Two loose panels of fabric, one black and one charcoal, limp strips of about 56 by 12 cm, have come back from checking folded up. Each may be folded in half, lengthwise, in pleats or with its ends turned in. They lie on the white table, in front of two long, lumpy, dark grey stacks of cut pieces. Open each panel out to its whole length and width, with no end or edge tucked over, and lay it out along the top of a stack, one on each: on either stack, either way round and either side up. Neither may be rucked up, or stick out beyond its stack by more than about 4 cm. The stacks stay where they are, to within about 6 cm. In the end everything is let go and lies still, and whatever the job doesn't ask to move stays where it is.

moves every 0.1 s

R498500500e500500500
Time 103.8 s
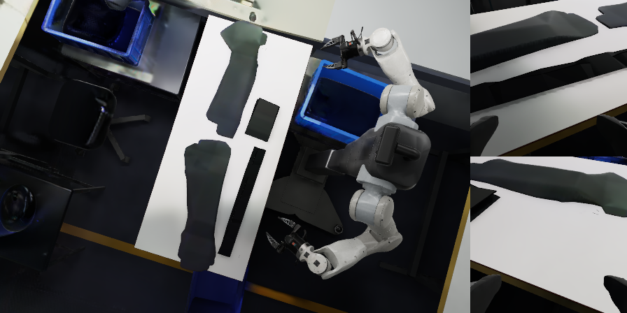C587 R600845385420560494492499600083e694822326 L543844192437558551563501578083e656821188

R493500499500500502500e498502501
R486499497499500504500e496503501
R479498495499500505500e493505502
R472497494499500507500e491507503
R465496492498500509500e489508503
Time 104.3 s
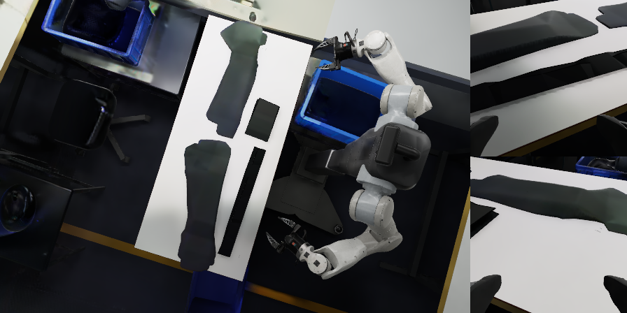C587 R590844383415552494492500600083e692824327 L543844192437558551563501578083e656821188

R460495489497500510500e487509504
R455493487496500511500e485510505
R451490484496500511500e483511505
R448488481495501512500e481511505
R445485478494501513500e480511506
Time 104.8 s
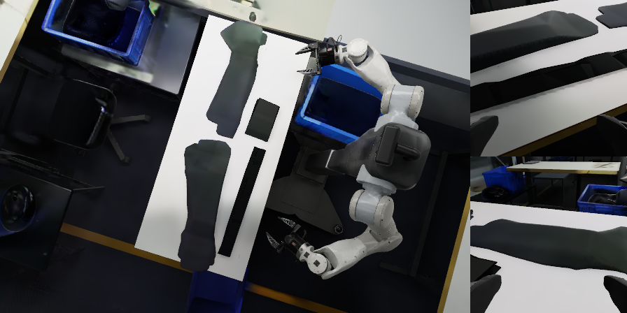C587 R566839376406533493494506600083e683829328 L543844192437558551563501578083e656821188

R445484474493501512500e478511506
R444482471492501511500e476511507
R444481467491500511500e474510507
R446481464490500510500e473509507
R448481460489501508500e473508507
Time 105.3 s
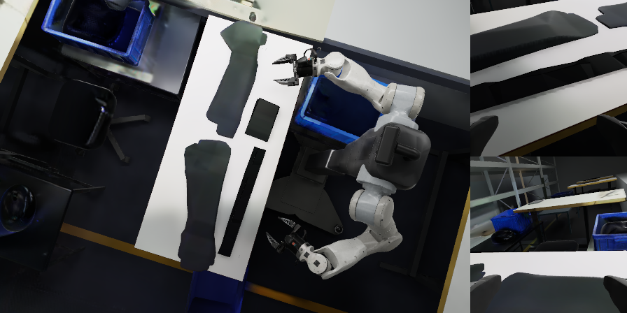C587 R538829361401513493496521598083e671834331 L543844192437558551563501578083e656821188

R450482455489500506500e472507507
R453484451489499505500e471506507
R457486448489499503500e470505507
R462490444490498500500e470503507
R467493441491498498500e470502508
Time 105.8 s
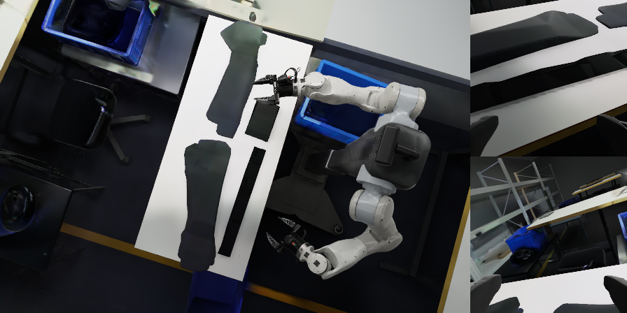C587 R517823336401507492496540591083e656837334 L543844192437558551563501578083e656821188

R472497440492498496500e470500508
R478502437493497494500e470499507
R484507437495496492500e471498507
R491512438498496490500e472497507
R497517441500496489500e473495507
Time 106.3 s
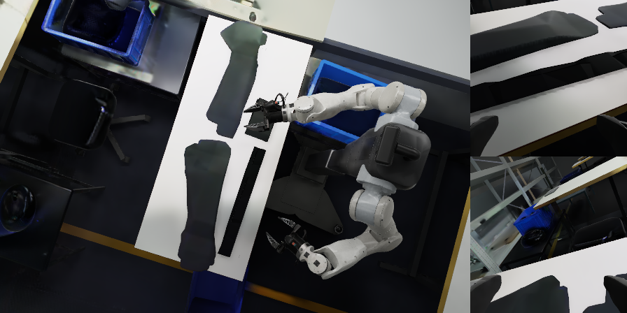C587 R508827306403521487500550587083e642836338 L543844192437558551563501578083e656821188

R503521444501496488500e474494507
R509525449504497488500e475493507
R514528455506497488500e476493507
R519531461508497487500e477492507
R521532470510498487500e478491507
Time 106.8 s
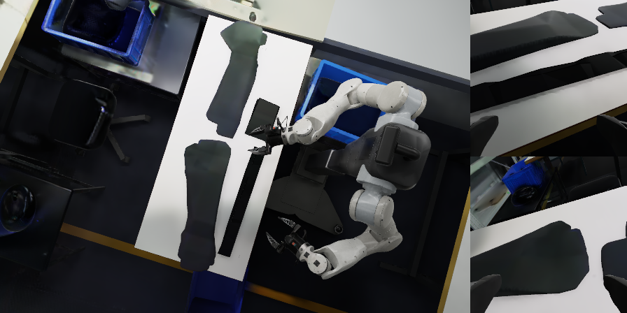C587 R515841283411544487507541591083e630832341 L543844192437558551563501578083e656821188

R523531477511498488500e480491506
R524531484512498489500e483491506
R525530490512498490500e484492506
R524527496512499491500e486492505
R522524501512500492500e487492504
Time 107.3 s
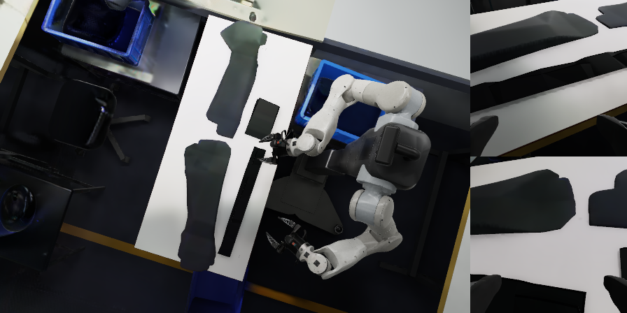C587 R528857277422562497512519597083e622828343 L543844192437558551563501578083e656821188

R520521504512500493500e488492504
R518519506511500494500e490493504
R515515507509500495500e492494503
R512512507507500496500e494495503
R508508506505500497500e495496502
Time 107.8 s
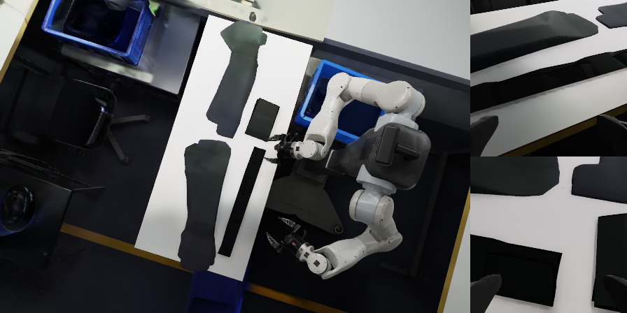C587 R536864280428569508513503599083e617826345 L543844192437558551563501578083e656821188

R505505504504500498500e497498501
R501502503e499499500
hold
hold
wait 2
R500501500500501500492 L493503494500498499495
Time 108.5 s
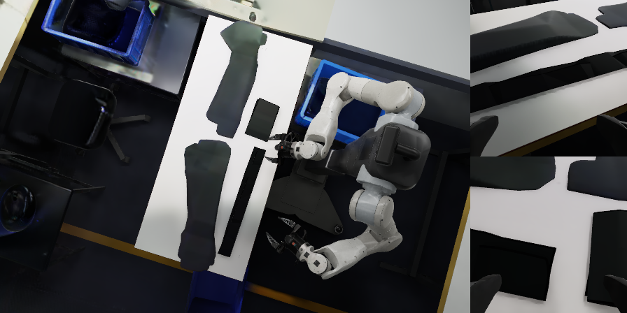C587 R537865281429570510513500599081e617825345 L542844192437559551563500578082e655821187

R499502500500501500492 L486506488499497499495
R499503500500501500488 L474511478499494498488
R499504500500501501491 L466514470499492497490
R499504500499501500488e507506495 L461516465498491497484
R500505500500501500492e507507494 L460518464498490496488
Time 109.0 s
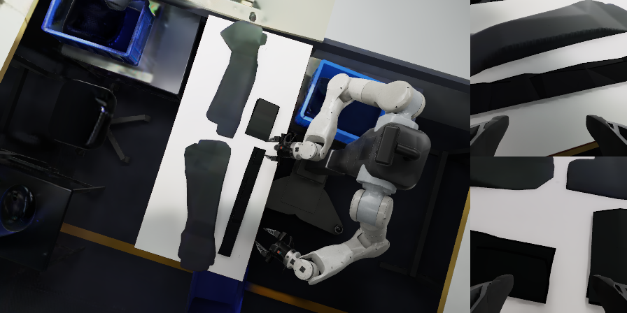C587 R536867281429569511515500599062e617826343 L527850178434563541552500585063e642823180

R499504501500502500488 L459518464499490496483
R499504500500502500491 L459518463499490496488
R499503500499502500488 L459518463499490496483
R499504501500502500492 L460518464499490496488
R499504501500502500488e507506493 L461520465499491497484
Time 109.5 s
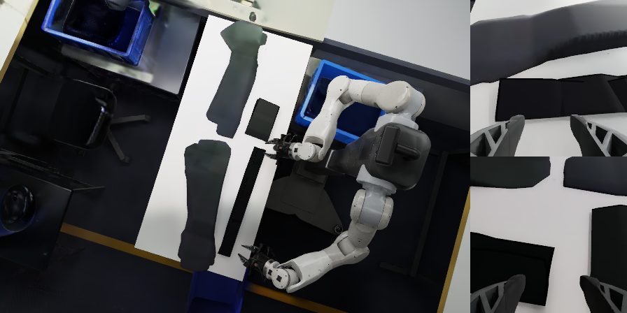C587 R535868281429569513518500598044e618828342 L505859159432568527537500593037e621823174

R499503500500501500491e509507492 L462522468499492497489
R500505500499501499488 L467523476499495498490
R499504501500502500492 L473521482500498499494
R499503501500502500488 L482517488501500499495
R499504500500501500491 L488512491
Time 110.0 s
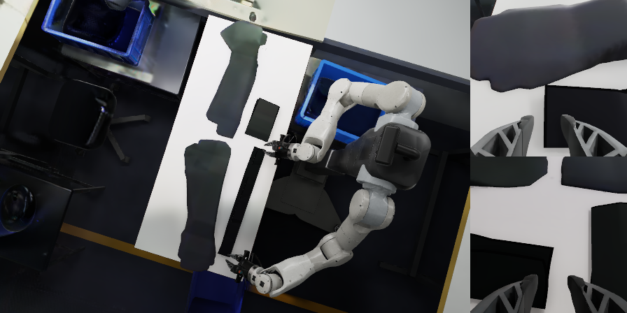C587 R535870282429569514520500598025e620829339 L491868149432569523532500595023e605819172

R500503501500501500495e506505495 L494507496
Re506505495 L499502499
hold
hold
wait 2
R498500499 L499501500
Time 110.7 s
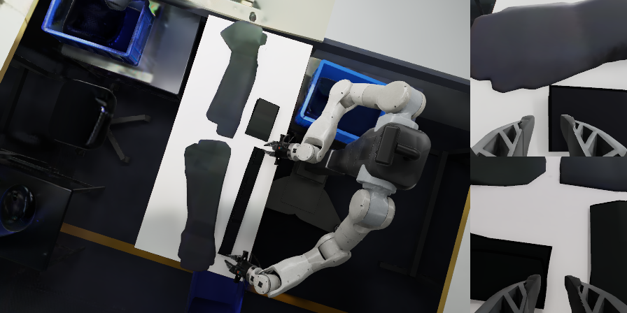C587 R535870282429569515520500598022e621830338 L490869149432569523532499595023e603819172

R497501499 L498502501
R497502499 L497503502
R496501500 L497503502
R497501500e506505493 L498503502
R497501500e508506492 L498503502
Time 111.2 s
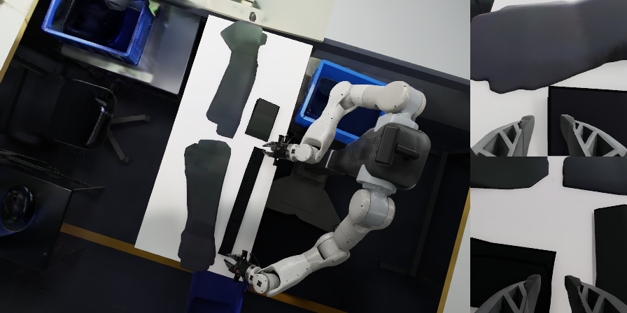C587 R533871281429569515520500598022e622831336 L489870149432570523532499595023e602819173

R499504499 L497503502
R497502500 L497503502
R497502500 L497503503
R497501501 L498503502
R497501501e506504493 L498503502
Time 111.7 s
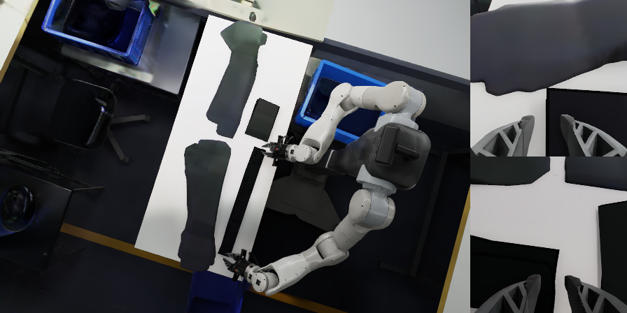C587 R532872281429569515520500598022e623832335 L488872150432570523532499595023e601819173

R496501500e507505491 L497503502
R499503499 L497503503
R497502500 L497503503
R497502500 L498503502
R498501501 L498503502
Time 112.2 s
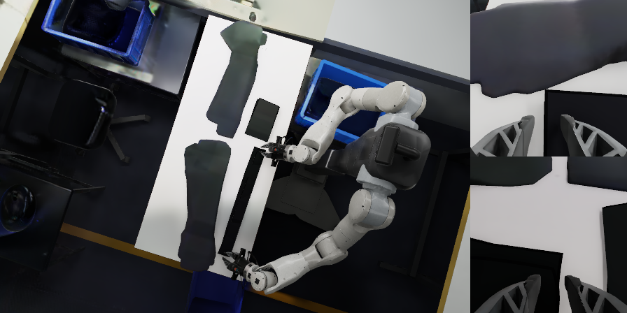C587 R531873280430569515520500598022e624833332 L487873151432570523532499595023e600819174

Re507504494 L498504502
Re509505493 L498504502
R502502500 L498504501
L499504501
L500505501
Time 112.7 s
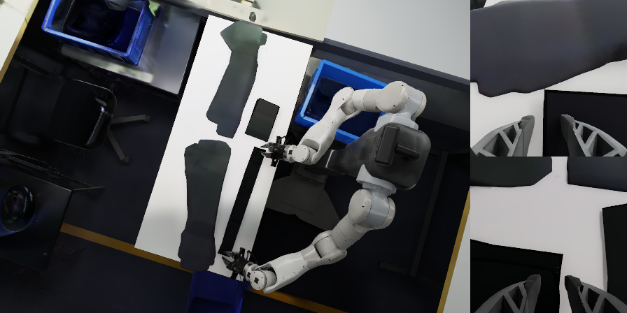C587 R531873280429569514520500598022e626834330 L487874151432570523532499595023e599819174

L500505501
Re509505492 L499504501
Re510505491 L499504501
L499504501
L500505501
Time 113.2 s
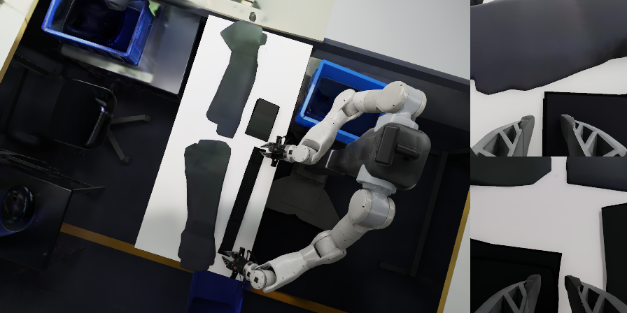C587 R531873280430569515521500598022e628835329 L486876151432569523532499595023e599819175

L500504501
L500505501
L500500500
L500500500
hold
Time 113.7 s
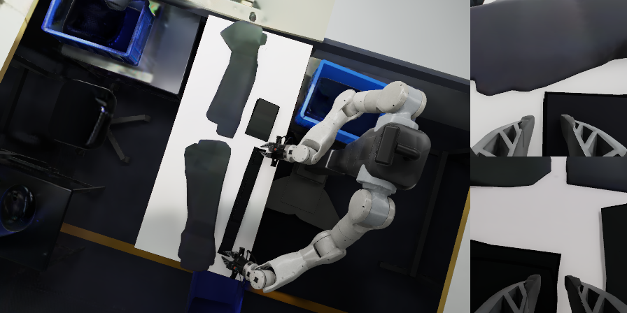C587 R531873280429569515520500598022e628835328 L486876151432569523532500595023e598819175

hold
L500499500
L500497500
L500497501
hold
hold
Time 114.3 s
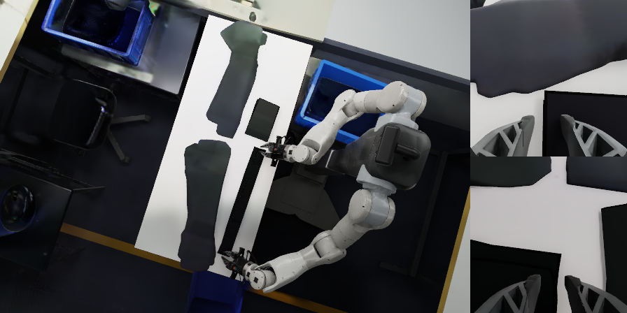C587 R531873280429569515520500598022e628835328 L486875151432569523532500595023e599819175

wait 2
R499501500
R499503501
R499504501
R499504502
R499504501e506503494
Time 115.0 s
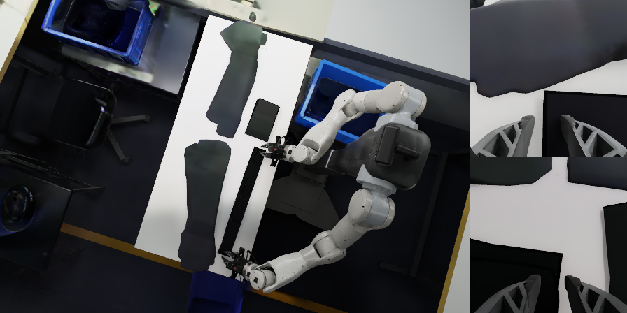C587 R530874280429569515520500598022e628836328 L486875151432569523532500595023e599819175

R499504501e507503493
R502506500
R501505501
R500504501
R500504501
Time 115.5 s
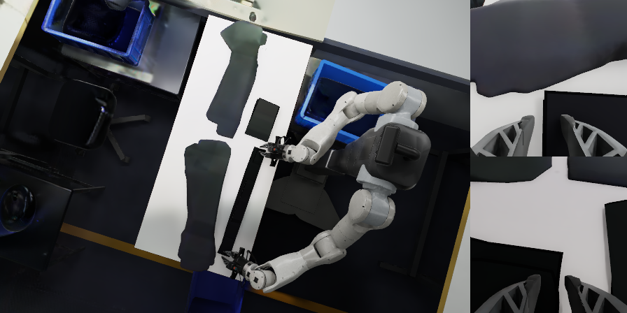C587 R530875280429569515520500598022e630836326 L486875151432569523532500595023e599819175

R500505501
R501505501e505502495
R501505500e506502494
R502506500
R500500500
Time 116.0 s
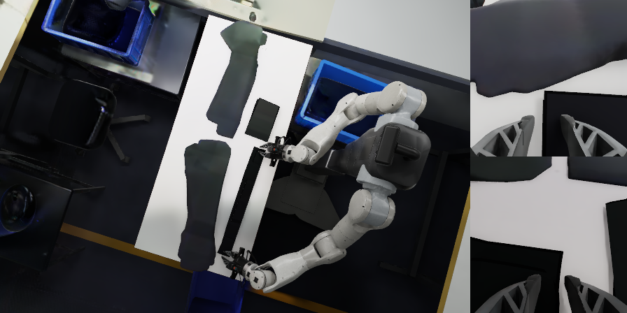C587 R530876281429569515520500598022e631837325 L486875151432569523532500595023e599819175

hold
hold
hold
R500499500
R500497500
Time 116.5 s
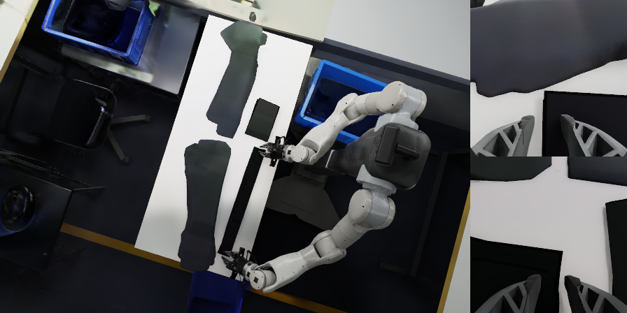C587 R530876281429569515520500598022e631837325 L486875151432569523532500595023e599819175

R500497500
hold
hold
hold
R499500500500500501478 L500500500500500501477
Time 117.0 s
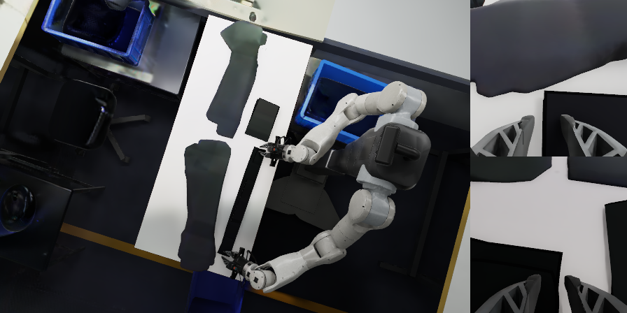C587 R530875280429569515520500598016e631837325 L486875151432569523532499595017e599819175

R499500500500500501478 L500500500500500501477
R500500501500500501491 L500500499500500500490
R501501501500500500491 L499499498500500500492
R501501501501500500491 L499500499500500500492
L499500499500500500492
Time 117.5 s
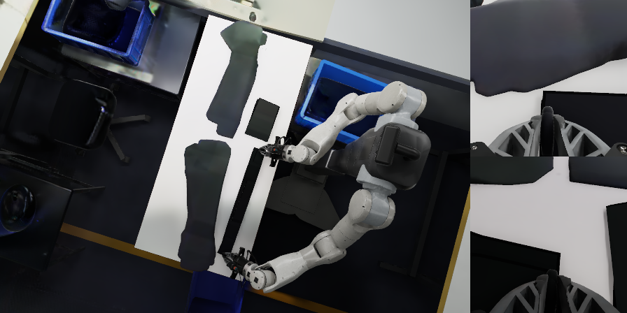C587 R530875280429569514520500598010e631837325 L486875151432569524532499595009e599819175

hold
hold
hold
hold
R498490502 L498489500
R496480503 L496479500
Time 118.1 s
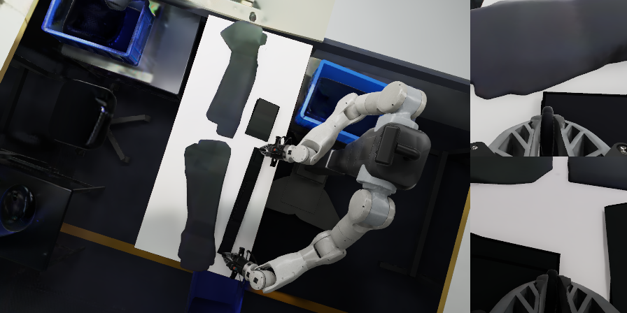C587 R530873280429569515520499598010e631837325 L486873152432570524532499595009e598819174

R491470503 L492471500499500502492
R489468503499500502491 L491470501
R485468505500501505491 L488472503501499503492
R482470505500501506491e495499492 L483472504502499505492
R484476505501500505491e497500491 L486480503501499504492
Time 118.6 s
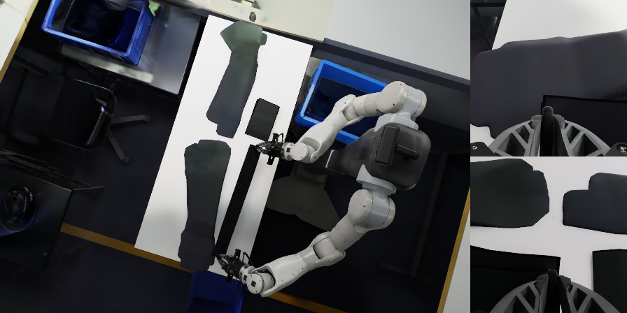C587 R524859283426565516520500598009e628836323 L480859153429566525532499595009e597817173

R489483503500500503491 L490485502501499503492
R495491502 L495493501
R497494501 L498497500
R498496500
R498496500
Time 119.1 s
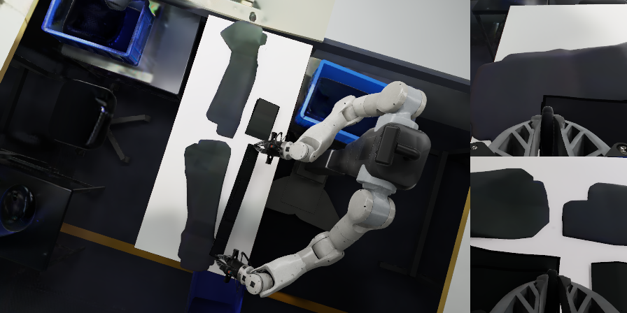C587 R522857283425564516520500598009e627836322 L478856154427564525532499595009e595817174

R498497500
R499498500
hold
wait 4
R505508498499500499491 L505509498499500499492
R511516496499500497491 L511517497499500497492
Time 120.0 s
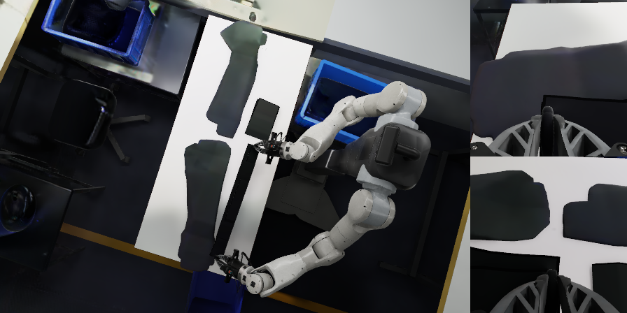C587 R522857283425564515521501598009e628836322 L479858153428565524531500595009e596817174

R517527495499500495491 L516525497498501496492
R519532494499500494491 L518528497498501495492
R516533494500499496491 L515530497499501496492
R512531495e513503498 L510528498
R509525497e511503497 L507524500
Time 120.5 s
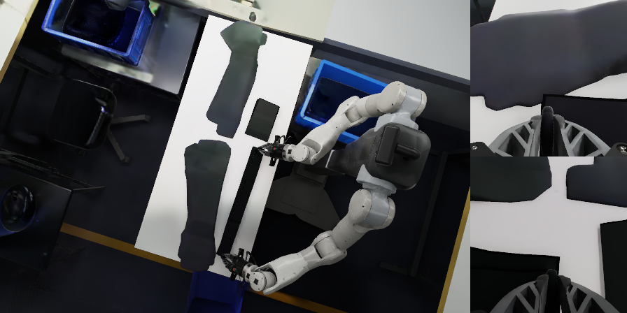C587 R529871281428568515520500598009e633838321 L485871151431569523532500595009e599819174

R507520498 L505518501
R503511498500500499514 L502509501500500499514
R503507499500500498511 L501504502500500500512
R503503498500500499508 L500501502500501500509
R502502496 L501502503
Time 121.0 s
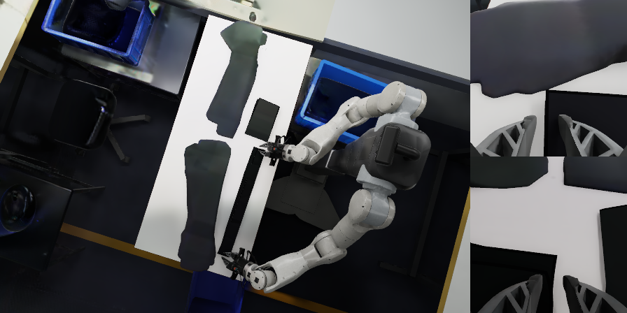C587 R529874282429568516521500598019e634838321 L486874150431569522531500595019e599820175

R502502495 L501501503
R502502495 L500501504
R502501497 L500501503
R501501498
hold
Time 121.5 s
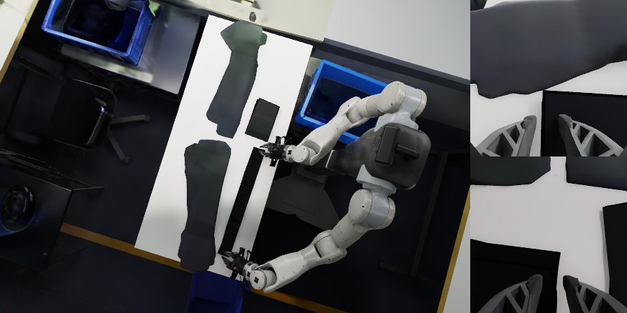C587 R530874281429569515521500598020e634838321 L486874151432569523532500595019e599820175

hold
hold
hold
hold
hold
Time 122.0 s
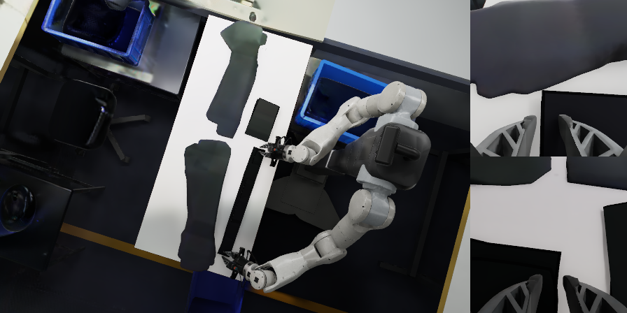C587 R530874280429569515521500598020e634838321 L486874151432569523532500595019e599820175

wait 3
L500499500
hold
R500500500500500500480 L500499500500500500480
R500500500500500500480 L500499500500500500480
R500500500500500500491 L500499499500500500491
R500500501500500500492 L500500499500499500492
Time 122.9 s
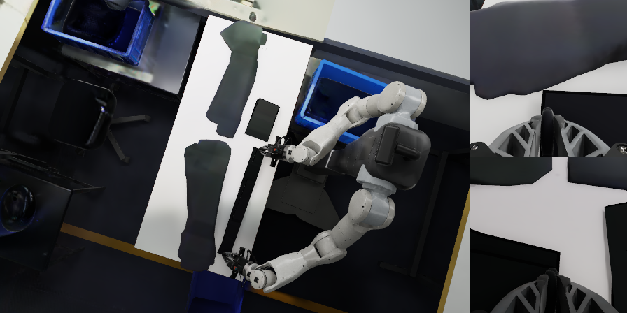C587 R530874280429569515521500598009e634838321 L486874152432569524532500595009e599820175

R500500501500500500492 L500500499500499500492
hold
hold
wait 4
R499492501 L499491500
R498483501 L498482500
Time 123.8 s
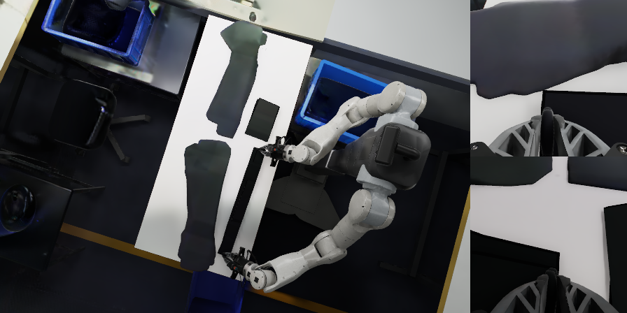C587 R530873280429569515520500598009e634838321 L486872152432569523531499595009e599820175

R494476502 L494476501
R491474502 L492476501
R491479503 L492480502
R491483503 L492484502
R494490502 L495492502
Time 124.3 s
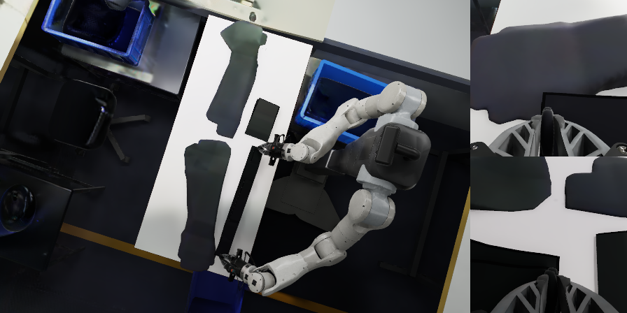C587 R527864281429569514520500598009e632837319 L483863152432569523531499595009e598818173

R497494500e501500494 L498496501
R499498500e502501495
hold
hold
hold
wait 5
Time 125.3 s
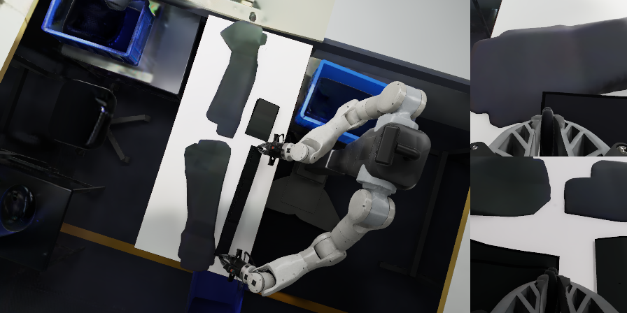C587 R526863281429569515521500598009e632838318 L483863152431569523532500595009e598818173

R504508499 L503508499
R508516497 L507516498
R510524497 L509524497
R509526497 L508525497
R506522499 L505520499
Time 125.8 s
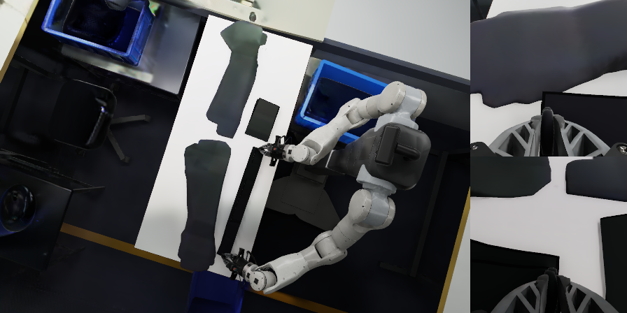C587 R529871280429568515521501598009e635838319 L486871151432569523532500595009e599819174

R504516499 L503515500
R502509500500499500514 L500508500500500500514
R502505500500499499510 L499503500500500500510
R501502500500500499506 L499500500500500501507
hold
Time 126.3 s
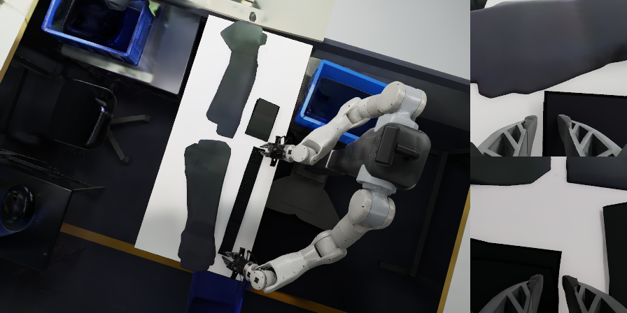C587 R530874281429569515521500598018e635838320 L486874151432569523532500595018e599820175

hold
hold
R500499499500500500504 L500499501500500500505
R500498499 L500498501500500500505
R498497500 L495498502
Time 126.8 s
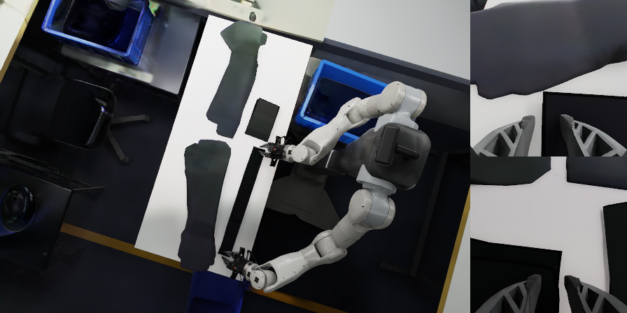C587 R530874280429569515521500598022e635838320 L486874151431569523532500595022e599820175

R495497501 L489498503
R495497501 L492498502
R498498500 L498499500
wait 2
R499499500 L500500498
R500499501 L500500498
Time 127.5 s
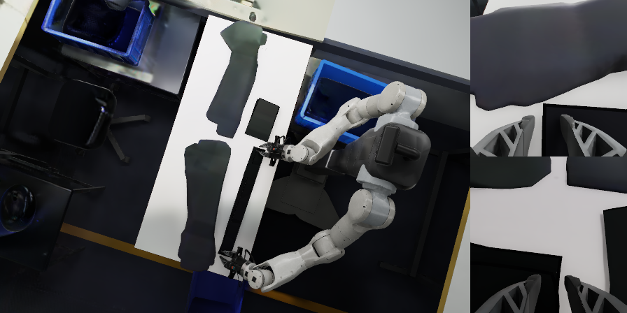C587 R529874281429569515521500598022e634838320 L484873152431569523532500595022e597819175

R500499501500500500478 L500500498500500500477
R500499501500500500478 L500500500500501500477
R500500501500500500491 L499500499500500500489
R500500502501500500492 L499499498500500500492
R500500502501500500492 L500499499500500500492
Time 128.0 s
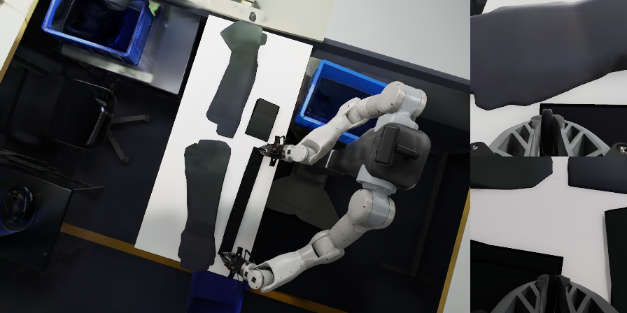C587 R529873280429569514520501598009e634838320 L484874152432569524532499595009e597819175

L500499499500500500492
hold
hold
hold
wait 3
R499491501 L499490500
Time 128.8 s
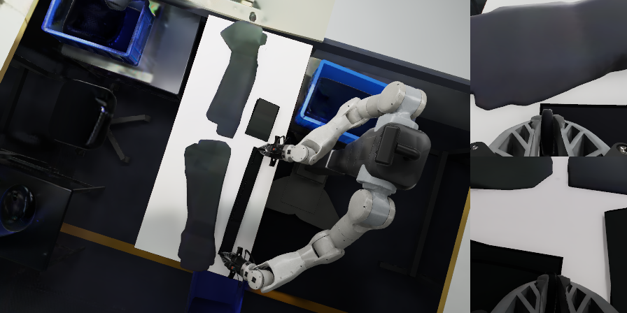C587 R529873281429569515520500598009e634838320 L484873152432569524532499595009e597819175

R497481501 L498481500
R493473500 L495474500
R491471501499501502492 L494473502
R487472503499501503492 L490473503500499502492
R485474503 L487473504501499504492
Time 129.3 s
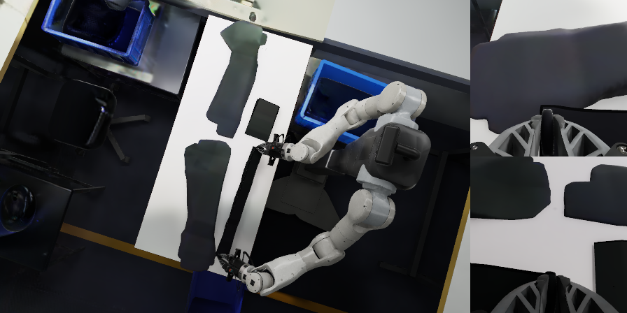C587 R525861282428568515520499598009e631837318 L481861153431568524532499595009e596817173

R486478503500501502492 L489480504501499503492
R489483502 L492485502
R495492500 L495493502
R498497500 L498497501
hold
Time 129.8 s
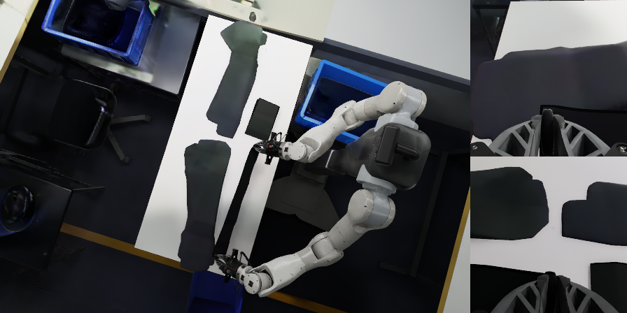C587 R522855283427566516521499598009e628836316 L478856154429567523531499595009e594816173

hold
hold
hold
hold
hold
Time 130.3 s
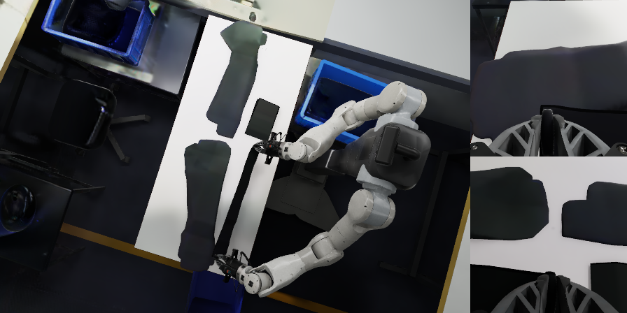C587 R522855283427566516521500598009e628836316 L478856154429567523531499595009e594816173

hold
hold
hold
hold
hold
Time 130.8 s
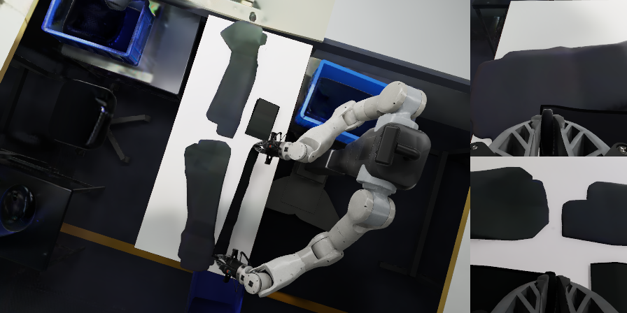C587 R522855283427566516521500598009e628836316 L478856154429567523531499595009e594816173

hold
hold
hold
hold
hold
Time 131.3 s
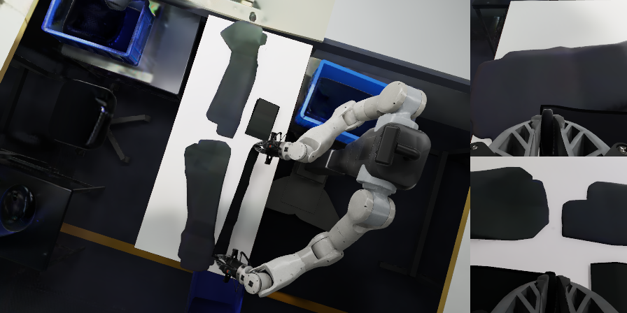C587 R522855283427566516521500598009e627836316 L478856154429567523531499595009e594816173

hold
R496501500 L497501501499500501492
R491501501499499501492 L495501501
R484501503 L491502502499498501492
R481502504500498501492 L489503503499498501492
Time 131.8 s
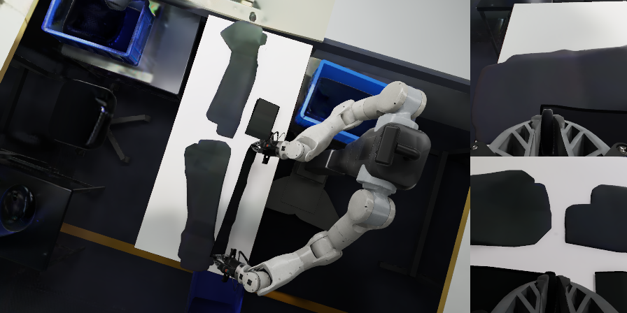C587 R517856283426566514520501598009e625835317 L475856154428566521529502596009e593816175

R477502505 L487504504499498501492
R475502505500498501492 L485503503498497502492
R471502505500498502492 L483503504498497502492
R469501506500497502492 L482503505498497502492
R467501507500497501492e474486513 L481502505498497502492
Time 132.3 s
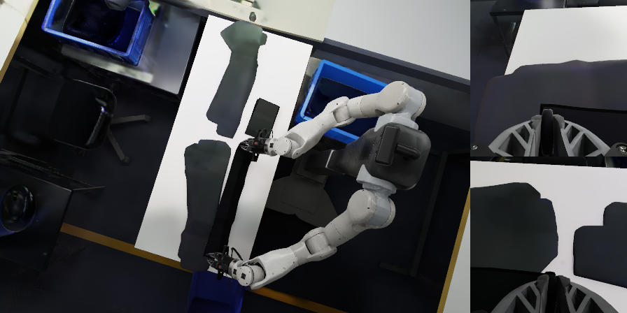C587 R504857285424564510515502599009e615831320 L467857155425565513523507597009e587817179

R466501508499498501492e473484513 L481503506498497502492
R465501508500497502492 L480502505498497502492
R466501508501497502492 L480503506498497502492
R466503508501497501492 L479504505498497502492
R466503506500497501492 L480507506498497502492
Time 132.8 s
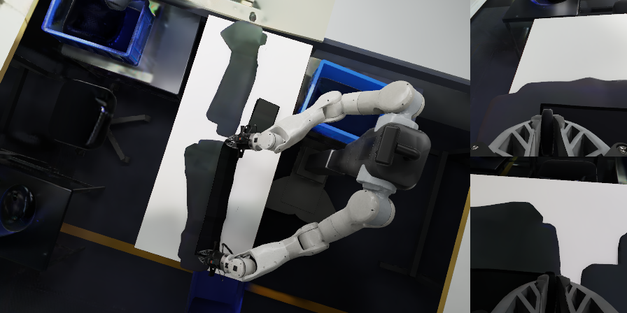C587 R486858288422563505510504599009e603823323 L457858156422562505516512598009e579815184

R467504506500497502492 L481508505498497502492
R468505506 L482509506498497501492
R471507505500498501492 L483509505498497501492
R473507505500497501492 L484510506498497501492
R477509506 L487512505499498501492
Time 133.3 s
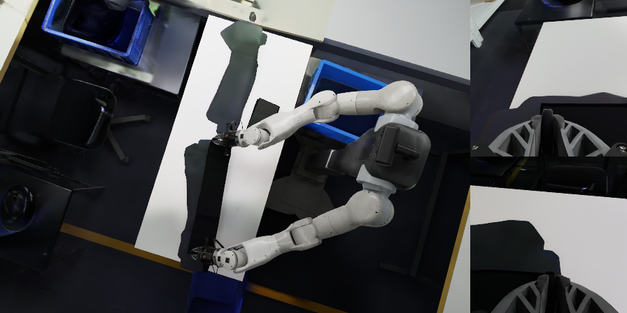C587 R471861290421561501506506600008e593813321 L448862157420560497510517598009e571811190

R479508505501499501492 L488512506499498501492
R483507503 L491511504
R487507504501499500492 L493509506500500500492
R493503502 L496505503
R498500501 L499503502
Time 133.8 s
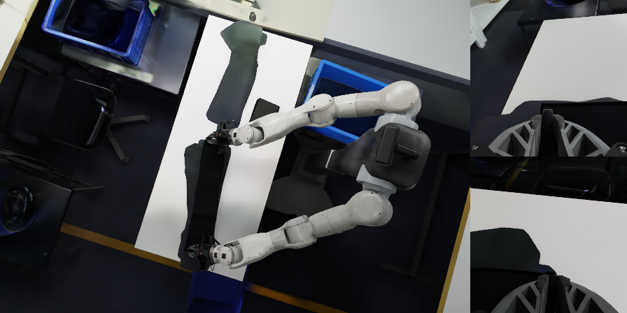C587 R465864292420561500505506600008e588806315 L444866158420560495508519598009e566806192

hold
hold
L499499502
L499499502
hold
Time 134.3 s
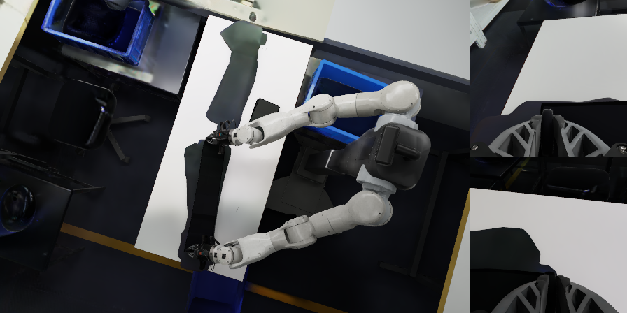C587 R465864292420561500504505600008e588806315 L444866158420559495508519598009e565805192

hold
hold
hold
hold
hold
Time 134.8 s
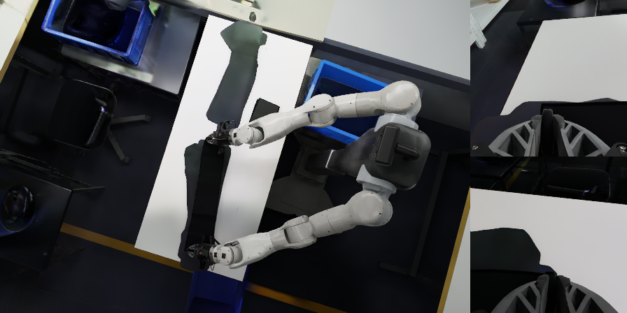C587 R465864292420560500504505600008e588806315 L444866158420559495508519598009e565805192

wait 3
R500504500 L500504500
R500508500 L500508501
R500507501500500500514 L501507499500499500514
R500503501500500500508 L501503499500499500508
R500500501500500500505 L500500499500500500505
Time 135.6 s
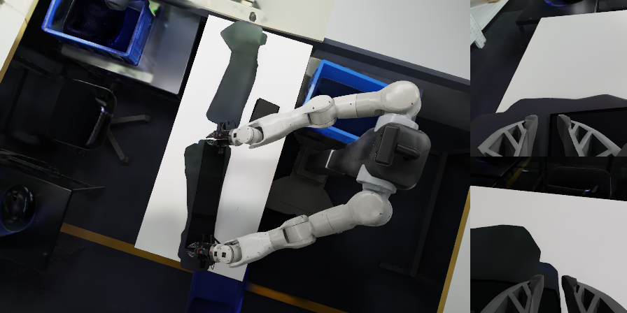C587 R464866291420560500504505600017e588806314 L444868159420559495508519598017e564804193

hold
hold
hold
R501500501500500500509 L501499499500499500509
R501499501500500500509 L501498499500499500509
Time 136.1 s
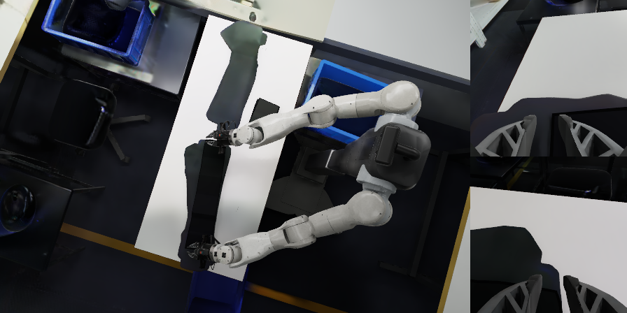C587 R464865291420560500504505600022e588806315 L444868158420559495508519598022e565804192

R502490504501502499506 L501488503504502499506
R502479508502503498500 L501479505508505497500
R502470508502504498500 L500469503510506497500
R502467509502505498500 L501467506511506496500
R501473505501503499500 L502476504508504497500
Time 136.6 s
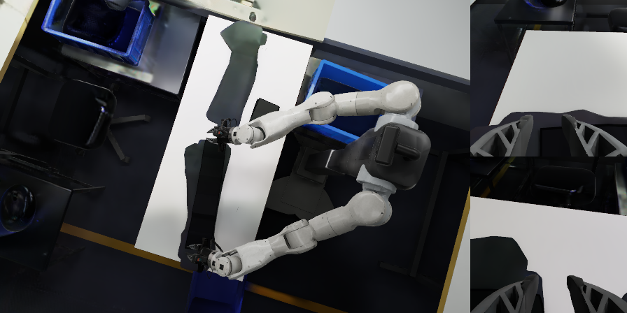C587 R466855295423563508510500599026e588806318 L445856161423563511517503598025e564800189

R500480505500502500500 L501484503505503498500
R500491503 L501494502503501498500
R500496501 L500497500
hold
hold
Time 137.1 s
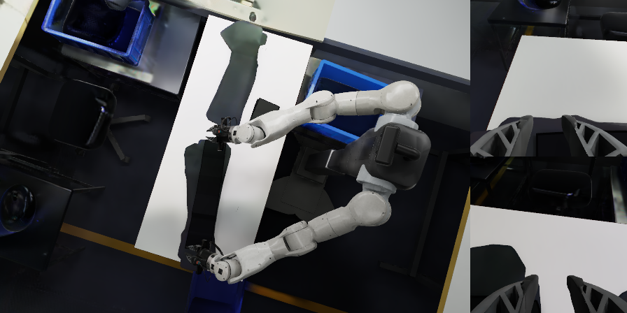C587 R466851296423563509511500599026e588806319 L445853162425564515519499598025e563797188

hold
hold
hold
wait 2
Le503497493
Le505493486
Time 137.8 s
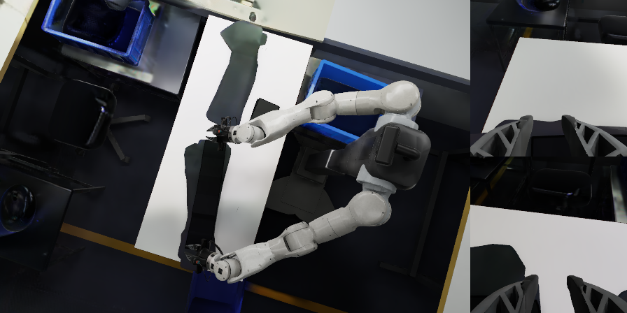C587 R466851296423563509512501599026e588806319 L444852163424563516519497598025e564797186

L503503496e505489484
L503504494497500499500e503486485
L503502486496499500500e501481486
L504501477495497500500e500478486
L505500475496496500500e499474487
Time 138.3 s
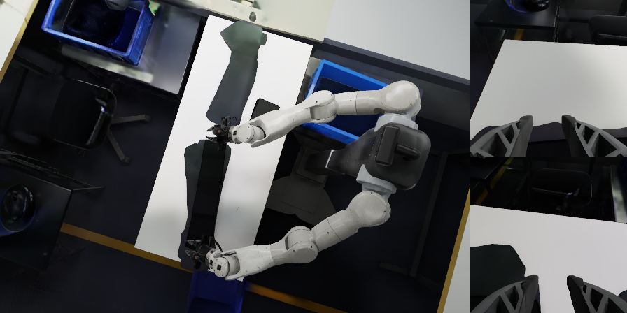C587 R466851296423563509512501599026e588806319 L444852169425563520524497597025e564793183

L506502473496495499500e497471488
L507503471497495499500e495468490
L508505468497494498500e495467492
L509506463496493498500e496471492
L510505459496492499500e497474492
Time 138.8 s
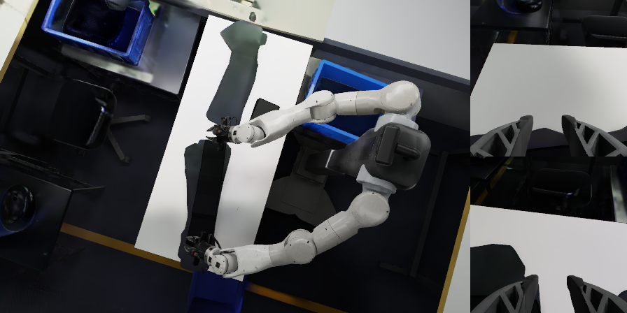C587 R466851296423563509512501599026e588806319 L443852173425563523527496596025e563789182

L510504456496491499500e499477491
L510504454496491499500e500480491
L511505454496491499500e501484491
L511504454496491499500e502487491
L510504454496491499500
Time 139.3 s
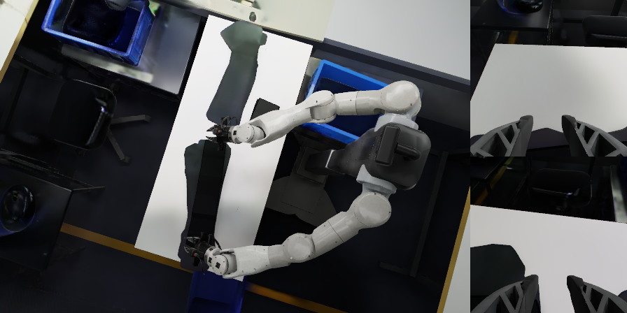C587 R466851296423563509512501599026e588806319 L443852172425563522526497596025e562785182

L510505458497491499500
L509504463498492499500
L509505466498493499500
L509505465497492499500
L509505465497492499500
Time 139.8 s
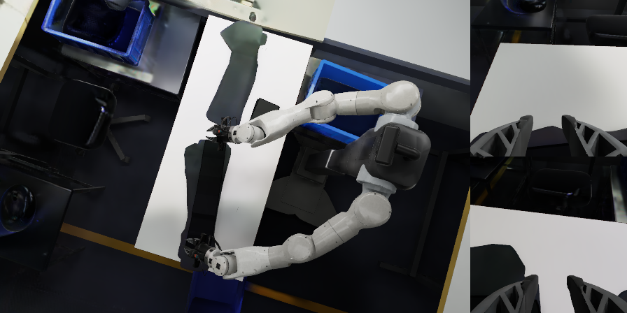C587 R466851296423563509512501599026e588806319 L443852169425563520524498597025e562785181

L509505466498493499500e502496495
L507505477499495499500e500497498
L504504486498497499500
L502502492
L502502495
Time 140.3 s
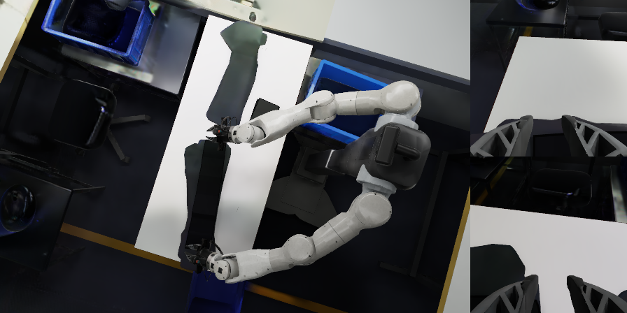C587 R466851296423563509512501599026e588806319 L445853162425564515520500598025e563784180

L502502496
L500500498
hold
hold
hold
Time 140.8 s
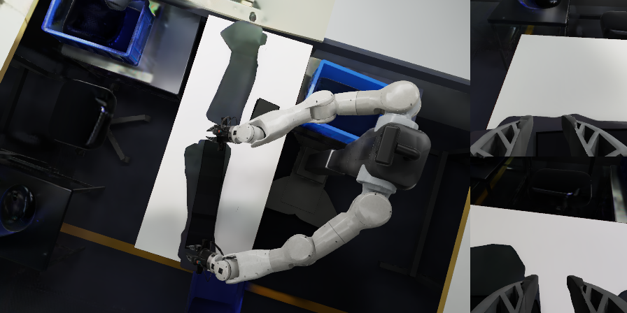C587 R466851296423563509512501599026e589807320 L445853162425564515519500598025e563783179

hold
R508500506500501500500 L506499508
R516500512500502499500 L512499517500501499500
R530501521500503499500 L524500539501504498500
R540498526499504499500 L532500555501504498500
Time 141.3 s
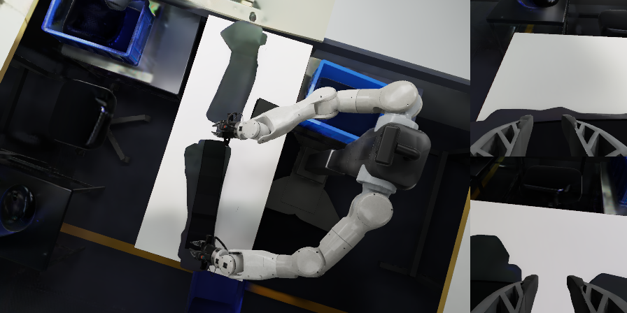C587 R475851304425565512516499599026e595814326 L451852169425564514519501598025e570777170

R547500531499505499500 L539499564501505498500
R548498531499505499500 L540499569501506497500
R549499532499505499500e539520532 L541497567501505497500
R549498533498505499500e538514534 L541496566501504498500
R549498533500504499500 L541497565500504498500
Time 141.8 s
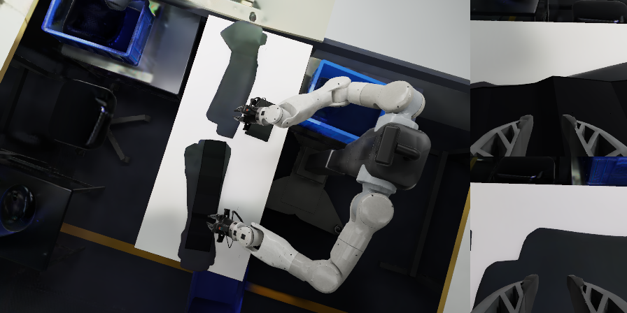C587 R500850322428567519525500597026e615825342 L471851200428567518524500597025e581773160

R549498532499504499500 L541498565500505498500
R550501532499505499500 L541499564500505498500
R550503533499506499500e543498532 L541500562501504498500
R551510529499503499500e547490537 L542503563501504499500
R550514529501501499500 L542505562500503499500
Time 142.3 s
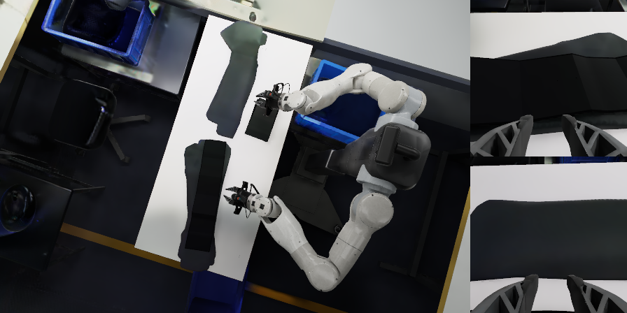C587 R525852339431568524533501594026e638825357 L491851231430569521529500596025e578774162

R550521523 L543508561500503499500
R548524521 L542509560501504499500
R541522517 L543511559501503499500
R534519514 L542510559500503499500
R523512509 L543511560500503499500
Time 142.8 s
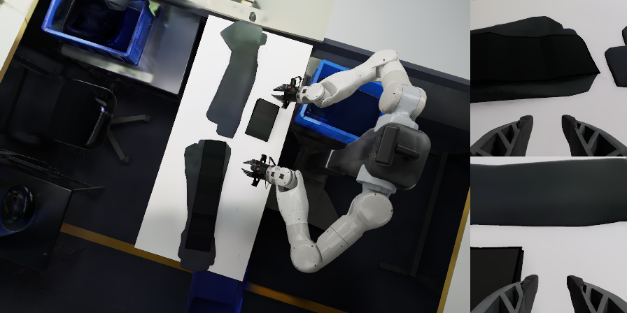C587 R546862349431569524533501594026e659817367 L511855262431569524533500595025e565780177

R515509506 L540511558500503499500
R506504502 L535516556
R502501501 L529520552
Re499497503 L521522543
L514521535
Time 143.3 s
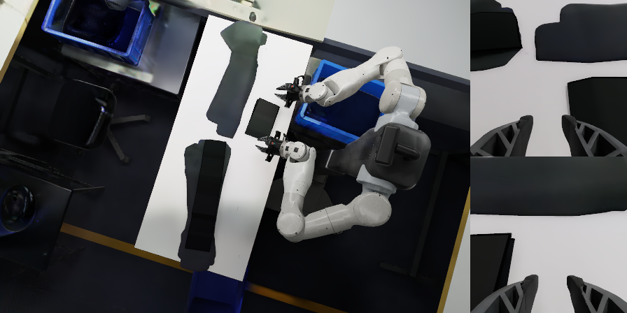C587 R548864350432569524533500594026e662815369 L527864289433569526535499594025e555790201

L508515523
L505510515
L501505507
L500502502
hold
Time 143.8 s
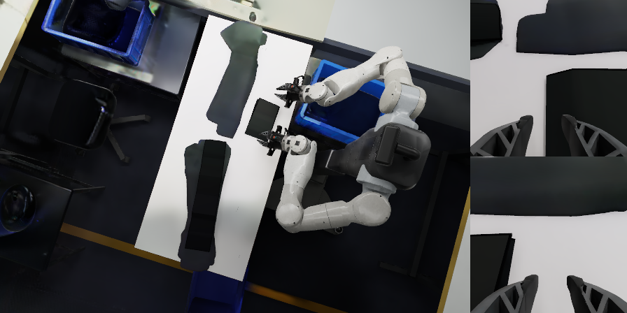C587 R548864350432569524533500594026e662815368 L528868294433569525535500594025e554794207

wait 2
R494502491500501501500 L500499491
R488504482 L499498481
R484507476500501502500 L499498475
R482506476 L499497475
R486506479500501501500 L500497481
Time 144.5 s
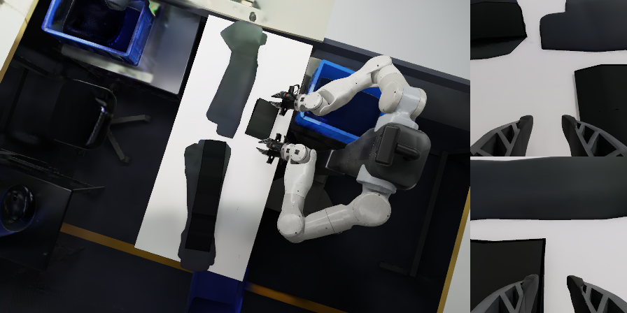C587 R542866340430567525535501594026e656823362 L527867284432569525534500594025e556792199

R489504486 L501498487
R495503494 L501499494
R499501499 L500500498
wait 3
R501502501
R501504501
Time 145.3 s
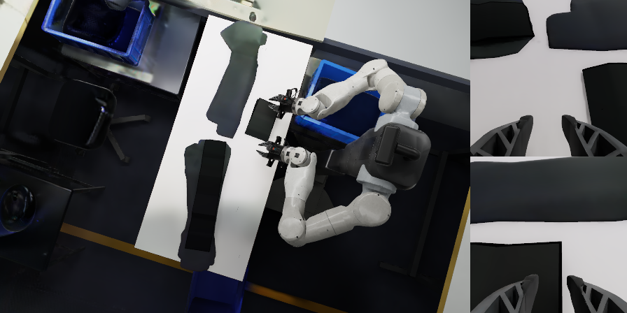C587 R540867338430566526535501594026e653825359 L527866281432569525535500594025e556791196

R501505501
R500505500
R500505500
R500505500
R501504500
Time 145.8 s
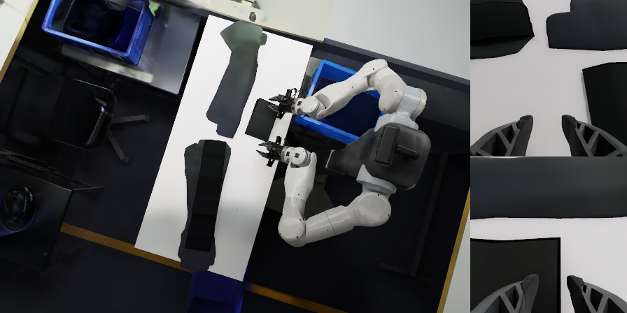C587 R540869338430566526535501594026e653825359 L527866281433569525535500594025e556790196

R501504500
R501505500
R501505501
R501505500
R500505500
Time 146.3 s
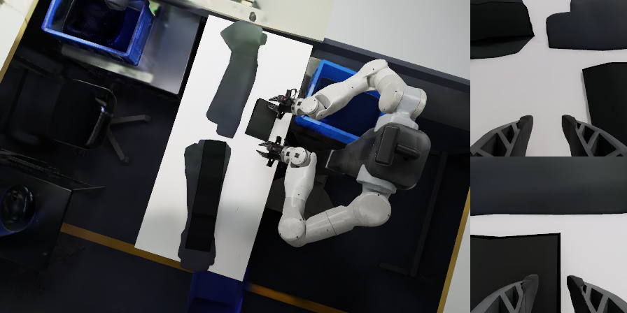C587 R540870338430566526535501594026e653825359 L527866281433569525535500594025e556790196

R500505500
R500504500
R500504500
R500505499
R501505499
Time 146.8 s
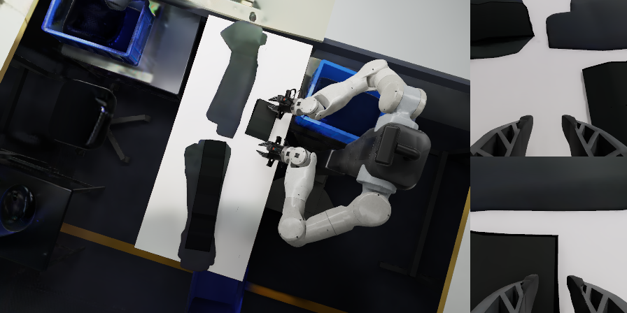C587 R540872339430566526535501594026e653825359 L527866281433569525535500594025e556790196

R501504499
R500504499
R500504499
R500504499
R500504499
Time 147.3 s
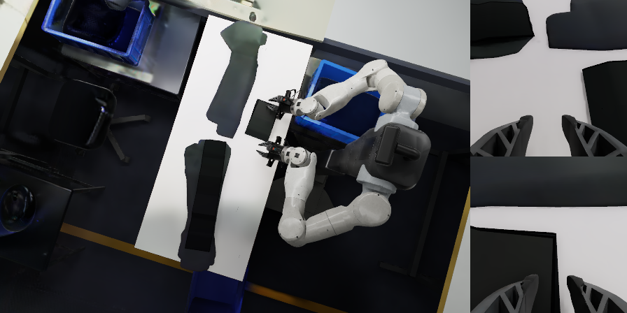C587 R540874339430566526535500594026e654825359 L527866281433569525535500594025e556790196

R500504499
R500505499
R500505499
R501505498
R500500500
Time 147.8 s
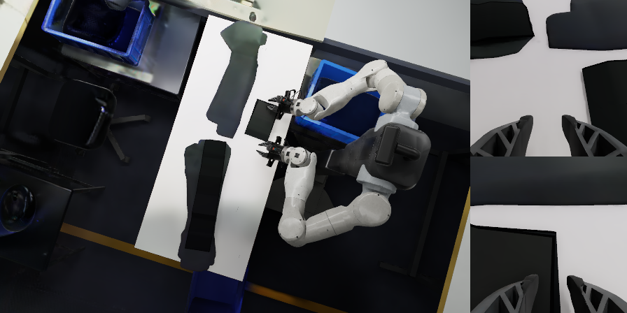C587 R540875339430566526535501593026e653826358 L527866281433569525535500594025e556790196

hold
hold
hold
R500499500
R500498500
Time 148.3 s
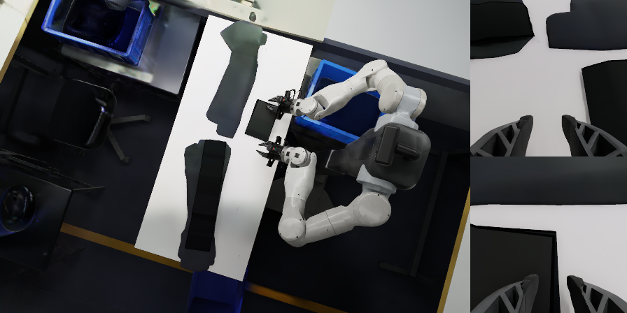C587 R540875339430567526535501594026e653825358 L527866281433569525535500594025e556790196

R500498500
hold
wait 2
R499499500501500501495
R499498498501500501495
R499499498500500500476
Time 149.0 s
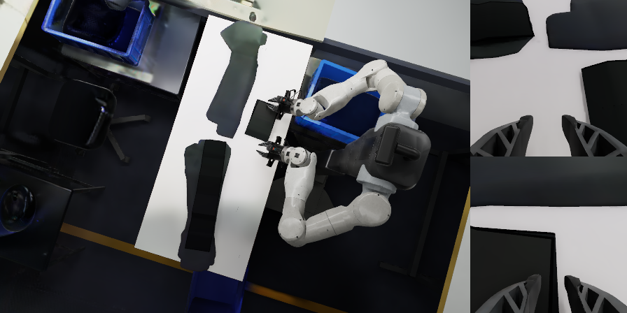C587 R540874339430566526535500594015e653825358 L527866281433569525535500594025e556790196

R499499498500500500478
R499499498500500500492
R499500498500500501493
R499500498499500501493
hold
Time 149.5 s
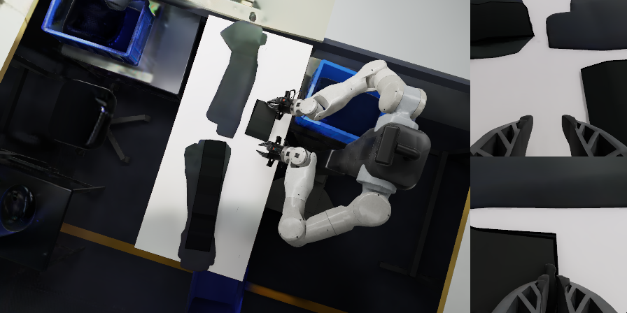C587 R539874338430566526535501594008e653826358 L527866281433569525535500594025e556790196

hold
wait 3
R499489497
R498478494
R494464490
R493455488
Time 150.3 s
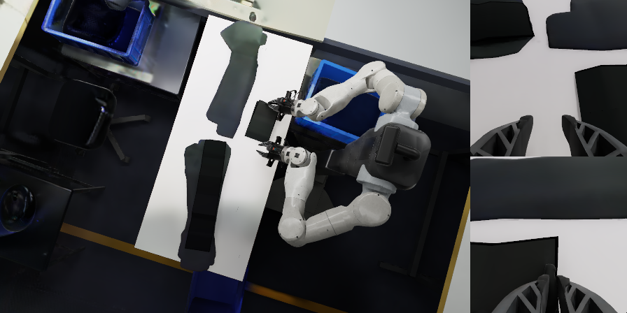C587 R539865335431567526536500593008e651827357 L527866281433569525535500594025e556790196

R492450487
R492450488
R494449494
R495449500
R497449507501498502493
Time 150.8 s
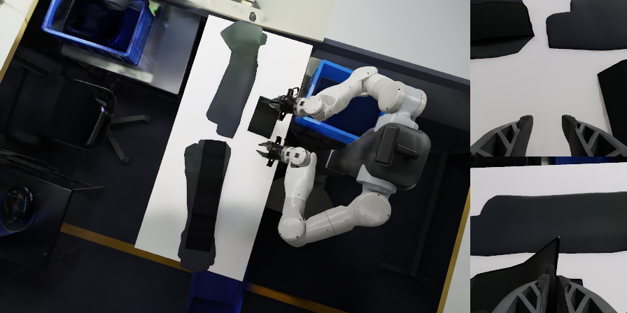C587 R537841332430567525535500594008e642827355 L527866281433569525535500594025e556790196

R498449512e479473534
R500451518500499502493e476431573
R501450525503498501493
R502452528504499501493
R504455528
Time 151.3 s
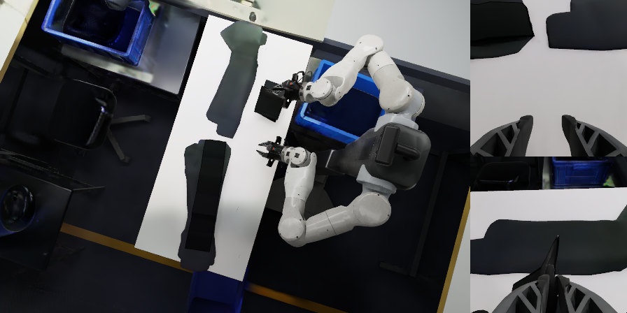C587 R539819341430567523532501595008e636803377 L527866281433569525535500594025e556790196

R504462528
R504467526
R503477518e514466516
R502483514e512467514
R501491509
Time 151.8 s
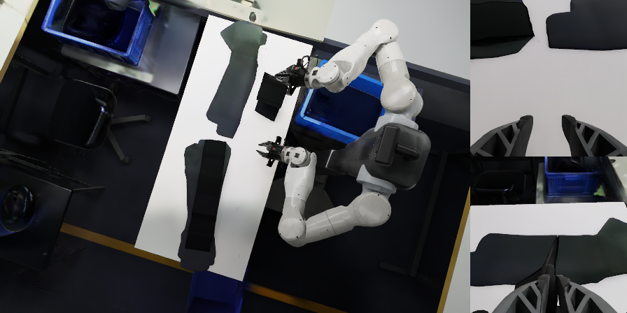C587 R540807350429566524532501595008e640789384 L527866281433569525535500594025e556791196

R500497503
hold
hold
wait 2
L503501512500501501500
L506502523500503501500
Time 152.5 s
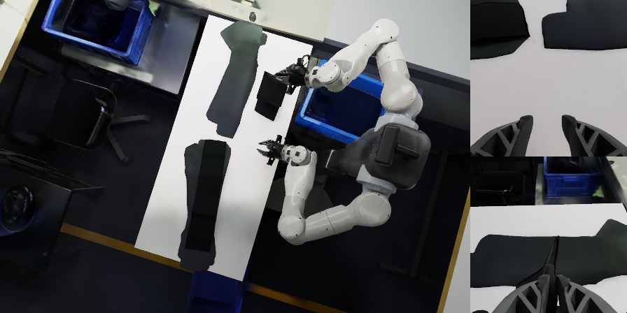C587 R540806351429566524532500595008e640789384 L529867285433569526536500593025e556791200

L509503541500505500500
L510503552500505500500
L512503558500506500500
L511505556499506500500
L509505548500504500500
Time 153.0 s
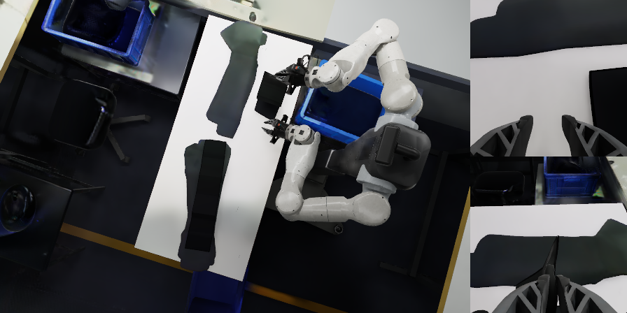C587 R540806351429566524532500595008e640789384 L535868312436569533546500589025e554796221

L509507541
L507507528e505503531
L505504519e503499523
L500501508
L499500503
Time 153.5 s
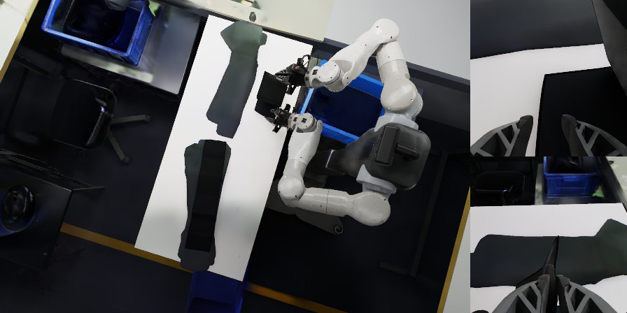C587 R540806351429566524532500595008e641789384 L538871323437569534547500588025e556798233

hold
hold
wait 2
L496504502
L493509503
L493511502
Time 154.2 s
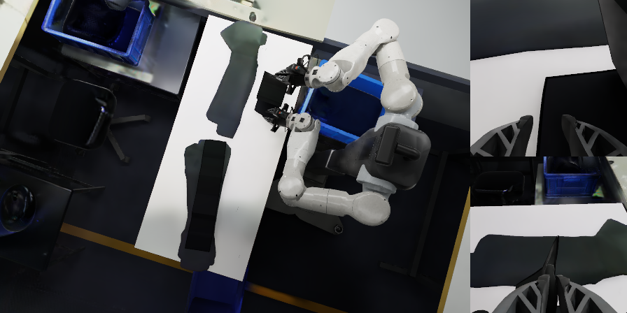C587 R540806351429566524532500595008e641789384 L535873324436569534547499589025e556798233

L495510502
L497509501
L499509499
L500505500
L500502500
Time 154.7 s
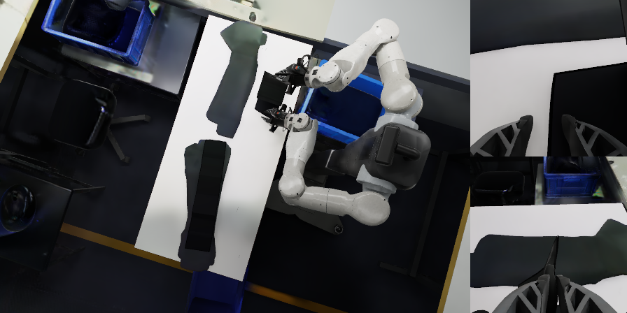C587 R540806351429566524532500595008e641789384 L534876324436569534547500589025e557800234

L501500500500500501475
L501500500500500501475
L501501500500500500487
L501501500500500500492
L500500500500500500492
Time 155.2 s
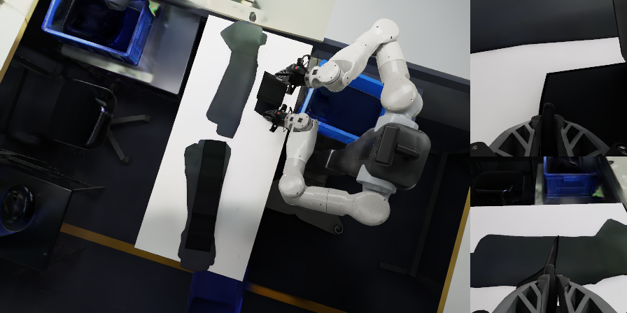C587 R540806351429566524532500595008e641788384 L535876324436569534547500588009e557800234

L500500500500500500492
hold
hold
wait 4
R502500505 L499499497
R503500511 L497498494
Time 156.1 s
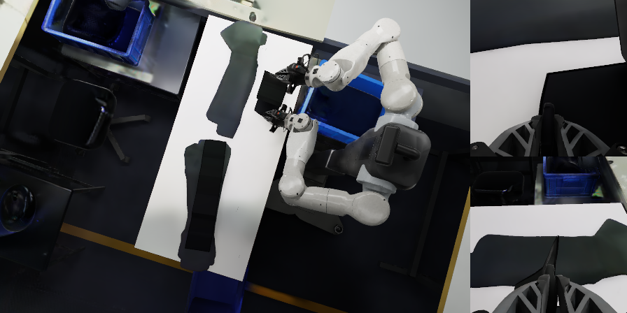C587 R541806352429566524532500595008e643786385 L534876323436569534546500589009e557800233

R506500521 L495495487
R508500529e536471507 L493492483
R511500539e543462505 L492490479
R512500544 L492489477
R513501547 L492489477
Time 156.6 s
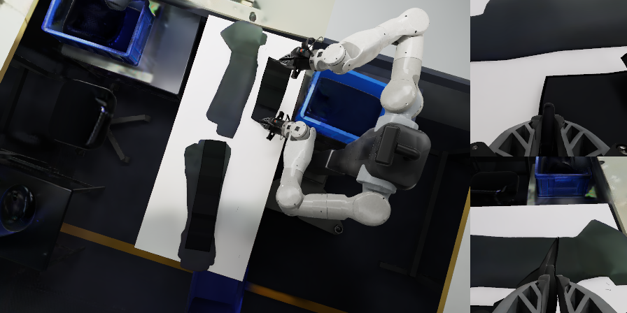C587 R545807369429566523532501595007e660772386 L530872313436569533546500589009e554796223

R513501548 L493488478
R512502548 L493486480
R512505547 L493485482
R510516552501500500493 L491481482
R509525558502500499493 L489477482
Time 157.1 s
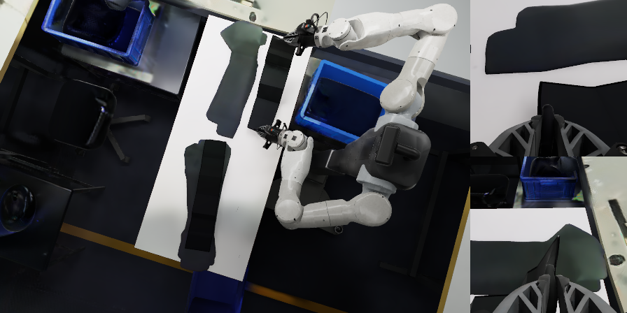C587 R550810393428565523531500595007e673758383 L525864302436569533546500589009e552789211

R509536563502500498494 L487473483501499500492
R505539563503499499494 L487472485501498500492
R501543557503499498494 L485474489500498500492
R497543549503499498494 L484477491500498501492
R489535535504499499494 L483485496500497501492
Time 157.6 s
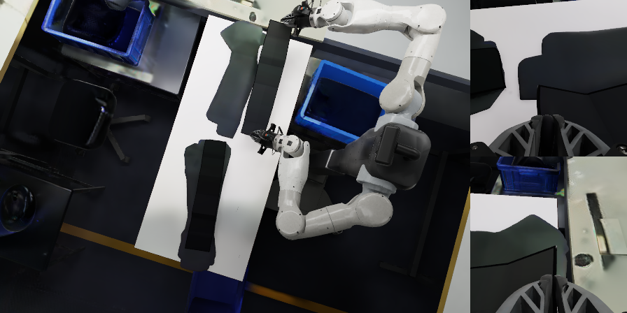C587 R549828421428565526528493596002e669763385 L517852296434569531543500590009e552782203

R500500500500500500500 L500500500500500500492
R500500500500500500500 L500500500500500500492
R498503509
R498509503 L497498499
hold
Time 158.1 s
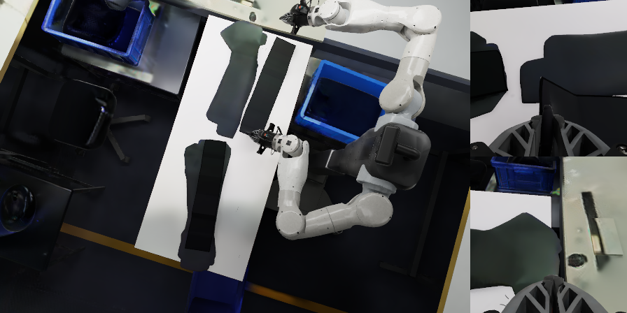C587 R549830424428564527528491596000e667766385 L517851296434568531543500591009e552782203

hold
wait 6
R506511498499501500514
R512522496498503500507
R522541493497505499511
R527551491496506499507
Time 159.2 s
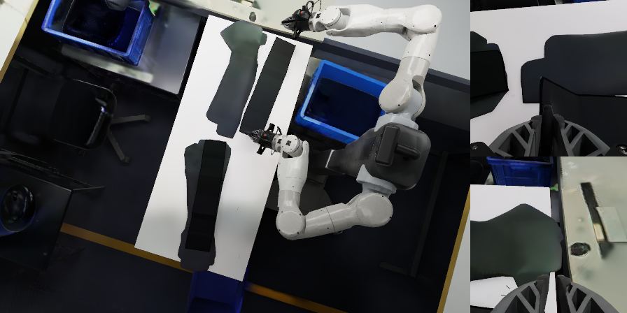C587 R553840422429564528533495594011e667765385 L517851296434568531542500591009e552782203

R532559490494506498515
R532557491494506499510
R524552494497505499505
R517548497498503498500
R510534499
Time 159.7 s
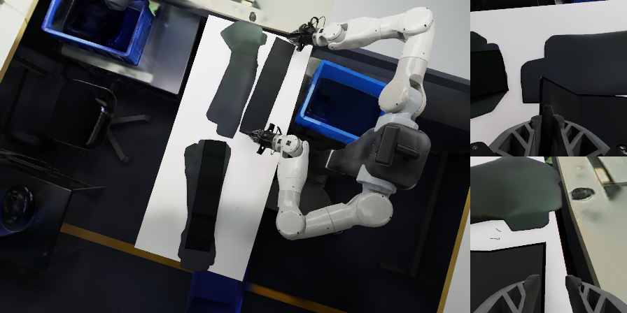C587 R564865419431567529540501592023e666770385 L517851296434569531542500591009e552782203

R507523501
R503511501
R502504500
hold
hold
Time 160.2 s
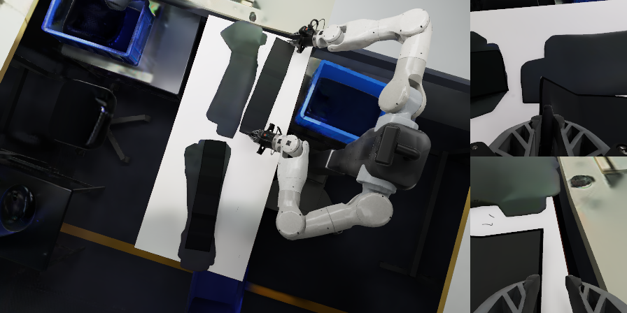C587 R566870419432567529540501592023e665772386 L517851296434569531542500591009e552782203

hold
R499501500
R498501499
R497502498
R496501498
R496500499
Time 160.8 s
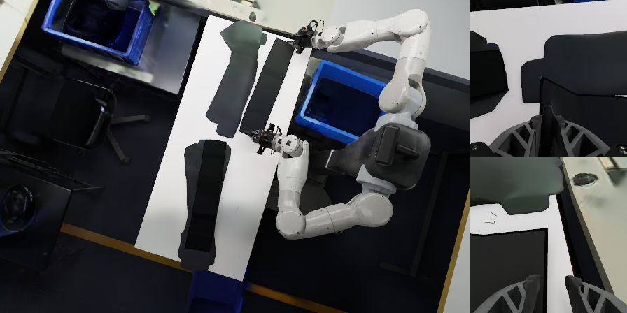C587 R565871418432567529540501592023e665773386 L517851296434569531542500591009e552782203

R496499500
R496500500
R496500499
R496500499
R496500499
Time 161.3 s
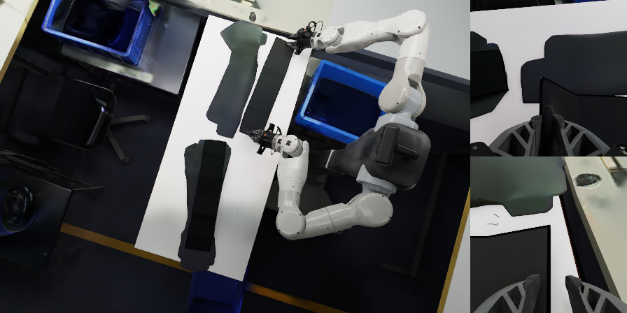C587 R563871417432567529540501592023e664775386 L517851296434569531542500591009e552782203

R496500499
R496500499
R495500499
R495500499
R496499500
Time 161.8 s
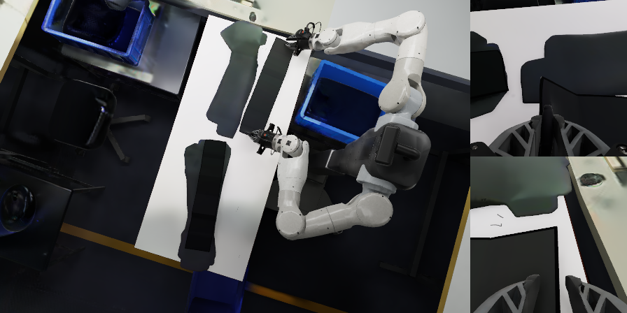C587 R562872416432567529540501592023e663776386 L517851296434569531542500591009e552782203

R497500500
R497501500
R496501499
R496501499
R497502500
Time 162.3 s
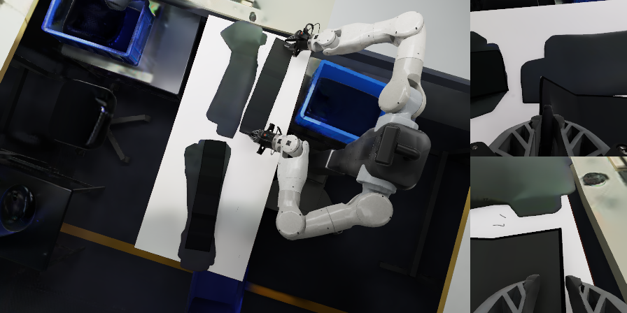C587 R561873415432567529540501592023e663777386 L517851296434569531542500591009e552782203

R498502501
R499503501
R499502500
R500503500
R500504500
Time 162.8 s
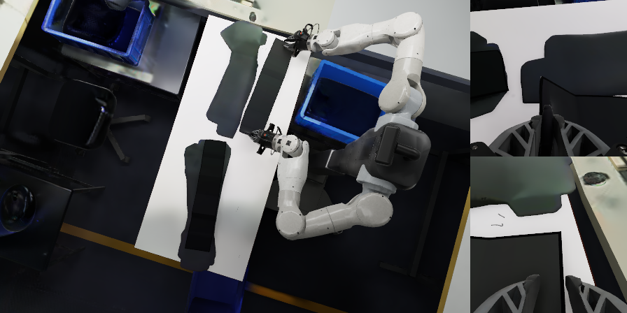C587 R560874416432567529540501592023e662779386 L517851296434569531542500591009e552782203

R501505500
R500503500
R500504500
R500504499
R501504499
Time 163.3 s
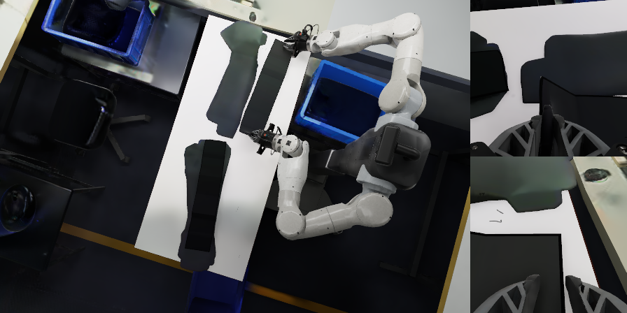C587 R560875416432567529540501592023e662780385 L517851296434569531542500591009e552782203

R501504500
R500504500
R500505500
R501505500
R500500500
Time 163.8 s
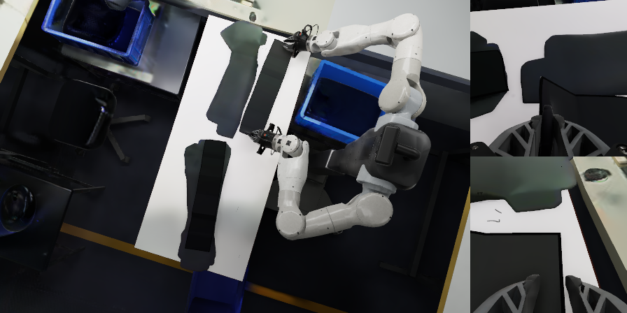C587 R560876416431566530540501592023e661781385 L517851296434569531542500591009e552782203

R500500500
hold
hold
hold
R500500500
hold
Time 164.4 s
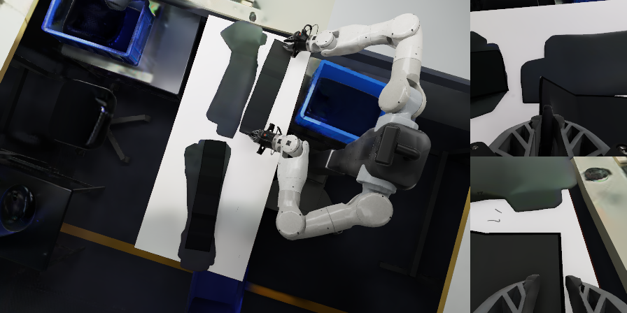C587 R560876416432567529540501592023e661781385 L517851296434569531542500591009e552782203

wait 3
R501499501
R501498502
R501498502500500501476
R501499502501500501476
R501500501501500500489
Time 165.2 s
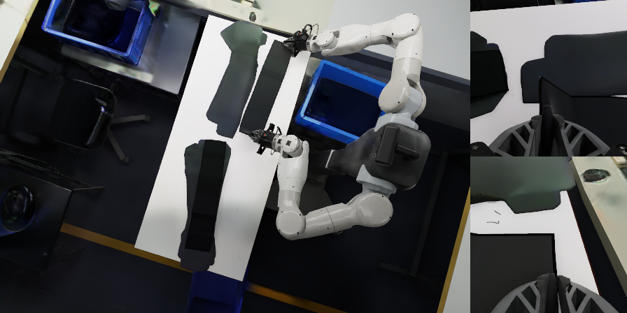C587 R560876416431566530540501592009e661780385 L517851296434569531542500591009e552782203

R501500501500500500492
R500500500500500500492
R500499501500500500492
hold
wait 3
R500494501 L500499500
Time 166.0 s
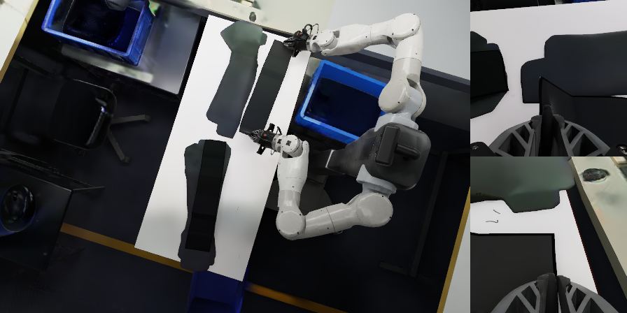C587 R560876417432567530540501592009e662780385 L517851296434569531542500591009e552782203

R500489502 L500498500
R498478503 L499496500
R497470504 L499494500
R495462505 L498493500
R495460505 L498493500
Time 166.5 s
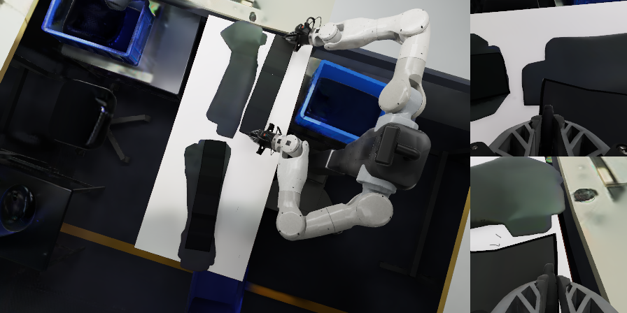C587 R560863419432567530541501591009e665772386 L516849295434569531542500591009e552781202

R494461505 L498493500
R494463506 L498493501
R493471504 L498495501
R492477504501499501492 L498496501
R487487504502498501492 L494498501500498500492
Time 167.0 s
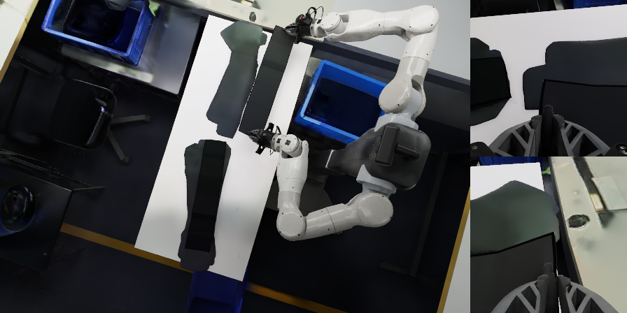C587 R557849422432567530540500592009e666767385 L515847296434569531542500591009e551780203

R483491506503497501492 L490498503
R473495507503497500492 L484499506500497500492
R466495510503497500492 L479500507500497500492
R458493512503497502492 L473499508500497501492
R456493515504497502492 L471500508500496501492
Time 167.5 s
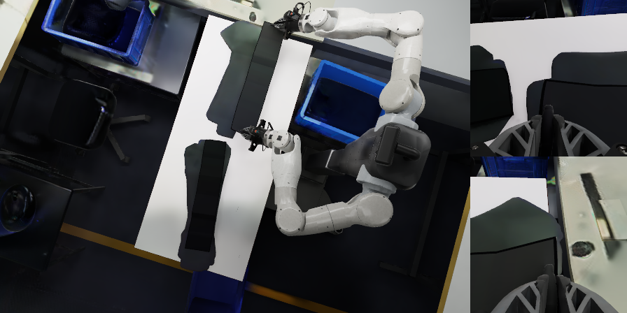C587 R542847427430565529533493594009e658779386 L505847299432569527538500593009e551780207

R455494514503497501492 L470499509501496500492
R455494514503497501492 L470500509500497500492
R458494514503497501492 L472500508500497500492
R464496512503498501492 L475500507500497500492
R473497510503499501492 L480500505
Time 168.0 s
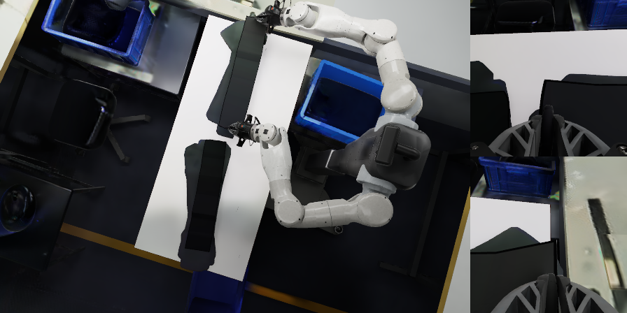C587 R522845433428563529528488595009e640790384 L491847303431569524533500594009e550781215

R480498506502499500492 L485501504500498500492
R488503504 L491505503
R493508503 L495510502
R496517502 L497519500
R496523501 L496524500
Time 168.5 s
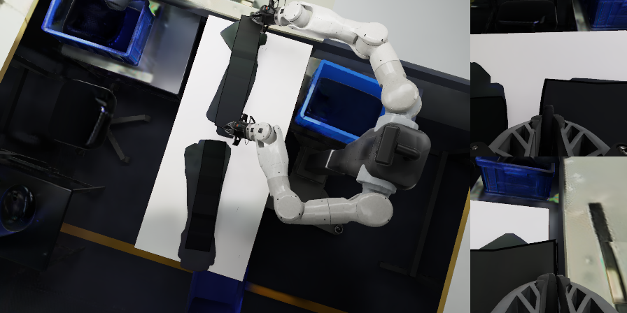C587 R517849435428562530528487595009e632792381 L487853304431569523532500595009e550783218

R497529501 L497529499
R498532501 L497530499
R499531501 L498529499
R499529501 L498526499
R500522501 L499520499
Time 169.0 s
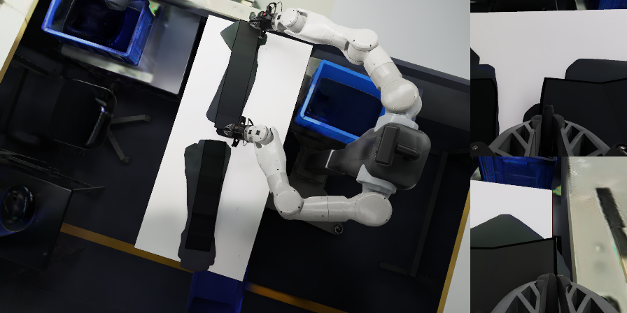C587 R516863436428563530528487595009e626796378 L486866303431569523532500595009e551789221

R500515500 L499514499
R499507500 L500506501
R498503498 L500502501
R498500498
R498500498
R498500498
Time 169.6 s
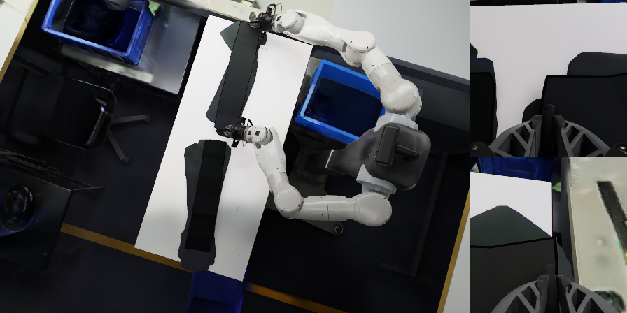C587 R517866437428563530528487595009e624798377 L486869303431569523532500595009e552790222

R498500498
R499500498
R499499499
hold
hold
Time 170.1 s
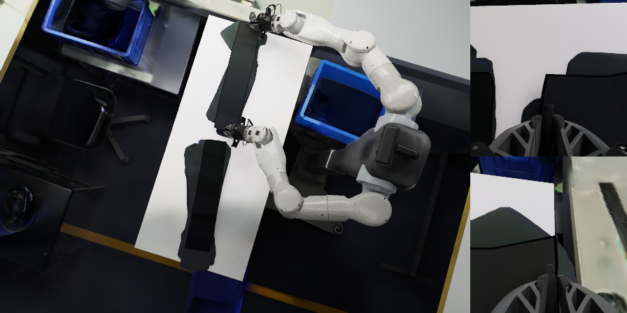C587 R516865436428563530527487595009e624798376 L486869303431569523532500595009e552791222

hold
R501503501 L500502499
R501506501 L500504499
R500507500 L500505499
R499508500 L500504499
R499504500500499500514 L500502499500500500514
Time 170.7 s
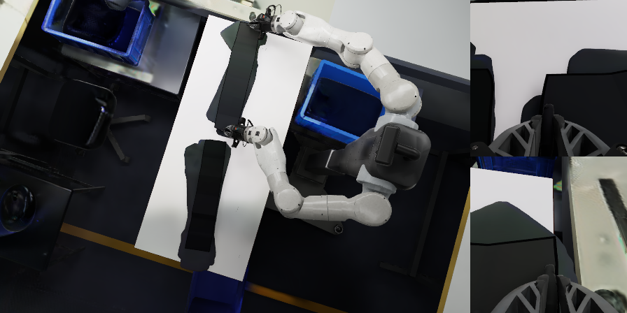C587 R516868437428563530527486595010e622798375 L486870303431569523532500595010e552791222

R500501499500499500508 L500501499500500500508
R500500500500500500505 L499500500500499500505
hold
hold
hold
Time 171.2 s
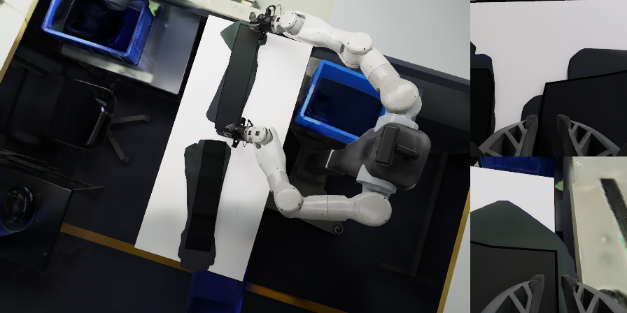C587 R516868437428563529527486595017e622798375 L486871303431569523531500595017e552791222

R500499500500500500509 L500499500500500500509
R500498500500500500509 L500498500500500500509
R502486500500500500507 L501487498500500500507
R504474501 L502475497
R514462495499499501508 L510462493501501501508
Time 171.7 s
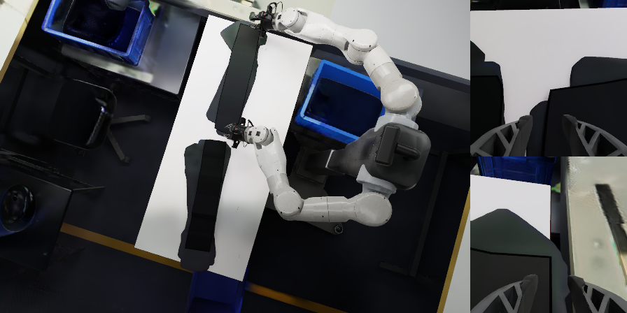C587 R518861436428563529527487595028e628795379 L487864301430568522531500595027e551788218

R523457487497499502507 L519457488501502500507
R537468477496498502513 L533468480500503500514
R544482467495496501511 L543480474500505500511
R548492464495496500515 L547490471500505500516
R547492465495497500510 L544489472500504500511
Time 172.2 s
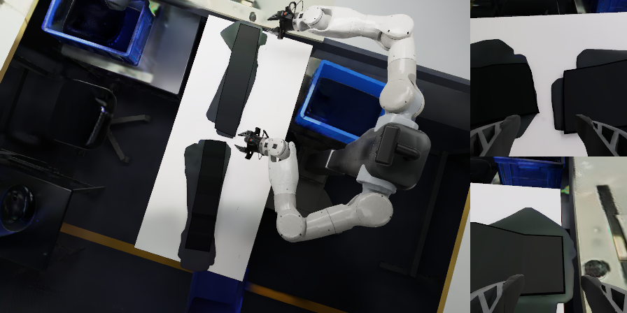C587 R538848425425563522525496597049e655782386 L504852287431568525534500594049e553781200

R540495470496497500510 L538491478500504500511
R532496476497497500506 L529492483501504500506
R523499483497498499505 L520495488500503500506
R515499489 L513496492
R506500494 L506497497
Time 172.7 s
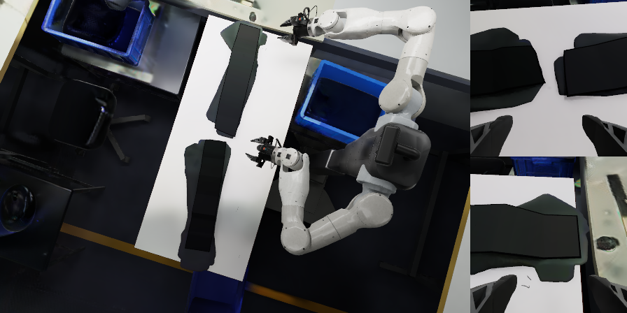C587 R551846416425564517522500598059e666768386 L516849280433569528538500592059e556779190

R503501498
hold
hold
hold
hold
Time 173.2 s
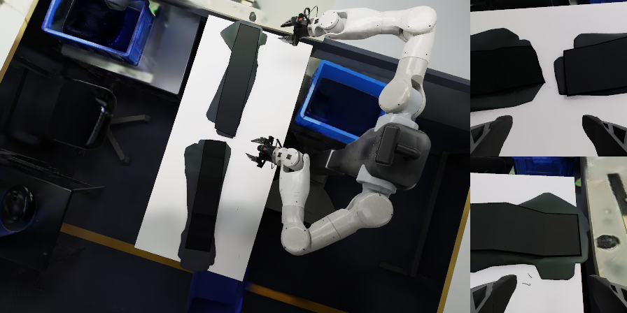C587 R551846416425564517522500598059e666768386 L516849280433568528539500592059e556779189

hold
hold
hold
hold
hold
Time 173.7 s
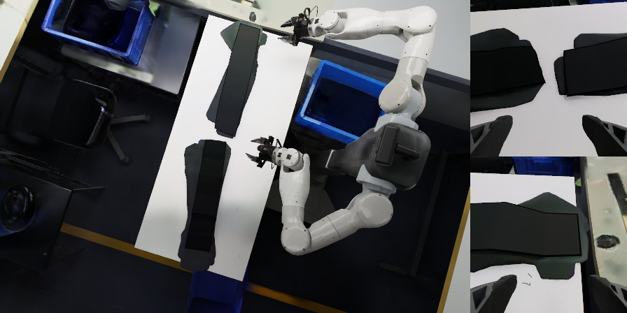C587 R551846416425564517522500598059e666768385 L516849280432568528539500592059e556779189

hold
hold
hold
hold
hold
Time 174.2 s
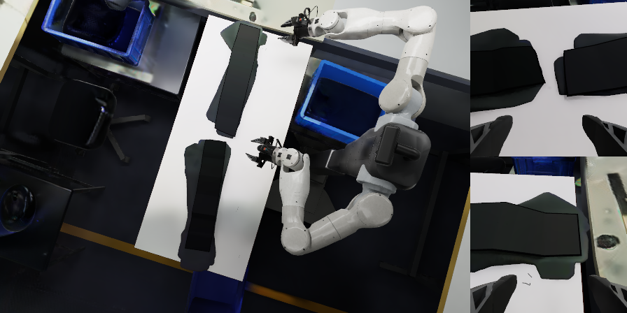C587 R551846416425564517522500598059e666768385 L516849280432568528539500592059e556779189

done
